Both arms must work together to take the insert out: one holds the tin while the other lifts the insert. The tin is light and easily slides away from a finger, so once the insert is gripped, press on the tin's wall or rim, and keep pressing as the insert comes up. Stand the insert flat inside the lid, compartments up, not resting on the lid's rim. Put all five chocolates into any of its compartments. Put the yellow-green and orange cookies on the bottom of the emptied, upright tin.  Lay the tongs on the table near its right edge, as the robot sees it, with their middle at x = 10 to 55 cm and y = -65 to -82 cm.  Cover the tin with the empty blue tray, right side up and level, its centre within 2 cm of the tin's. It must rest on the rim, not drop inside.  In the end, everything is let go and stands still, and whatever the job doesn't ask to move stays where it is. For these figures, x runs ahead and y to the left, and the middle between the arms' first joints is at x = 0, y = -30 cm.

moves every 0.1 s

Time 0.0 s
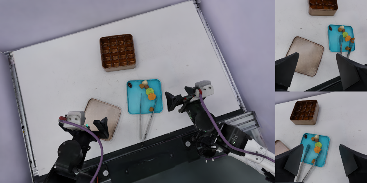C579 R545661287466532588593522528086 L464663254511546588598479498086

R493508496494501498460
R487515491489502496460
R475528483478504493465
R468532477472507492492
R466536473467511492495
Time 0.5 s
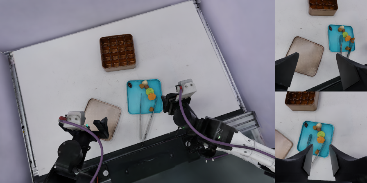C579 R535673282471555578596517523040 L464663254511546588598479498086

R467542470464513490500
R468544466462513490500
R467542464461513491500
R467541462462512491500
R468539462463510491500
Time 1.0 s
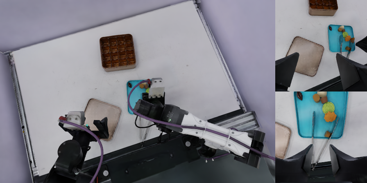C579 R521694272492588547600507504040 L464663254511546588598479498086

R472531464467509492500
R476524467471507494500
R484514474478506495500
R489508479483504496500
R495500486490503498500
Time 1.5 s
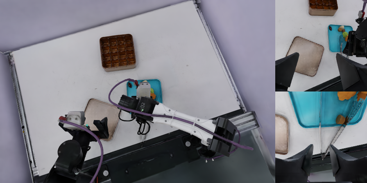C579 R512706263501598519600499497040 L464663254511546588598479498086

R499496491494502499500
R501494494497502499500
R501493496
R501493497
R501494498
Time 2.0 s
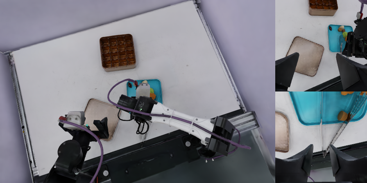C579 R512706262501599515600499495040 L464663254511546588598479498086

R501495498
R502498498
R501499499
hold
hold
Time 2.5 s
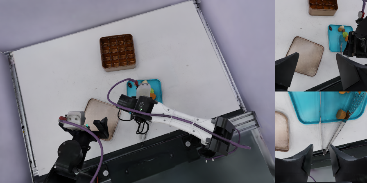C579 R512704262502599515600498494040 L464663254511546588598479498086

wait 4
R500510495500499500500
R500519491500498500500
R502530490
R502536492
R500533496
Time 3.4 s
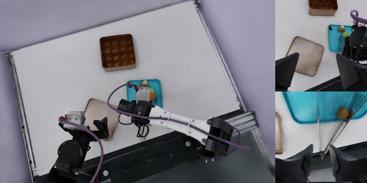C579 R513711258504599514600496497040 L464663254511546588598479498086

R497523500
R497520500
R498519501
R500520500
R502520500
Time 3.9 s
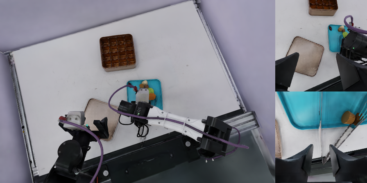C579 R512716258503599514600498496040 L464663254511546588598479498086

R501515500
R502514500
R502514500
R503516499
R504516499
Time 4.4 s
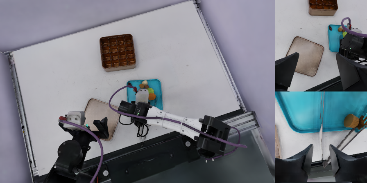C579 R512720258502599515600498496040 L464663254511546588598479498086

R503513499
R503510499
R503508500
R504508499
R505508499
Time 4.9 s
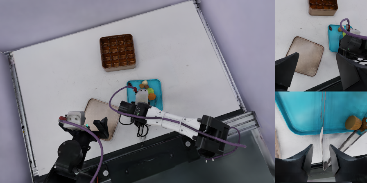C579 R512722258502599515600498496040 L464663254511546588598479498086

R504506499
R502503500
hold
hold
hold
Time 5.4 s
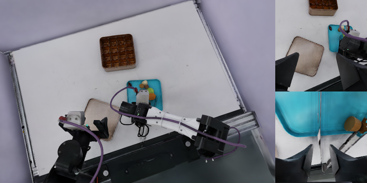C579 R512723258503599515600498496040 L464663254511546588598479498086

hold
hold
R500499501500499500460
R500499500500499500460
R500499500500499500474
hold
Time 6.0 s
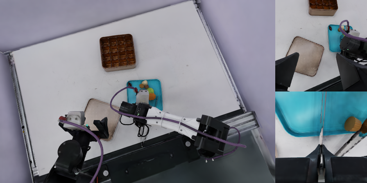C579 R512723258502599515600498496003 L464663254511546588598479498086

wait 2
R503486500
R505473500
R509449501500496500497
R511425503501493502497
R526422518501489504497
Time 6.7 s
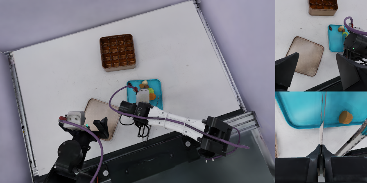C579 R514717258504599514600496499003 L464663254511546588598479498086

R547433530501487503497
R568459543500487499497
R575478548499486497497
R576493545498483497497
R572497543498481498497
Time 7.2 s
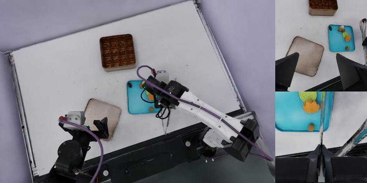C579 R538701276502599514600497509003 L464663254511546588598479498086

R570497542499480500497
R567497543501479502497
R567499542502479504497
R568501542503479504497
R568504541504479504497
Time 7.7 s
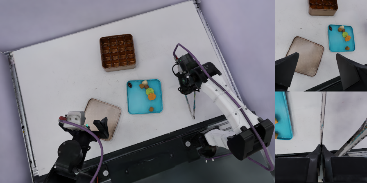C579 R564703291501599511598497521003 L464663254511546588598479498086

R567505541504478504497
R565512539504478503497
R562520539503478503497
R543532532503482503497
R525540526505486503497
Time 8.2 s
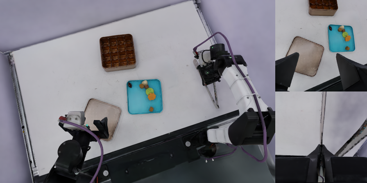C579 R592711303498600509593499536003 L464663254511546588598479498086

R507538519506490503497
R499534514505493503497
R498524515506496503497
R498519515506498502497
R498511512505498502497
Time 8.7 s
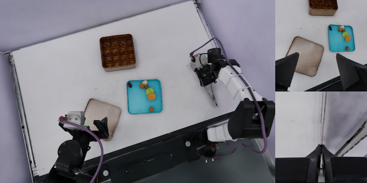C579 R593722305496599510590499543003 L464663254511546588598479498086

R498506510504499502497
R499502508504499502497
R499501507503500502497
R499501505502500502497
R499501505502500502497
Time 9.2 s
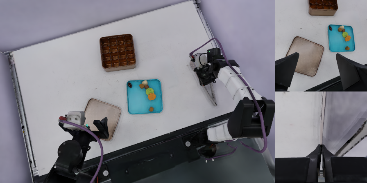C579 R593723306496599512590498543003 L464663254511546588598479498086

R498501505502499502497
R498501503
R499501502
R499501502
R499501502
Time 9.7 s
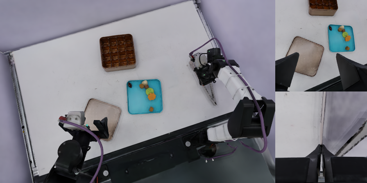C579 R592723307495599513590499544003 L464663254511546588598479498086

R499500502
R499500502
R499500502
R500500502
R500500502
R500500502
R500500502
R500500502
R500500502501501500521 L499503506501502500500
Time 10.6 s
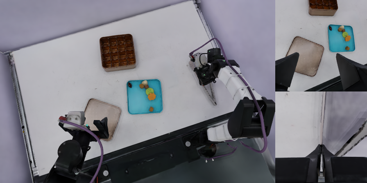C579 R592723307494599513590499544004 L464663254511546588598479498086

R500500502501501500521 L498506511501503501500
R500485501500501500518 L496513522502506502500
R502471494 L494519532503508503500
R498446494502504500500 L493523541505511503500
R495422497507506501500 L494522546507514504500
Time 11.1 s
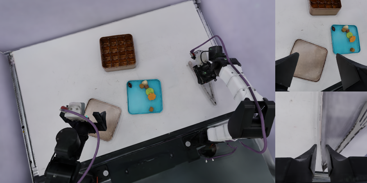C579 R591721310493599515590500544023 L461670260514548587598480496086

R470425504511508503500 L495518550509516504500
R447439509512509504500 L496516552511518504500
R425467511509509504500 L497515552512519504500
R417484513506511504500 L496515551512519504500
R421488522509514503500 L496515551512519504500
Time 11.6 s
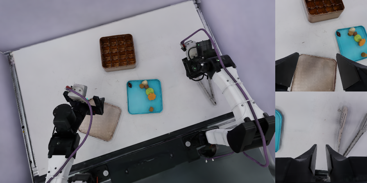C579 R567701315486594532591500541023 L457684280527547584596483478086

R424489532512517502500 L496513551513518504500
R424489535514518502500 L495508554514518504500
R423487537516518502500 L494501556516518504500
R423485538517517503500 L494499557517518504500
R424485539518517503500 L494503554516518504500
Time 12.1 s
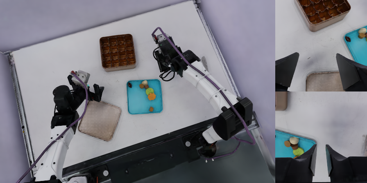C579 R534700326485588544595500532023 L454696297541544580591487461086

R424484539518517503500 L497509546515517504495
R424484538518517503500 L499513540514516504495
R428487535517517502500 L501513531513515504495
R433490533516516502500 L502512527512514503500
R450494526514515501500 L502507521511512503500
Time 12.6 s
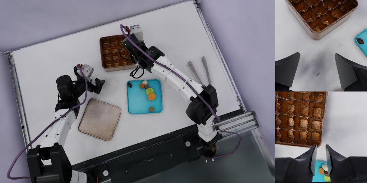C579 R504699338484579559597502523023 L454707307551540576585492447081

R466497519511513499500 L502505518511510503500
R484498511508512497500 L501501514510508502500
R492495509507510497500 L500498512509506502500
R499492504506508497500 L500494511508505501500
R503491501505507496500 L499491510507504501500
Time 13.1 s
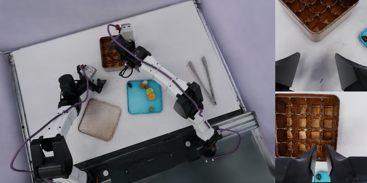C579 R493702343487574565599504516023 L456712310556538574580496441081

R504490499504506496500 L498490509506503500500
R504490499504505496500 L498490508505502500500
R504491498504505496500 L498492507504502500500
R504493498503504496500 L498492506504502500500
R503493498503504497500 L498493505504502500500
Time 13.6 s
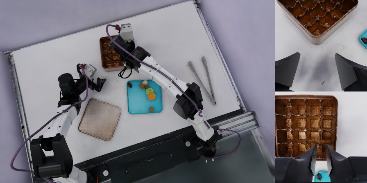C579 R494701343489574567599502514023 L456710312557536574580497440081

R504494500502503498500 L498496503
R505498502502503498500 L498499501
R505500502
R502500502
hold
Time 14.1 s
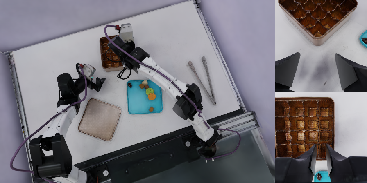C579 R495699343493572569599499511023 L455710312558534574579499438081

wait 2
R498511503 L506505507500499500500
R496521506 L512510513500498500500
R495530510 L517514518499497500500
R495535512 L518515518499496500500
R497533511 L518512516499496500500
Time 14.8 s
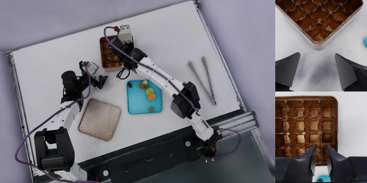C579 R493705344493572569599499511023 L458714317558534574579499438081

R498527510 L513506514499495500500
R499521510 L508503513499495500500
R500517510 L507502511499496500500
R501516509 L506502509499496500500
R503517509 L508504507499497499500
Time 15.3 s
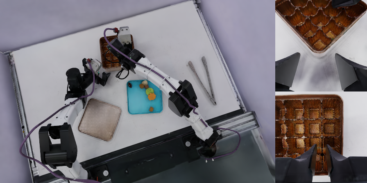C579 R491710346493572569599500510023 L461715321557534575580500439081

R503518508 L509505506498497499500
R503517508 L508504508498497499500
R502517508 L508503508499497500500
R502514506 L507502506499497500500
R502511505 L506503503498497500500
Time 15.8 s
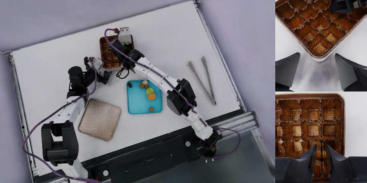C579 R492714348494572569600499510023 L462716323557533575580501440081

R502508504 L505503501498497499500
R502507504 L504502501498497499500
R502507504 L504503501498497499500
R502507504 L504503501498497500500
R502507503 L504502501
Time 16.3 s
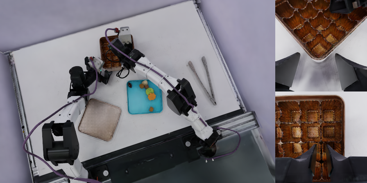C579 R492714349493571570599500510023 L463716323556534576581500441081

R502507501 L503502500
R500505499 L500501500
R499503498
R498501498
R498499499
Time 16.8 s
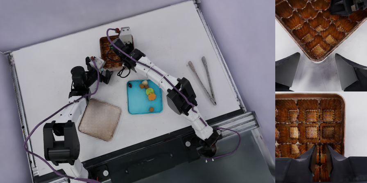C579 R492716349492572569599500511023 L464716324555534576581500442081

R499499499
hold
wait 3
R500499500500500500476 L501500499500501500495
R500499500500500500476 L501500499500501500495
R500499500500500500486 L501500499500501500495
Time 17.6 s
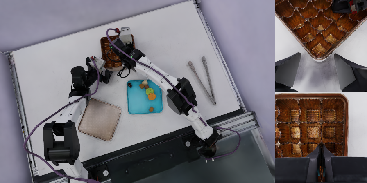C579 R492716349492572569599500512003 L464716324555534576581500442076

L501500499500501499495
L501500499500501499495
L501500499500501500495
L502500499500501500495
L502500499500501500495
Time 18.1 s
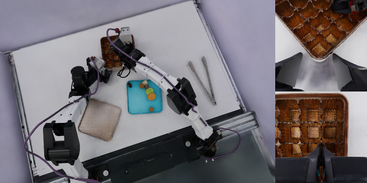C579 R492716349492572569599500512003 L464716323555534576581500442068

L501500499500501500495
L500500500500500500495
L500500500500500500495
L500500500500500500495
L500500500500500500495
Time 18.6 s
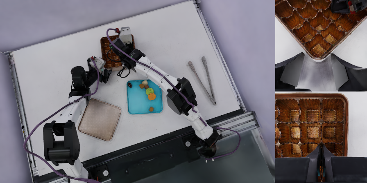C579 R492716349492572569599500512003 L464716323556534576581499441060

L500500500500500500495
L499500500500500500495
L499500501500499500495
L499500501500499500495
L500501501500499500495
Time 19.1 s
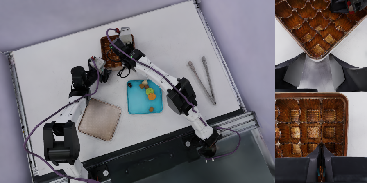C579 R492716349492572569599500511003 L464716323556534575581499441054

L498500501500499500495
L498500501500499500495
R500491500 L498500501500499500495
R500483500 L499500501500499500495
R499475500
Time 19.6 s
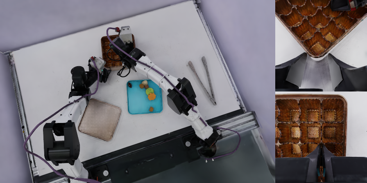C579 R493714350493572569599499511004 L464716323556534575581499441048

R499470500
R498469499
R499472498
R500476497500500501496
R501477497501500502496
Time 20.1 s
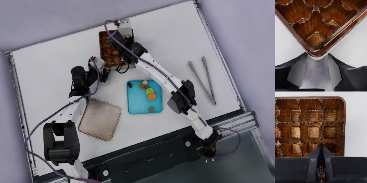C579 R493702350492571570599500511004 L464716323555535576581499441047

R501477497502500503496
R500469497503500504496
R499469498504500504496
R499469498504500505496
R497467491504496505496 L493495489
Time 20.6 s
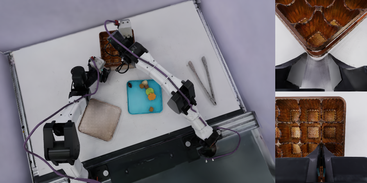C579 R493702350493572569599499511004 L464716323555535576581499442047

R496465483504493504496 L485490477
R493460469503488504496 L471480456500499500533
R487456458503483505496 L457465440501497500533
R478454448504477506496 L449445435503489501524
R474456441504474507496 L449438434503482502500
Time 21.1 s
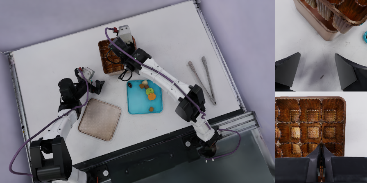C579 R493697337486574566597497524004 L451710306548536580586497449080

R469463436505471508496 L454446431499477502500
R467470433504469508496 L453459428494472501500
R465478431504468507496 L449471425490469500500
R463482430503467507496 L447478421488467499500
R462487431503467507496 L449483418487466498500
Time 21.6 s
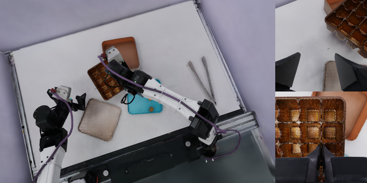C579 R484695314466575557584497554004 L435689285522534591597501476080

R461490431502468508496 L451488415486466497500
R460493433502468508496 L453493413484467496500
R458496433502468508496 L455498410483467495500
R457499434501468508496 L458502411483468494500
R456502435501468508496 L462498413484470494500
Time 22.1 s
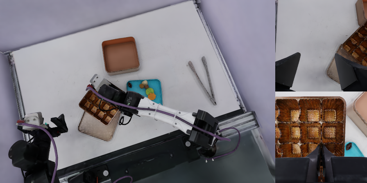C579 R469700285447576538556498583004 L415676253481541589598499521080

R462509444501473508496 L468493425487474495500
R467520452500478506496 L475492435489478496500
R477527466500486505496 L486499451490485496500
R483528477499492504496 L492503462491490496500
R489517486500495504496 L499506475493495498500
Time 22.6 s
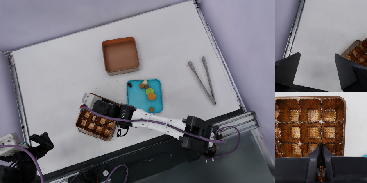C579 R461708271440575526538498592004 L404671234459549577588498547080

R490505492500497505496 L502505484495498499500
R490498494500497506496 L505503491496501500500
R491498494500497505496 L504502493
R493499493500497504496 L503501494
R494500493499497504496 L502500495
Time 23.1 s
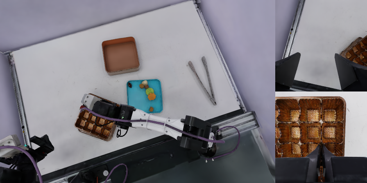C579 R459708271438574526538499593004 L404672232460552575588498548080

R495500493499497503496 L501499495
R496499495499498503496 L500499496
R497497497 L500499498
R498497499
R500497500
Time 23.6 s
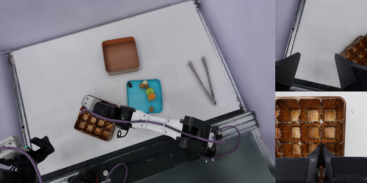C579 R458709269435572524536500593004 L405671231459552575588500548080

R500497500
R501497500
R501497500
R501497500
R501497500
R501497500
R501497500
R500497500
R501499499
R501501498
R501503496
R499503496501499501496
R498502497
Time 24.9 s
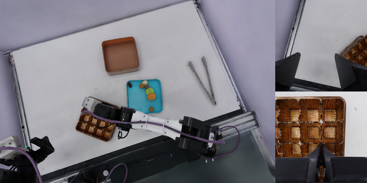C579 R459711268436573523535500594004 L405671231459552575588500548080

R497502497
R497499499
R497497500
R497496501
R498496502
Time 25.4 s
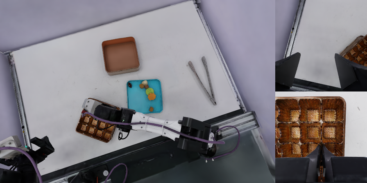C579 R459712266436573523534500594004 L405671231459553575588500548080

R498496502
R498496502
R498496502
R498497502
R499497502
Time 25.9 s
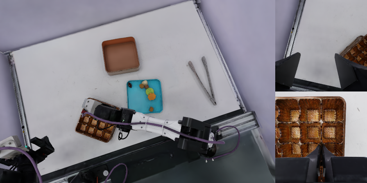C579 R458712267435572523534500594004 L405671231459553575588500548080

R500498502
R500498501
R500498501
R500498501
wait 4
R500502501
R500505500
R500507500
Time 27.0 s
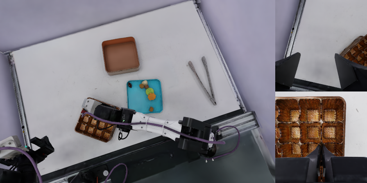C579 R458711267435572524534500594004 L405671231459552575588500548080

R500509500
R501511500
R501512500
R501514500
R501514500
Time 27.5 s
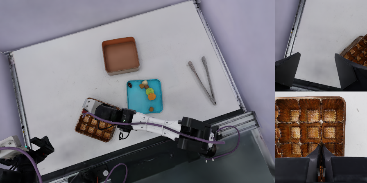C579 R458712267434571524534500594004 L405671231459552575588500548080

R500513500
R500512500
R501512500
R501512500
R501513500
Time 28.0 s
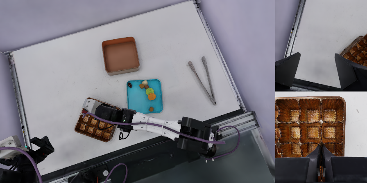C579 R458712267433570524534500594004 L405671231459552575588500548080

R502513500499500497496
R502513500499500497496
R502513500499500497496
R502512499499500497496
R502508500
R501503500
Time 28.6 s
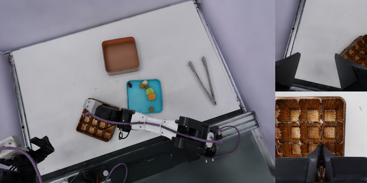C579 R458716267435572524534500594004 L405671231459552575588500548080

hold
hold
R501499500500500500514
R500499500500500500514
R501499500500500500513
hold
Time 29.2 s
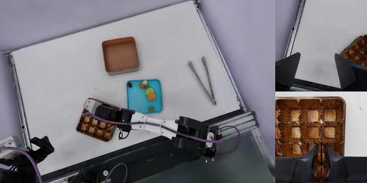C579 R458716267435572524534500594016 L405671231459552575588500548080

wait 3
R504487499
R507475497
R517453497499508499500
R525430498499515500500
R543429509499521502500
R556439518500524503500
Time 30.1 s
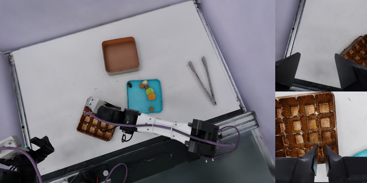C579 R467703267439574529544501590016 L405671231459552575588500548080

R573465527500526501500
R584492533498527496500
R587505538498527495500
R584504537498526496500
R578500533499524498500
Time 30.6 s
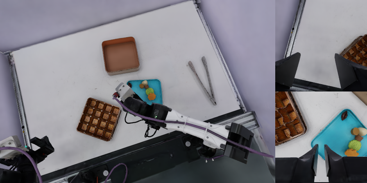C579 R495701278452577543567501574016 L405671231459552575588500548080

R572498530500523500500
R561504525501520500540
R552510520500517499540
R536510515500513499528
R524507513501510500500
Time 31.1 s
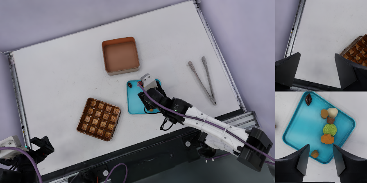C579 R520705287465579551583500556056 L405671231459552575588500548080

R512500509502507502500
R505495507503504503500
R502492506503503503500
R501491506503503503500
R502492506503503502500
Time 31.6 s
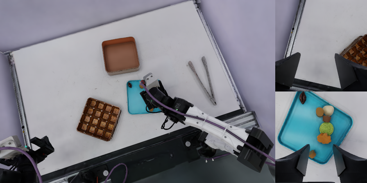C579 R523706288468579552585500553056 L405671231459552575588500548080

R502492505503503502500
R501493505503502502500
R501496504
R501499502
hold
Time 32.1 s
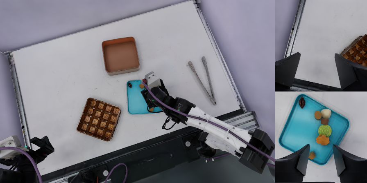C579 R523704289467577555586500551056 L405671231459552575588500548080

hold
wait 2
R501514501
R501525502
R502526503
R499525503
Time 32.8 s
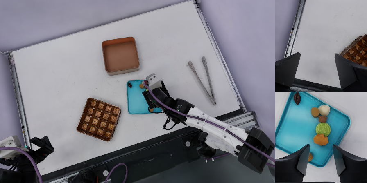C579 R525709289468577555586500551056 L405671231459552575588500548080

R495523504
R495523503
R496522502
R497518502
R496515502
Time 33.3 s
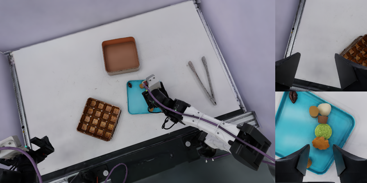C579 R525716290467577555586500550056 L405671231459552575588500548080

R497514501
R498515500
R499516500
R499515500
R499512500
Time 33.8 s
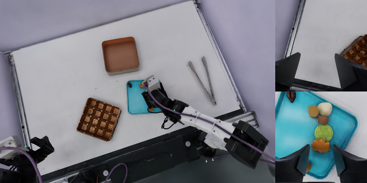C579 R524719290467576556587501550056 L405671231459552575588500548080

R499509499
R499507499
R500508499
R500507498498499498500
R500505498
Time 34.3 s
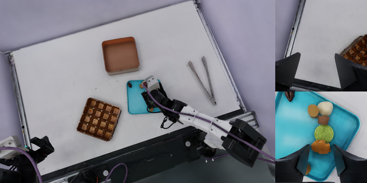C579 R524721290467577555586500550056 L405671231459552575588500548080

R500502499
hold
hold
R499500499499499500460
R499500499499499500460
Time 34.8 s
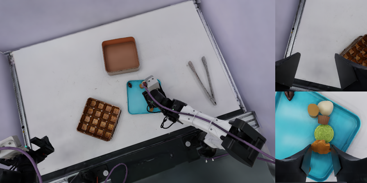C579 R524721290467577555586500551043 L405671231459552575588500548080

R499500499500500500460
R500499500500500500460
R500499500500500500460
R500499500500500500460
R500486500
R500473500
R499447501501501500490
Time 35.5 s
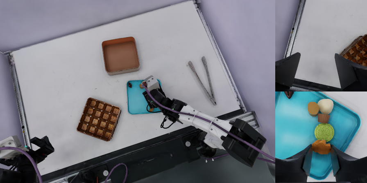C579 R524721289468578554586500551042 L405671231459552575588500548080

R497423503502502502490
R484423520503503503490
R476439533502505501490
R468472548500506498490
R464498556498506495490
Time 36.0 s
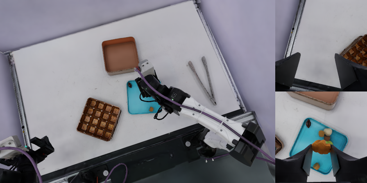C579 R513696302466574558588503548042 L405671231459552575588500548080

R461507559499505495490
R457502562501504498490
R454493564503504500490
R453490565503504501490
R459494557502503500490
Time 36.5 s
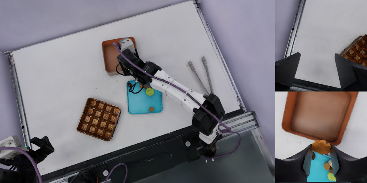C579 R493698328469574560590502543042 L405671231459552575588500548080

R468500548501503499490
R480505533500503497490
R485506525500502497490
R491505517500502497490
R494503514500502498490
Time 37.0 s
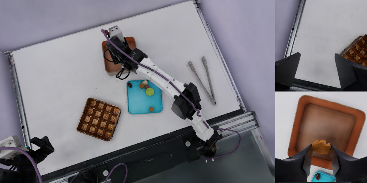C579 R482702341470574560591502542042 L405671231459552575588500548080

R498500511
R500499509
R502497506
R503496504
R503495503
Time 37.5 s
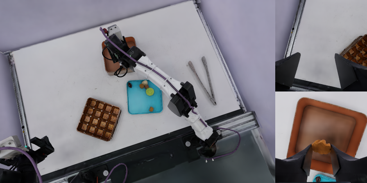C579 R481703343472575560591501541042 L405671231459552575588500548080

R502494503
R502494504
R502494504
R502497503
R502500502
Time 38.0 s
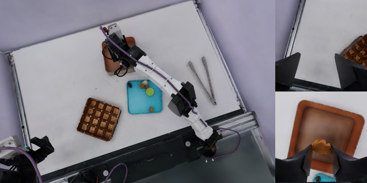C579 R482702343472574561591501541042 L405671231459552575588500548080

hold
hold
hold
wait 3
R497511503
R495522506
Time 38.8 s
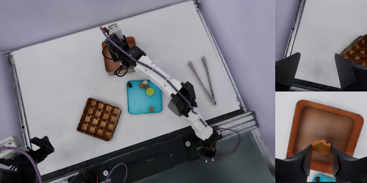C579 R482703344473574561592500540042 L405671231459552575588500548080

R493535509
R491543512
R492545513
R492544513
R494531509
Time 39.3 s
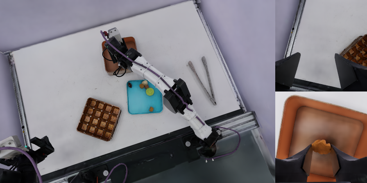C579 R480718347474575561592499540042 L405671231459552575588500548080

R495517506
R496504503502499502514
R496498502502499502510
R497499502502499502510
hold
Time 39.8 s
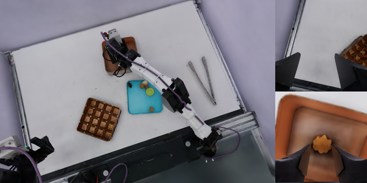C579 R479721348474575561592500540052 L405671231459552575588500548080

hold
R499497499
R500480499
R502467496
R505451493
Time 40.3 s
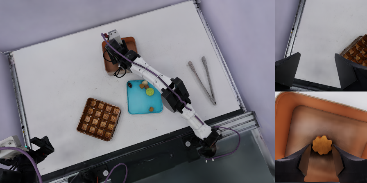C579 R480722348474575561592499540052 L405671231459552575588500548080

R507436491
R511419487
R514411483502500503500
R522420475
R526434470499500501500
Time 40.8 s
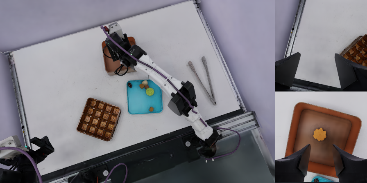C579 R483702345473573562592500540052 L405671231459552575588500548080

R530462464496499498500
R530484462494499497500
R535503454492498495500
R537508449491497496500
R541505441492496499500
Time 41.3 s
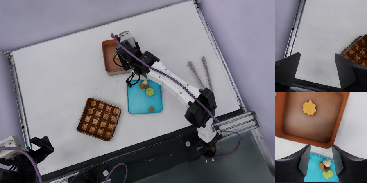C579 R500699329479581555591495541052 L405671231459552575588500548080

R542498438493496501500
R542498437493496502500
R539500438493496502500
R531508445493496502507
R525515450492496501507
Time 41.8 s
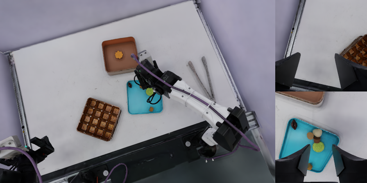C579 R520702306481586547589496544055 L405671231459552575588500548080

R514514463493497501506
R507512472494497502500
R500505482496498503500
R496500487498499503500
R494496491499499503500
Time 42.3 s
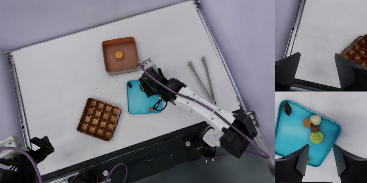C579 R525707299481588543589497546058 L405671231459552575588500548080

R494496492499499503500
R495497492
R496497492
R496498492
R498499494
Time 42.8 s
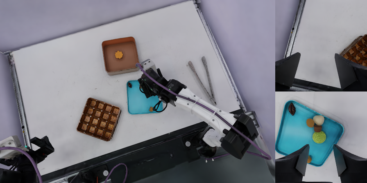C579 R523706298478588543588499547058 L405671231459552575588500548080

R500500496
R502501498
R503502498
R503502498
R503502499
R502501499
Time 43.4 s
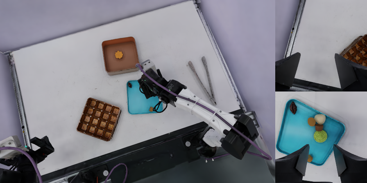C579 R523706297478588542588500547058 L405671231459552575588500548080

hold
hold
hold
hold
R499513499
R498523498
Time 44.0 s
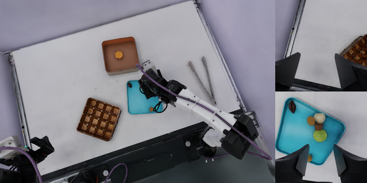C579 R524708297479589541588499547058 L405671231459552575588500548080

R497525498
R493523502
R490521506502500502500
R491523506
R492524505
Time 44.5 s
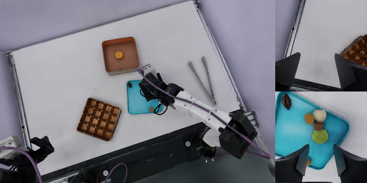C579 R524715295478589541588500547058 L405671231459552575588500548080

R493522505
R493518505
R494517505
R494517505
R495518504
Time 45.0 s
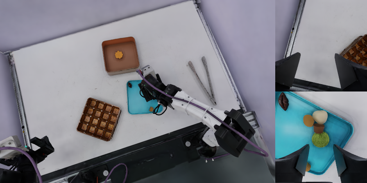C579 R523719295478588541588500547058 L405671231459552575588500548080

R495517504
R496514503
R496511503
R496510503
R496509503
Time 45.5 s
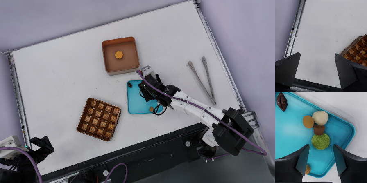C579 R523720296478588541588500547058 L405671231459552575588500548080

R496510503
R497509502
R499505502
hold
R500499502
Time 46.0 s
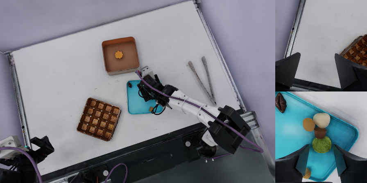C579 R522723296478588541588500548058 L405671231459552575588500548080

hold
hold
hold
R501499501501501500460
R501499501500501500460
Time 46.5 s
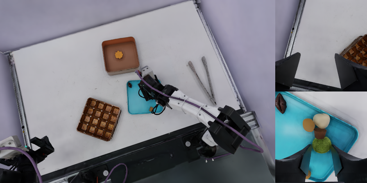C579 R522723296478588541588500547045 L405671231459552575588500548080

R501499500500500500460
R501499500500500500460
R500499500500500500460
R500499500500500500460
R500487500
R501474500
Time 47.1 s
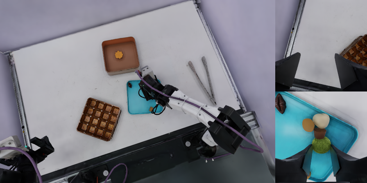C579 R523723296479589541588500547042 L405671231459552575588500548080

R500449500501502500490
R498425502503505502490
R485419518505508503490
R478428530504511503490
R469459543502512500490
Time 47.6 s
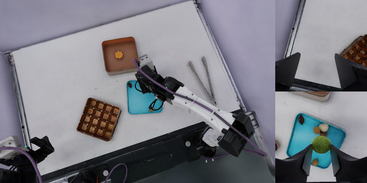C579 R515697304476584548591502541042 L405671231459552575588500548080

R466489551499512497490
R467509554497511495490
R468510556498511496490
R474503551500510498490
R479498543501509499490
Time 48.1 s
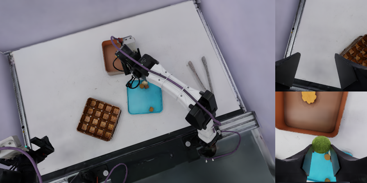C579 R498700324483585551595501531042 L405671231459552575588500548080

R487500531501508499490
R492503525500507498490
R497506519499506498490
R499505517499505498490
R503504512499505498490
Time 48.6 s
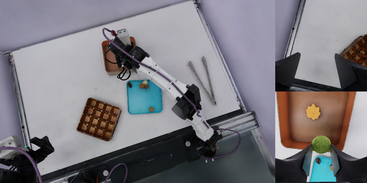C579 R492702333485584552597501526042 L405671231459552575588500548080

R504501510500504498490
R506499507500503498490
R506497506
R506496505
R506497505
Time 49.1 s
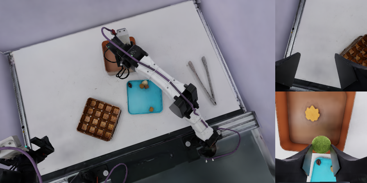C579 R492703333487584552597500524042 L405671231459552575588500548080

R505497505
R505498505
R505498505
R505499504
R503500502
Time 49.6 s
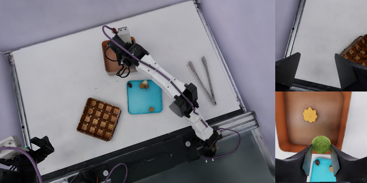C579 R493702335489584552597499523042 L405671231459552575588500548080

hold
hold
R498500499
R498500499
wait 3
R498508501
R497517504
R495528507
R493538508
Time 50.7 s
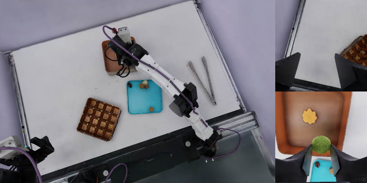C579 R493705336489584553597499522042 L405671231459552575588500548080

R493544509
R493544510
R493539511
R493534511
R495523509
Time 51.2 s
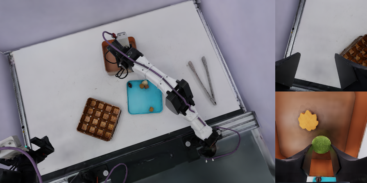C579 R491719338490585552597498522042 L405671231459552575588500548080

R498514507
R499507505501500502514
R500505504501500501510
R501505503500500501510
R502506502
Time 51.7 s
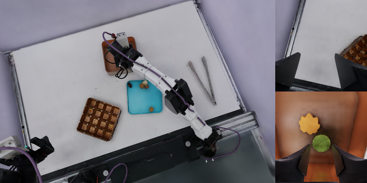C579 R490721339489584553598499522053 L405671231459552575588500548080

R503505501
R502504501
hold
R497497500
R497497499
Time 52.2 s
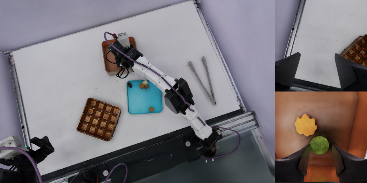C579 R491722340489584552598499521053 L405671231459552575588500548080

R498497499
R498498499
R498498499
R498498499
R499497499
R499497499
R499498499
R499498500
R499498500
R500498500
R500498500
R500498500
R500498500
R502484498
R503471496
R506455494
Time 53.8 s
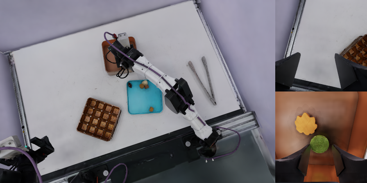C579 R491721339489585551598499522053 L405671231459552575588500548080

R508440492
R514429486
R520423480
R522432474502500501500
R520445472503501501500
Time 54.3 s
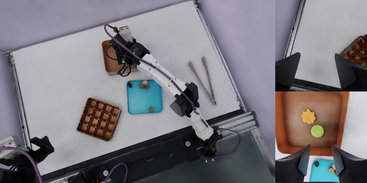C579 R495700335488584553598500522053 L405671231459552575588500548080

R517467472505502500500
R511485475507503500500
R506500474511506501500
R504504473516508504500
R502510475519509506500
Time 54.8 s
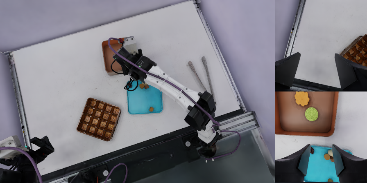C579 R502700321491582556598495522053 L405671231459552575588500548080

R499513480521509508500
R495521496518509509500
R494531506514508508500
R493533514511507507500
R493535515508506506500
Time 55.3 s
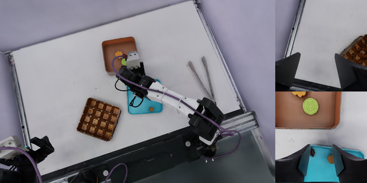C579 R502710316489573567598499517053 L405671231459552575588500548080

R490528519506505504500
R489524523504504501500
R490516523503504500500
R489506524503503500500
R491499525504503501500
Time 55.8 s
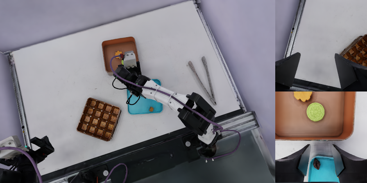C579 R497717321488572569599501516052 L405671231459552575588500548080

R493499523503503500500
R495504520502503499500
R495507519501502498500
R500508514500502497500
R503508510500502497500
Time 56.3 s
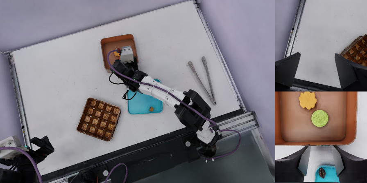C579 R493715327487570571599503516052 L405671231459552575588500548080

R506508506500502497500
R506508504500502497500
R506508504500502497500
R506508504500502497500
R505508504500502497500
R505506504500502497500
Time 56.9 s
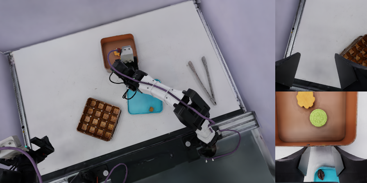C579 R494717327488570570599501515052 L405671231459552575588500548080

R503502503
R502498502
R501496502
R500497501
R500497501
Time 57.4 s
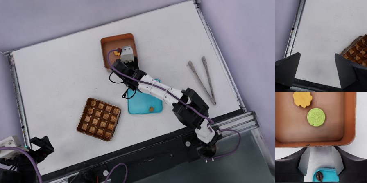C579 R494717328491570570599499514052 L405671231459552575588500548080

R499497501
R499498500
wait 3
R504490491499499501500
R510480483
R517459471493497499500
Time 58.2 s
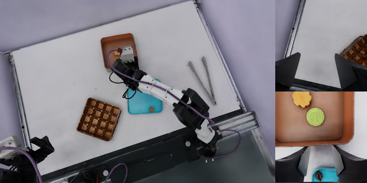C579 R496716327491571570599498514052 L405671231459552575588500548080

R523438460488495498500
R530442442484494498500
R535456426481493499500
R544481411478492497500
R548503401476491495500
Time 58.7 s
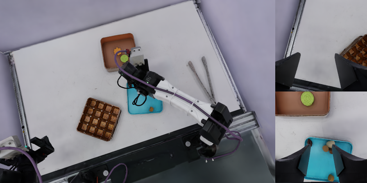C579 R508697310490579560598498519052 L405671231459552575588500548080

R546514401475491494500
R543515405476492495500
R536516418479494497489
R532519428481495498489
R524520445484497498492
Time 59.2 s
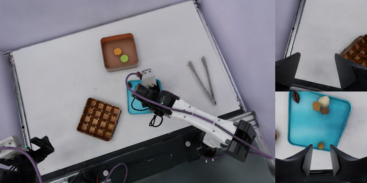C579 R522702283491590543596497527042 L405671231459552575588500548080

R519520456486497498500
R511514469489498499500
R507510475492498500500
R504505480494499501500
R504504482494499501500
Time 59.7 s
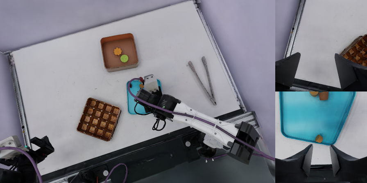C579 R525705277492592537596497528042 L405671231459552575588500548080

R504504483494499501500
R505505483494499500500
R504504485495499500500
R503503490497499500500
R502502495
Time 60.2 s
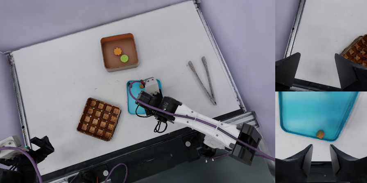C579 R525706273491594533596499529042 L405671231459552575588500548080

R502501498
hold
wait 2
R499513499
R498523498
R497524498
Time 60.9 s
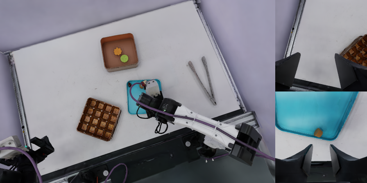C579 R527710271493595531595498530042 L405671231459552575588500548080

R492522502
R489520505502501503500
R490522506
R492522505
R492520505
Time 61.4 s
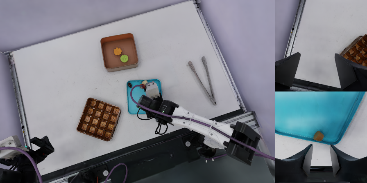C579 R527716271491594532596499529042 L405671231459552575588500548080

R492517505
R493516505
R494516505
R495517504
R494515504
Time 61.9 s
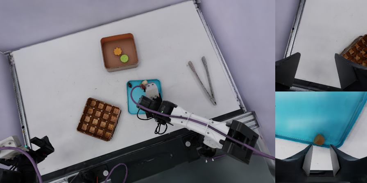C579 R526719271491594532596500529042 L405671231459552575588500548080

R494512504
R494510504
R495508504
R496508504
R497508503
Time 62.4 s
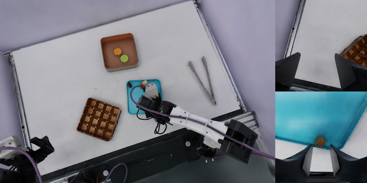C579 R526720271490594532596500529042 L405671231459552575588500548080

R497508503
R498507503
R498504502
R499501502
hold
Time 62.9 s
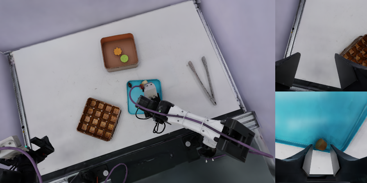C579 R525722272490594532596500529042 L405671231459552575588500548080

hold
hold
hold
R501500501501500499460
R501500501500500499460
R501500500500500499472
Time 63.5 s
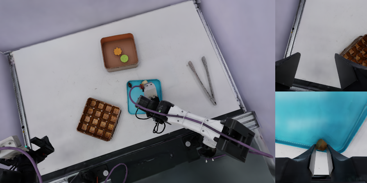C579 R525722272491594533596500529026 L405671231459552575588500548080

R501500500500500499474
R501500500500500499474
R501500500500500499474
R501486500500499499490
R501472500500498499490
R495448499500486500490
R486426498501475502490
R461432490502465504490
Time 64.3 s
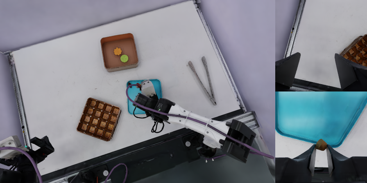C579 R522711273489594533592497539026 L405671231459552575588500548080

R441447480500460504490
R427472470499459501490
R423491469497460498490
R424498472497462498490
R425496475498464500490
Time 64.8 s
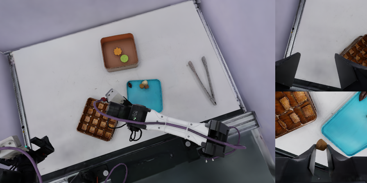C579 R490703265474593526565497576026 L405671231459552575588500548080

R435497479498467502490
R444501480498470502490
R463504484498476501490
R473504487498481501490
R485498491497487502490
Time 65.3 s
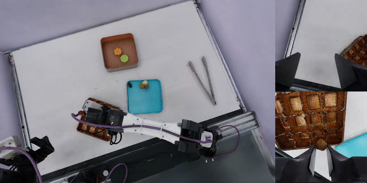C579 R472707260469593518541496591026 L405671231459552575588500548080

R490493493497491503490
R493489495497494504490
R493489495497495504490
R493489495497496504490
R493489495497496504490
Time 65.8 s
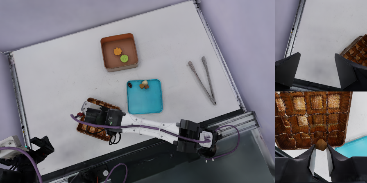C579 R471708259469594516537496593026 L405671231459552575588500548080

R494490496498497504490
R496493498498498503490
R498495499
R499495500
R499495501
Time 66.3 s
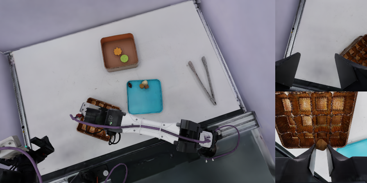C579 R470707258466593513534500594026 L405671231459552575588500548080

R499495502
R499495502
R499495502
R499495501
R499495501
R499495501
R499496501
R499496501
R499497501
R499498501
hold
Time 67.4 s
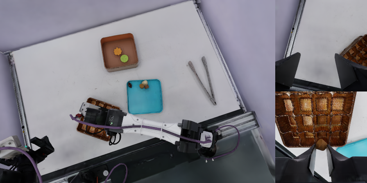C579 R469705258465593513534500594026 L405671231459552575588500548080

hold
hold
R500506501
R501512502
R502517502
R505523502
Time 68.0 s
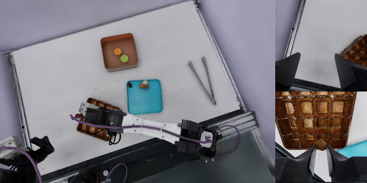C579 R468706258463592513534500594026 L405671231459552575588500548080

R507525503
R506525504
R505519504
R505513504
R505509504500500498514
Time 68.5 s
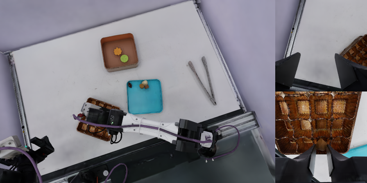C579 R468711258463592513534500594026 L405671231459552575588500548080

R506509503500500497508
R507510502500500497508
R507510502500500497500
R507509502500500497500
R506507501
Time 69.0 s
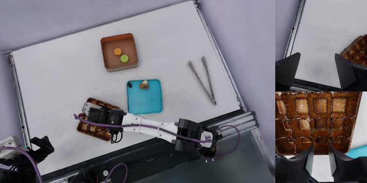C579 R469713259464592513534500594034 L405671231459552575588500548080

R503503501
R500489500500502500500
R497473500501503501500
R511462514502508504500
R525453528504514506500
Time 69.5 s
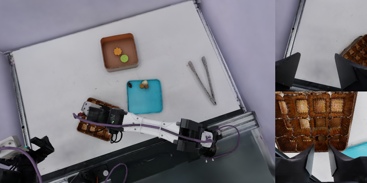C579 R470708260463592514536500593034 L405671231459552575588500548080

R548465545505518507500
R561479557505520507500
R564494562505519507500
R558501562506517507500
R550504560507515508500
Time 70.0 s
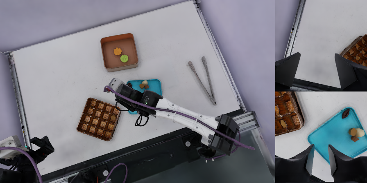C579 R498701282463589527558499581034 L405671231459552575588500548080

R546504557507512509500
R537506549507510509507
R529509542506508509507
R515510528505504508506
R507510520504502506500
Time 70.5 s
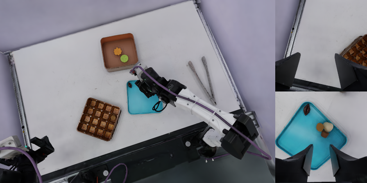C579 R516705299463584539571498571041 L405671231459552575588500548080

R497504511503499505500
R493499507502499505500
R492497504501498504500
R494498502501499503500
R495499501
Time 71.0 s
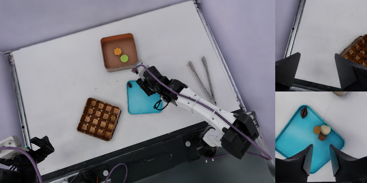C579 R516706301460582541571499571041 L405671231459552575588500548080

R495500500
R496500500
R497500499
R498501499
R498501499
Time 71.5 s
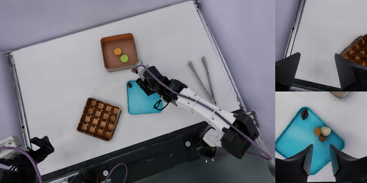C579 R516706302459582541571499571041 L405671231459552575588500548080

R498501499
hold
hold
R501513501
R502522503
R502523504
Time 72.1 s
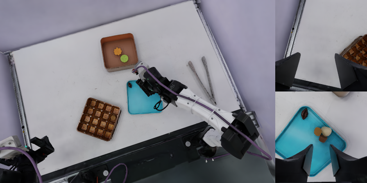C579 R516708301459581541570500571041 L405671231459552575588500548080

R500523504
R498523506
R500526505
R501526503
R501521503
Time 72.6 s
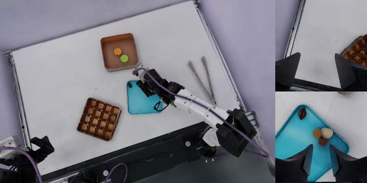C579 R515713302458581541570500571041 L405671231459552575588500548080

R500518504
R500517504
R501519503
R502521502498500497500
R503519501498500497500
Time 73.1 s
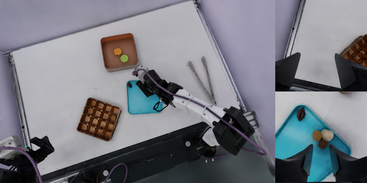C579 R515717302457580542570500571041 L405671231459552575588500548080

R503515502
R503512501
R503511501
R503511501
R503511501
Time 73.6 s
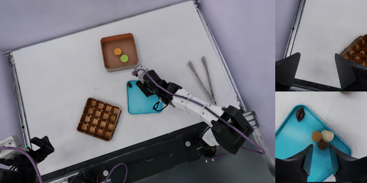C579 R515718302458581542570500571041 L405671231459552575588500548080

R503510501
R502506501
R501502500
hold
hold
hold
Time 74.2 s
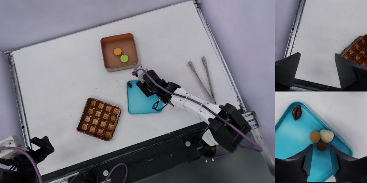C579 R516721302459582540570500571041 L405671231459552575588500548080

R500499500500500500460
R500499500500500501460
R500499500500500501472
R500499500500500500474
R500499500500500500474
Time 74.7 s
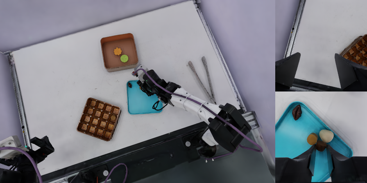C579 R516721302459582540570500571026 L405671231459552575588500548080

R500499500500500500474
R500485500
R500470500500499500490
R494446494499494498490
R487423489499489497490
R468429469498486497490
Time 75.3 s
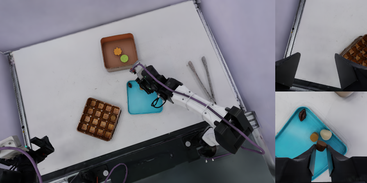C579 R514712303460583538569500573026 L405671231459552575588500548080

R457452444497484494490
R451482421493483490490
R452497418492486488490
R453501428494490488490
R453501435496493488490
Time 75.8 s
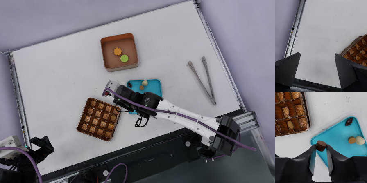C579 R491699278455586524547501588026 L405671231459552575588500548080

R453499437497493490490
R453499438497493491490
R463506446498495491490
R471512455498496491490
R484515469499498491490
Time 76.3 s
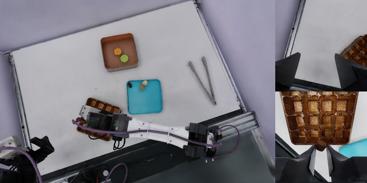C579 R468702253459590513533502594026 L405671231459552575588500548080

R491513479500499492490
R498506489501501495490
R501500493501501497490
R502496496502502498490
R502496496502502498490
R502496496502502498490
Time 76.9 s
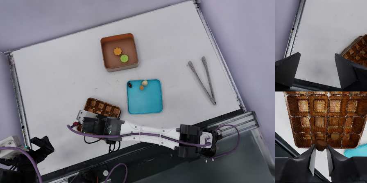C579 R466706250462592511532501595026 L405671231459552575588500548080

R502496497
R501497497
R501499498
hold
R501502501
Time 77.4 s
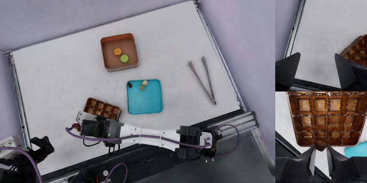C579 R467704249464592513533499594026 L405671231459552575588500548080

R501502501
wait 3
R500506499
R500512499
R500518498
R500523497
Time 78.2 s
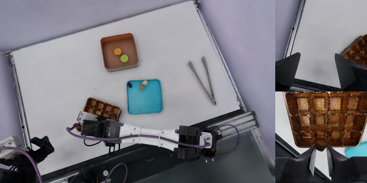C579 R467706249465593514533499594026 L405671231459552575588500548080

R498522497
R496521496
R495516497
R496512498
R497508499500500501514
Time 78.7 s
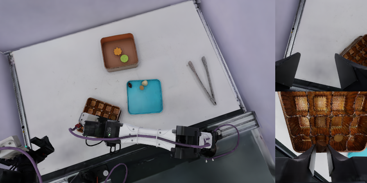C579 R467712248464593513533499594026 L405671231459552575588500548080

R498506499500500501508
R499506499500500501507
R500506499
R501504499
hold
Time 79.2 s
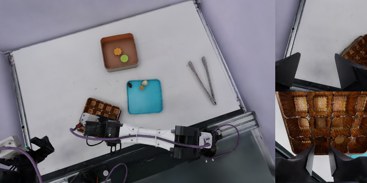C579 R467714248464592513533499594034 L405671231459552575588500548080

R499498500
R498485500500497500500
R497473500500494500500
R506460512500484499500
R517453524500475498500
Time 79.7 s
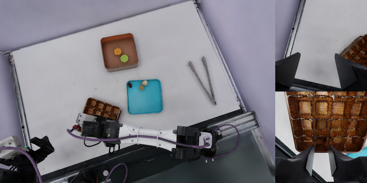C579 R465709249462591514530499595034 L405671231459552575588500548080

R537466541499469496500
R552474557499467496500
R558475564499465499500
R559478561499463500500
R555481555498460501500
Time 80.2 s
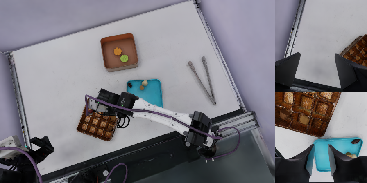C579 R481704272466594502496497600034 L405671231459552575588500548080

R554486551497459501500
R553491547497460500500
R552493544497462500500
R543498534496465501508
R534502526496468502508
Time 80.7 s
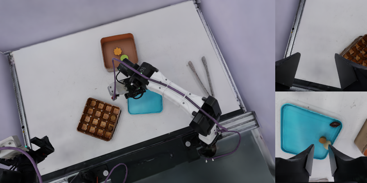C579 R500704293470595491461497592038 L405671231459552575588500548080

R522504516495474502506
R515507508494479502500
R508502501494486502500
R504497496495491503500
R502493495495494503500
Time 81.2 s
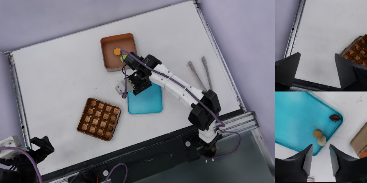C579 R505708298474595485444497583041 L405671231459552575588500548080

R501493494495496503500
R501493494494498502500
R502493493494498502500
R501493495495499502500
R502497496496499501500
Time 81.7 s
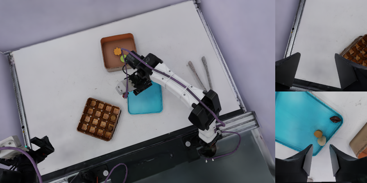C579 R504706297472594482442498582041 L405671231459552575588500548080

R501499497
hold
hold
hold
hold
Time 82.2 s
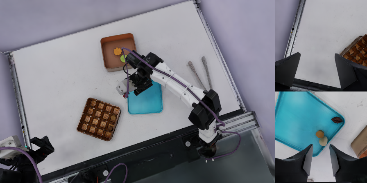C579 R505706296472594480442500581041 L405671231459552575588500548080

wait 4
R503512498
R505522497
R505525496
R504524498
R499519502503501502500
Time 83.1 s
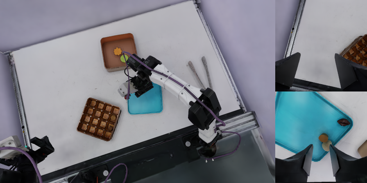C579 R506714294474594478442503581041 L405671231459552575588500548080

R499518503503501502500
R500517502
R500513502
R500513501
R501513501
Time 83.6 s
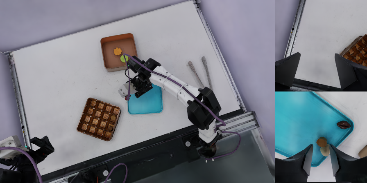C579 R506718295472594479442501581041 L405671231459552575588500548080

R502514500
R503515499
R503514499
R503512499
R503510499
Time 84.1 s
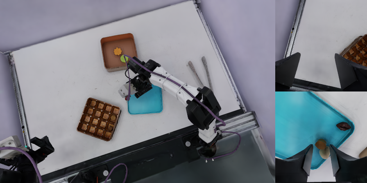C579 R505720295471594480442499581041 L405671231459552575588500548080

R503509498
R504509498
R504507498
R502504500
hold
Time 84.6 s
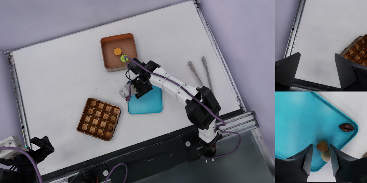C579 R506722295472594480442500581041 L405671231459552575588500548080

hold
hold
hold
hold
R501500500500500500460
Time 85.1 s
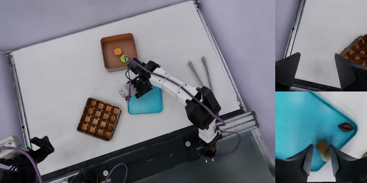C579 R506722295472594480442500582034 L405671231459552575588500548080

R501500500500500500460
R501500500500500500472
R500499500500500500475
R500499500500500500474
R500499500500500500475
R500486500
R500474500
R497450498500510502490
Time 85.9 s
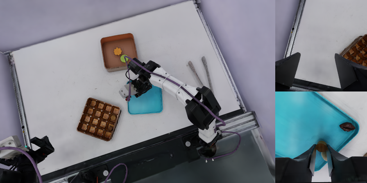C579 R506721295473594479443501582025 L405671231459552575588500548080

R492428498500520505490
R473430483500529507490
R456436468501533509490
R440453452500534509490
R429467446500534509490
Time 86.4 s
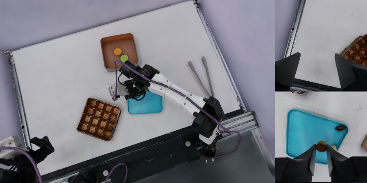C579 R496706286466593487470502595025 L405671231459552575588500548080

R425473452501536511490
R424473459503538512490
R425478465503538513490
R427486466502537512490
R437498472501533510490
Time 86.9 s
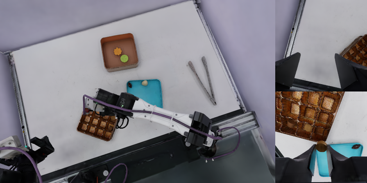C579 R472703267458591503506500600025 L405671231459552575588500548080

R446502478501530509490
R458500487502524509490
R466496494503520509490
R474490499503513509490
R478486502504508509490
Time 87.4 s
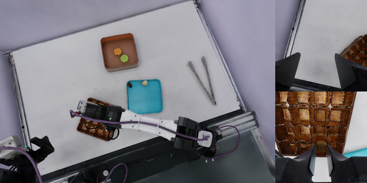C579 R464708262460591512529501596025 L405671231459552575588500548080

R481484503503504509490
R482484502503502508490
R483485501503501508490
R484485501503501507490
R485487501503500507490
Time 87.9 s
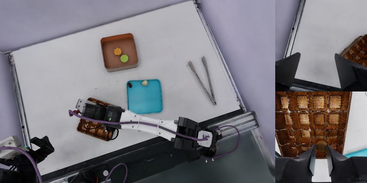C579 R462706262456589515533501595025 L405671231459552575588500548080

R490490500502500505490
R495495500
R499498500
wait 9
R501505499
R501511498
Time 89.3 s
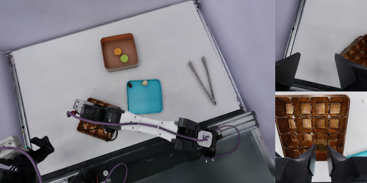C579 R459704263453587516533500595025 L405671231459552575588500548080

R501517498
R502522497
R502523496
R501523496
R501518497
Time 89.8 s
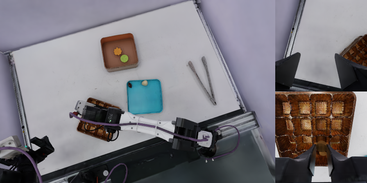C579 R459710262453587516533500595025 L405671231459552575588500548080

R501513498
R501508500501500499514
R502508500500500499508
R503508499500500498507
R503508499
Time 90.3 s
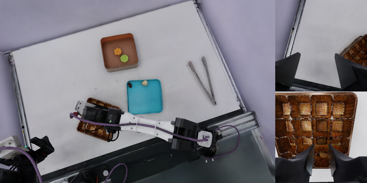C579 R459711262452586516533500595033 L405671231459552575588500548080

R504508499
R504508499
R503507499
R500491500500503499500
R497477501499505499500
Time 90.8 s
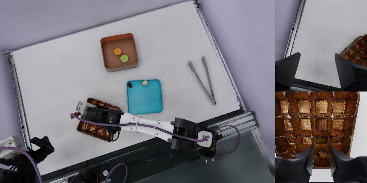C579 R460712261454587516533500594033 L405671231459552575588500548080

R508464511498515498500
R520455521497524497500
R545469538496530494500
R564480551495533493500
R576483564495536494500
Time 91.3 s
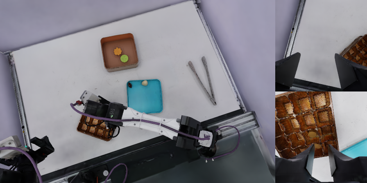C579 R469706270463590524557502582033 L405671231459552575588500548080

R579482566496537496500
R574482562497535497500
R571485556497533497500
R569491553497531497500
R569495550497530496500
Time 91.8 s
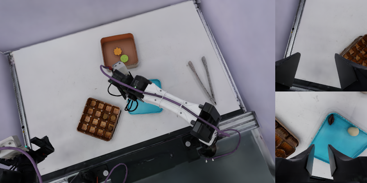C579 R497705295480593532586501551033 L405671231459552575588500548080

R561499542497527496514
R552501534498524497514
R538501523498518498511
R529501515499513498500
R518495509500508500500
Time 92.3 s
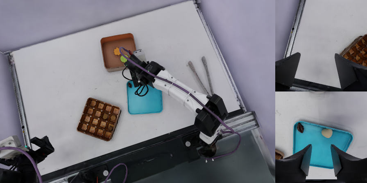C579 R513709306491594532596499528047 L405671231459552575588500548080

R513494505500505500500
R509492503501504500500
R507490503501503500500
R507490503
R507490503
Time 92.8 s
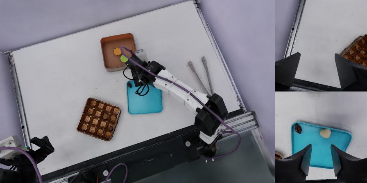C579 R514709307492595532597499526047 L405671231459552575588500548080

R507491503
R507491503
R505492501
R502494500
R500498499
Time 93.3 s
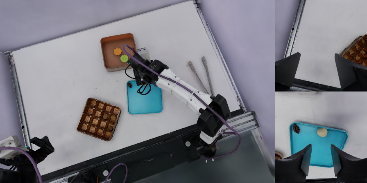C579 R516707307493594533597499524047 L405671231459552575588500548080

hold
R498500500
R498500501
R497500501
R498500501
R498500501
R498500500
hold
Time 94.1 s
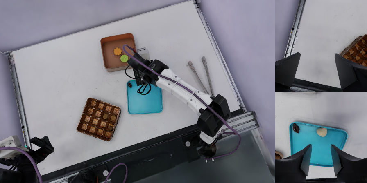C579 R516707307493594533597499524047 L405671231459552575588500548080

hold
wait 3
R500514502
R500523504
R500525504
R502532502
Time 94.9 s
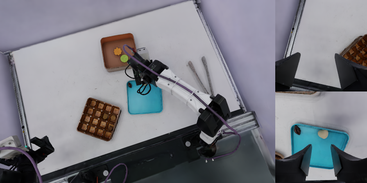C579 R515708308492594534597500524047 L405671231459552575588500548080

R503534502
R503535501
R503534501
R503529501
R503527501
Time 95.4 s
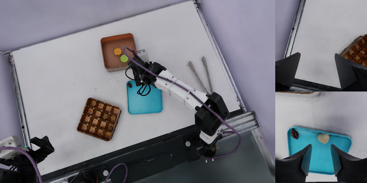C579 R515714309492594534597500524047 L405671231459552575588500548080

R504526500
R504528499
R505529499498500498500
R505526499498500498500
R505523499
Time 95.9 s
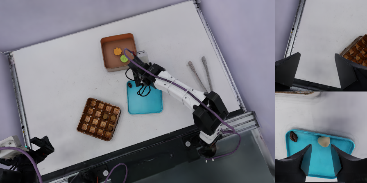C579 R515717309491593535597500524047 L405671231459552575588500548080

R505519499
R505518499498499498500
R506519498497499498500
R507519498497500497500
R506517497497500497500
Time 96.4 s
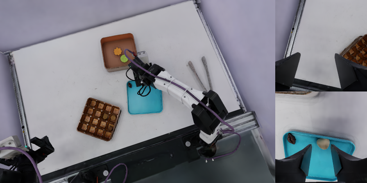C579 R516720309492594534597500523047 L405671231459552575588500548080

R503511498
R500503499
R499498500
R499498500
R499498499
R499498499
R499498499
R499498499
R499498499
R499498499
R499498499
hold
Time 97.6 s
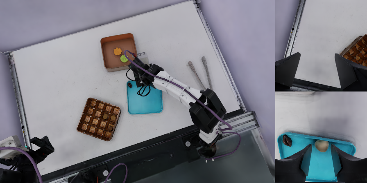C579 R516722309494594533597498524047 L405671231459552575588500548080

R500498499500500501460
R500498500500500501460
R500498500500500501464
R500498500500500501472
R500498500500500500472
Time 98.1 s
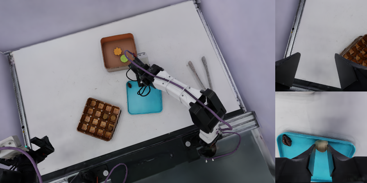C579 R516722309493594532597499524028 L405671231459552575588500548080

R500498500500500500472
R500485500501499500490
R500472500
R495448496502489502490
R489425494504480504490
R470430476506473506490
R456448457506470506490
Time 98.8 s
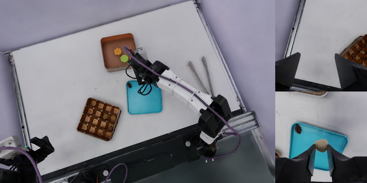C579 R512705307485592535593501538028 L405671231459552575588500548080

R444474437504468503490
R438491430502469502490
R439493436503471502490
R438492442504473504490
R435493445505474505490
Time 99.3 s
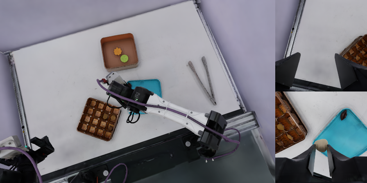C579 R488699280468590529571502571028 L405671231459552575588500548080

R434499443504473504490
R435504445504474504490
R436505447504475504490
R445510455504478504490
R452513462504480504490
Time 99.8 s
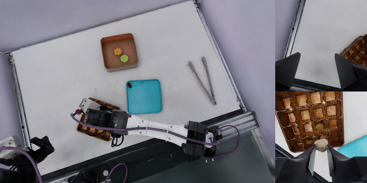C579 R467700260457588521547501588028 L405671231459552575588500548080

R464515473503485503490
R470513482503488504490
R476508490502492504490
R481503494501495504490
R484501496501497504490
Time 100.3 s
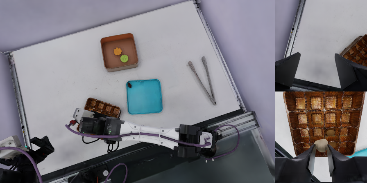C579 R460704253454587518535499594028 L405671231459552575588500548080

R485501496501498504490
R486501496501498503490
R487501496501498503490
R489502496500498502490
R493502497
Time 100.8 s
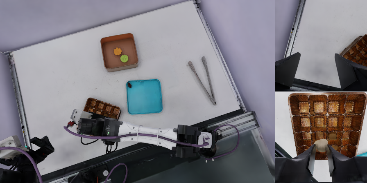C579 R457704252452586517533499594028 L405671231459552575588500548080

R496500499
R498499500
hold
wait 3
R501508499
R501515498
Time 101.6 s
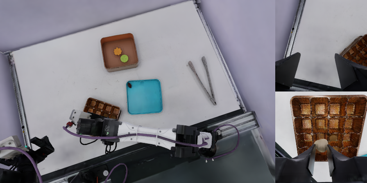C579 R456704252451585517533500594028 L405671231459552575588500548080

R501522497
R503531496
R504526496
R503519497
R503512499500501499514
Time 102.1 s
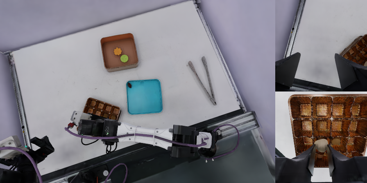C579 R455709251450585517532500595028 L405671231459552575588500548080

R505509499500501499508
R506510499500501498507
R507507499
R503502499
R502500499
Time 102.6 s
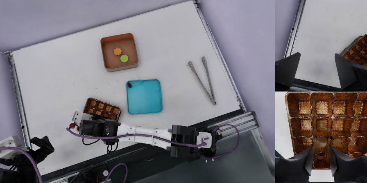C579 R456712251451586517532500595036 L405671231459552575588500548080

hold
R499484501
R497469501501502501500
R509459520501505502500
R522454539501508503500
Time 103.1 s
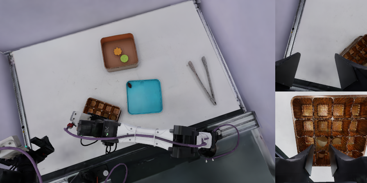C579 R455708251450585517533501594036 L405671231459552575588500548080

R542467560502510501500
R554472577502511502500
R558479584502509503500
R552483581503507505500
R545487574503504506500
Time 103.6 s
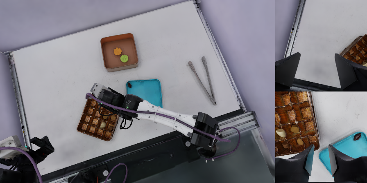C579 R477704280456586526549499587036 L405671231459552575588500548080

R541489569503502506500
R533493559503501506495
R528497551503500506495
R518498535503499506500
R512498525503498506500
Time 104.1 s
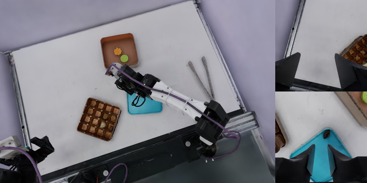C579 R491707300457585529556500583032 L405671231459552575588500548080

R503491514504497506500
R499487509504497505500
R497484506503497505500
R498483506503498505500
R499484505503498504500
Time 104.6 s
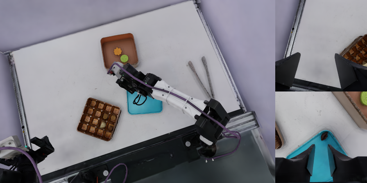C579 R492709302454584529554500584032 L405671231459552575588500548080

R500484505503498504500
R501486505502499503500
R501490504
R501497502
hold
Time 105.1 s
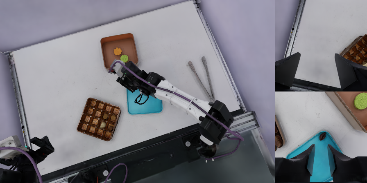C579 R492705303451582531553500585032 L405671231459552575588500548080

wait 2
R500515502
R500526503
R500529504
R501535503
R500535503
R500537502
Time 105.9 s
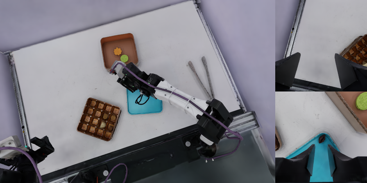C579 R492709304450580532553500585032 L405671231459552575588500548080

R501536501
R501532501
R501528501
R501527501
R502527501
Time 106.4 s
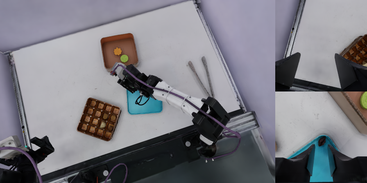C579 R491715305449580532553500585032 L405671231459552575588500548080

R502529500
R503528499498500497500
R503525499498500497500
R504522499498500497500
R503520499498500498500
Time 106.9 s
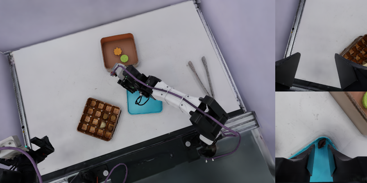C579 R491717305449580532553500585032 L405671231459552575588500548080

R504520498498500497500
R504520498497500497500
R504519498497501497500
R504517498498501497500
R504512498
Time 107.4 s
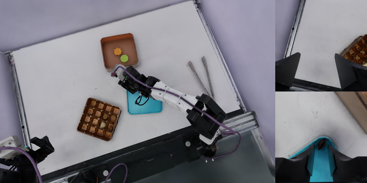C579 R492722304451582530553500585032 L405671231459552575588500548080

R501504500
R499498501
R499497502
R499498501
R500498501
R500498501
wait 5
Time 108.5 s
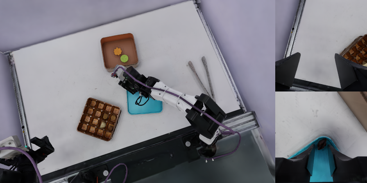C579 R492723304451582530553500585032 L405671231459552575588500548080

R499498500500500500468
R499498500500500500468
R499498500500500500480
R499498500500500500482
R499498500500500500482
R499498500500500500482
R499485500
R500470501500499500490
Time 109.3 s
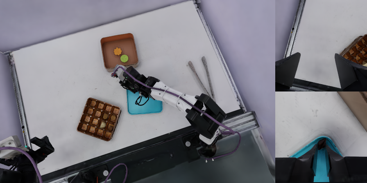C579 R492722304452582530553500585018 L405671231459552575588500548080

R497447495498495496490
R494427488497491493490
R484434462496488490490
R479455435494486487490
R478488411491485483490
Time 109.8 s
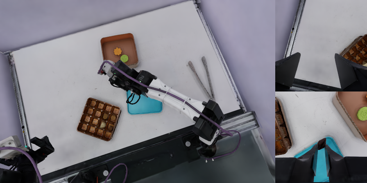C579 R484699302451582528548498588018 L405671231459552575588500548080

R479506407490487481490
R485519427492491482490
R491527445493495483490
R499527464495498486490
R500521475497499489490
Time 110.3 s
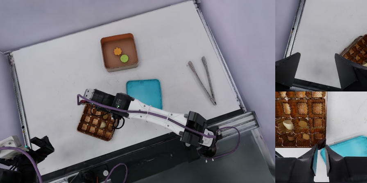C579 R472703271462592513532500595018 L405671231459552575588500548080

R502513486498500493490
R502507491499500495490
R503505494499500496490
R503505496499499497490
R503506496499499497490
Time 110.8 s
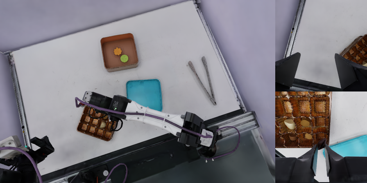C579 R472704270464593512533500594018 L405671231459552575588500548080

R504506496499499497490
R503506496499499497490
R502504496
R501503497
hold
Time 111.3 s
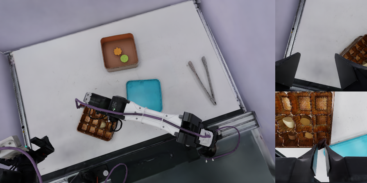C579 R473707269468594511532500595018 L405671231459552575588500548080

R499497500
R499497501
R499498501
R500498501
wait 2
R500505500
R500511499
R500517498
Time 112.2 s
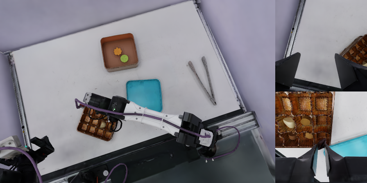C579 R473707269467594511532500595018 L405671231459552575588500548080

R501522497
R500523497
R498522497
R497515498
R497510498
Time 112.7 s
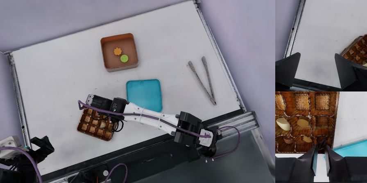C579 R474714268468594511532500595018 L405671231459552575588500548080

R497506499501500501514
R498505498501500501508
R500506498501500500507
R501506499
R501503500
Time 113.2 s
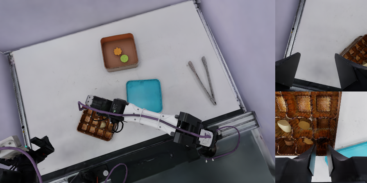C579 R473714268467594511531500595026 L405671231459552575588500548080

R501503500
R501502500
R501489500501504501500
R501477500501507502500
R511462504504518505500
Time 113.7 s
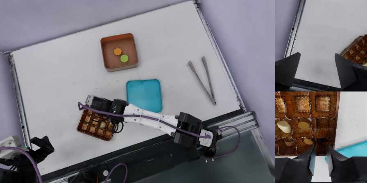C579 R473714268467594513535499594026 L405671231459552575588500548080

R520448508506528509500
R544449517508535512500
R561454526510539515500
R571468534510542517500
R571476542511544518500
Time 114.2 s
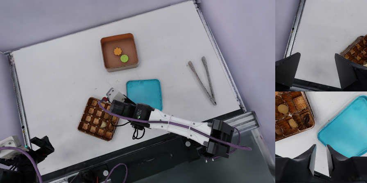C579 R496704271469589533568496573026 L405671231459552575588500548080

R567481546512545518500
R566481545513544518500
R563484542513541518500
R563487540513540517500
R553493535511535515500
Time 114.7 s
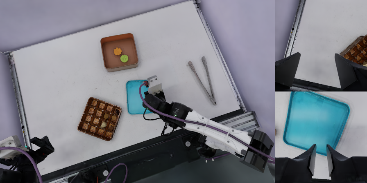C579 R524703282477580556594502535026 L405671231459552575588500548080

R543498530510531513500
R529499524508523510500
R520499520507518508500
R510493516506512506500
R504490513505508505500
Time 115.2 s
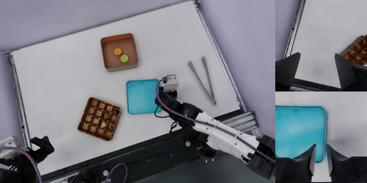C579 R538707288487574566599509509026 L405671231459552575588500548080

R502489510505505503500
R502489509504504503500
R503490508503504502500
R503490507503503502500
R502491507503503501500
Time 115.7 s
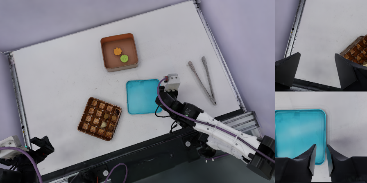C579 R539706289487572568599511506026 L405671231459552575588500548080

R501493505
R500495503
R499496502
R498496502
R498496502
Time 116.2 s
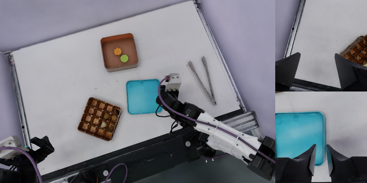C579 R539705290489571569599511505026 L405671231459552575588500548080

R498497501
R498498500
hold
hold
hold
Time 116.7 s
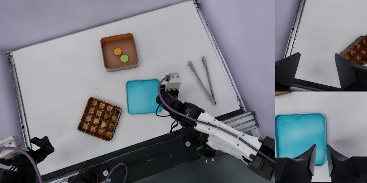C579 R539704291488571570599512505026 L405671231459552575588500548080

hold
R503515499
R504526499
R505529499
R506534498
R503532500
R502530500
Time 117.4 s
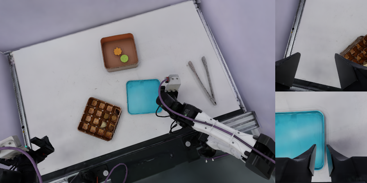C579 R539711291488571570599513504026 L405671231459552575588500548080

R502528499
R502524499
R502522499
R503522499
R504522498
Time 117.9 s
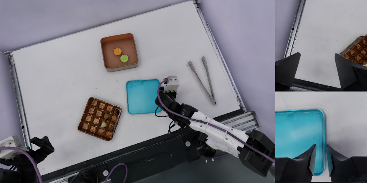C579 R539716291487570570599513504026 L405671231459552575588500548080

R505522497
R505520497
R505517497
R505514497
R506513497
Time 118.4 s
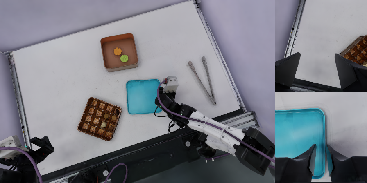C579 R538718291487570570599514504026 L405671231459552575588500548080

R507514496498500497500
R506512496498500497500
R504508498
R501502499
hold
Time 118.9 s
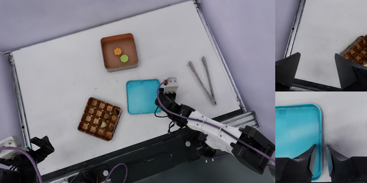C579 R540721290489571569599512504026 L405671231459552575588500548080

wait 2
R500501500
R500502500
R500502500500500500473
R501502500499500500473
R501502500499500500484
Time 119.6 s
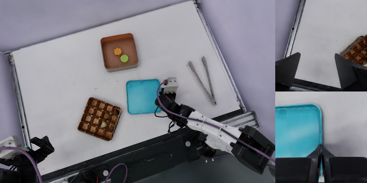C579 R540721291489571569599512504002 L405671231459552575588500548080

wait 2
R500502499
R501487498
R502473496
R504446495499498500498
R502421496
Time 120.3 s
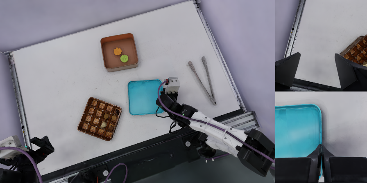C579 R542715290490572568599510504002 L405671231459552575588500548080

R488417516501497503498
R480430532500496502498
R473464549498495498498
R465488559496494496498
R456496566497492498498
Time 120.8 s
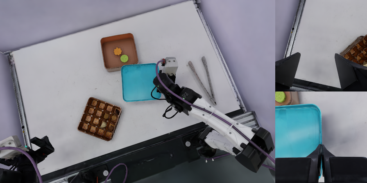C579 R534698307490573568600509505002 L405671231459552575588500548080

R450491571500492502498
R445482576503492505498
R443477579505492507498
R444480578505492507498
R448485572503493506498
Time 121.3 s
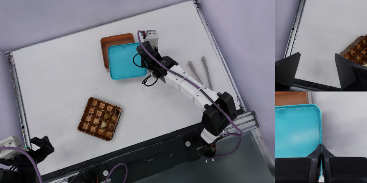C579 R515699338486573567599509510002 L405671231459552575588500548080

R458494558502493504498
R465499545500494503498
R476500527500495502498
R482496517500496502498
R488490508501497503498
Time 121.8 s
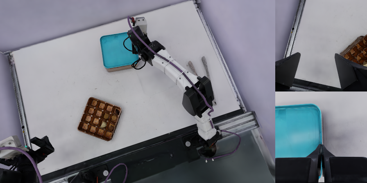C579 R506705353484573566599509514002 L405671231459552575588500548080

R491485504501497503498
R492485502501498503498
R492485502501498503498
R493485502501498503498
R493486501501498504498
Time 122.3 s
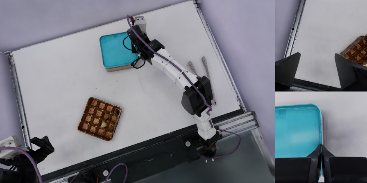C579 R505704354483573566598509515002 L405671231459552575588500548080

R493487501502498504498
R495490501502499503498
R496490502
R497490502
R497491502
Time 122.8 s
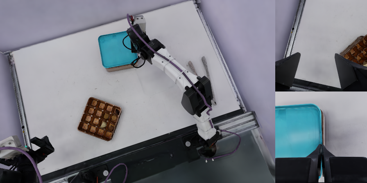C579 R504703354481573566598511516002 L405671231459552575588500548080

R498493501
R498493501
R498493501
R498493501
R499494501
R499494501
R500495500
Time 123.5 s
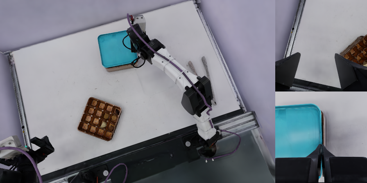C579 R504703355480572566598512516002 L405671231459552575588500548080

R500495500
R501496500
R501496500
R501496499
R501497499
R501498499
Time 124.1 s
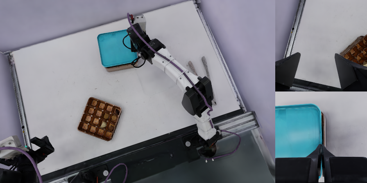C579 R503701355480571567598512516002 L405671231459552575588500548080

hold
R501504499
R501505500
R501505500
R503509499
R504511499
R505514498
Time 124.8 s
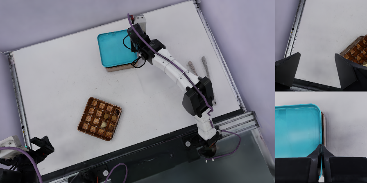C579 R504702354480572567598512516002 L405671231459552575588500548080

R505511498
R504508500
R503505502
R502505502
R502503502
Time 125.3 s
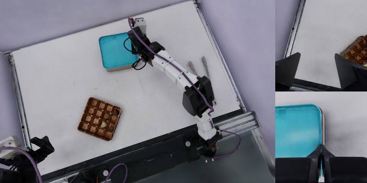C579 R504706354480572566598512516002 L405671231459552575588500548080

R503502502
R503502501
R503502501
R503503500
R504502500
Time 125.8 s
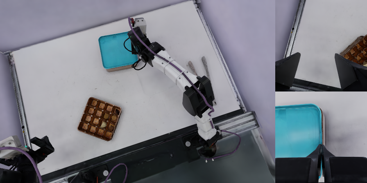C579 R504706354480571567598512517002 L405671231459552575588500548080

R503502500
R503502501
R502502500
R501502500
R500502499
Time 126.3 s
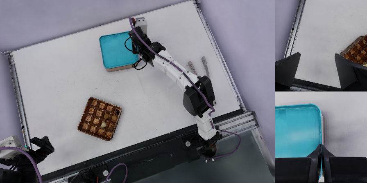C579 R505706354480571567598512516002 L405671231459552575588500548080

R500502499
R500502499
R500502499
R500502499
hold
R500502499
R499502499
R500502499499500500520
R500502499499501500520
R500501499499501500518
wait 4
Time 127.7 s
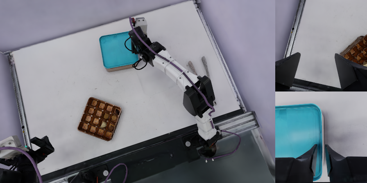C579 R505706354480571567598512516021 L405671231459552575588500548080

R501490497
R501478494
R510457490
R518437487
R535434485
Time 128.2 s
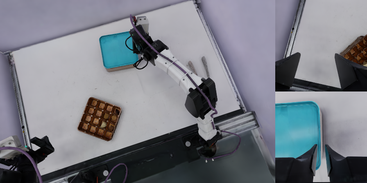C579 R507701352481574565598511515021 L405671231459552575588500548080

R548438485
R552457487
R550480487498499497500
R534498489496497496500
R522507489495495495500
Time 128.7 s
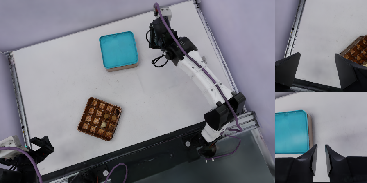C579 R525679349481569570598515512021 L405671231459552575588500548080

R511510490496495496500
R506508492497496497500
R503505494498497498500
R502503496499497498500
R502503497499498498500
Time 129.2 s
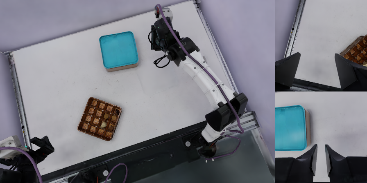C579 R527680347480571568598514514021 L405671231459552575588500548080

R502503497499498498500
R502503497
R502503498
R501502499
hold
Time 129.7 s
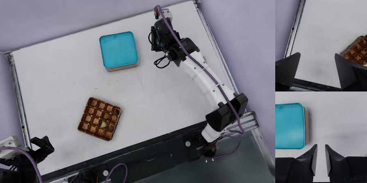C579 R527681346480572567598512516021 L405671231459552575588500548080

hold
hold
hold
hold
hold
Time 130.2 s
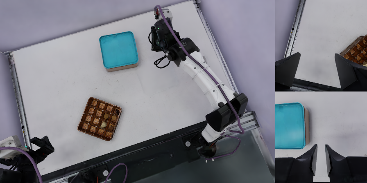C579 R527681346480572567598512516021 L405671231459552575588500548080

hold
hold
hold
hold
hold
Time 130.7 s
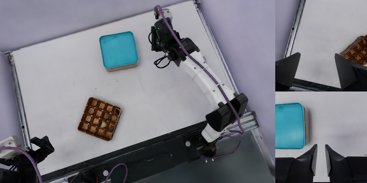C579 R527681346480572567598512516021 L405671231459552575588500548080

hold
hold
hold
hold
hold
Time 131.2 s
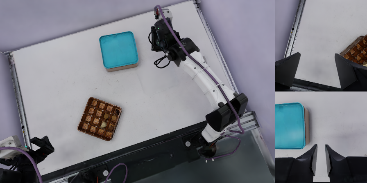C579 R527681346480572567598512516021 L405671231459552575588500548080

done
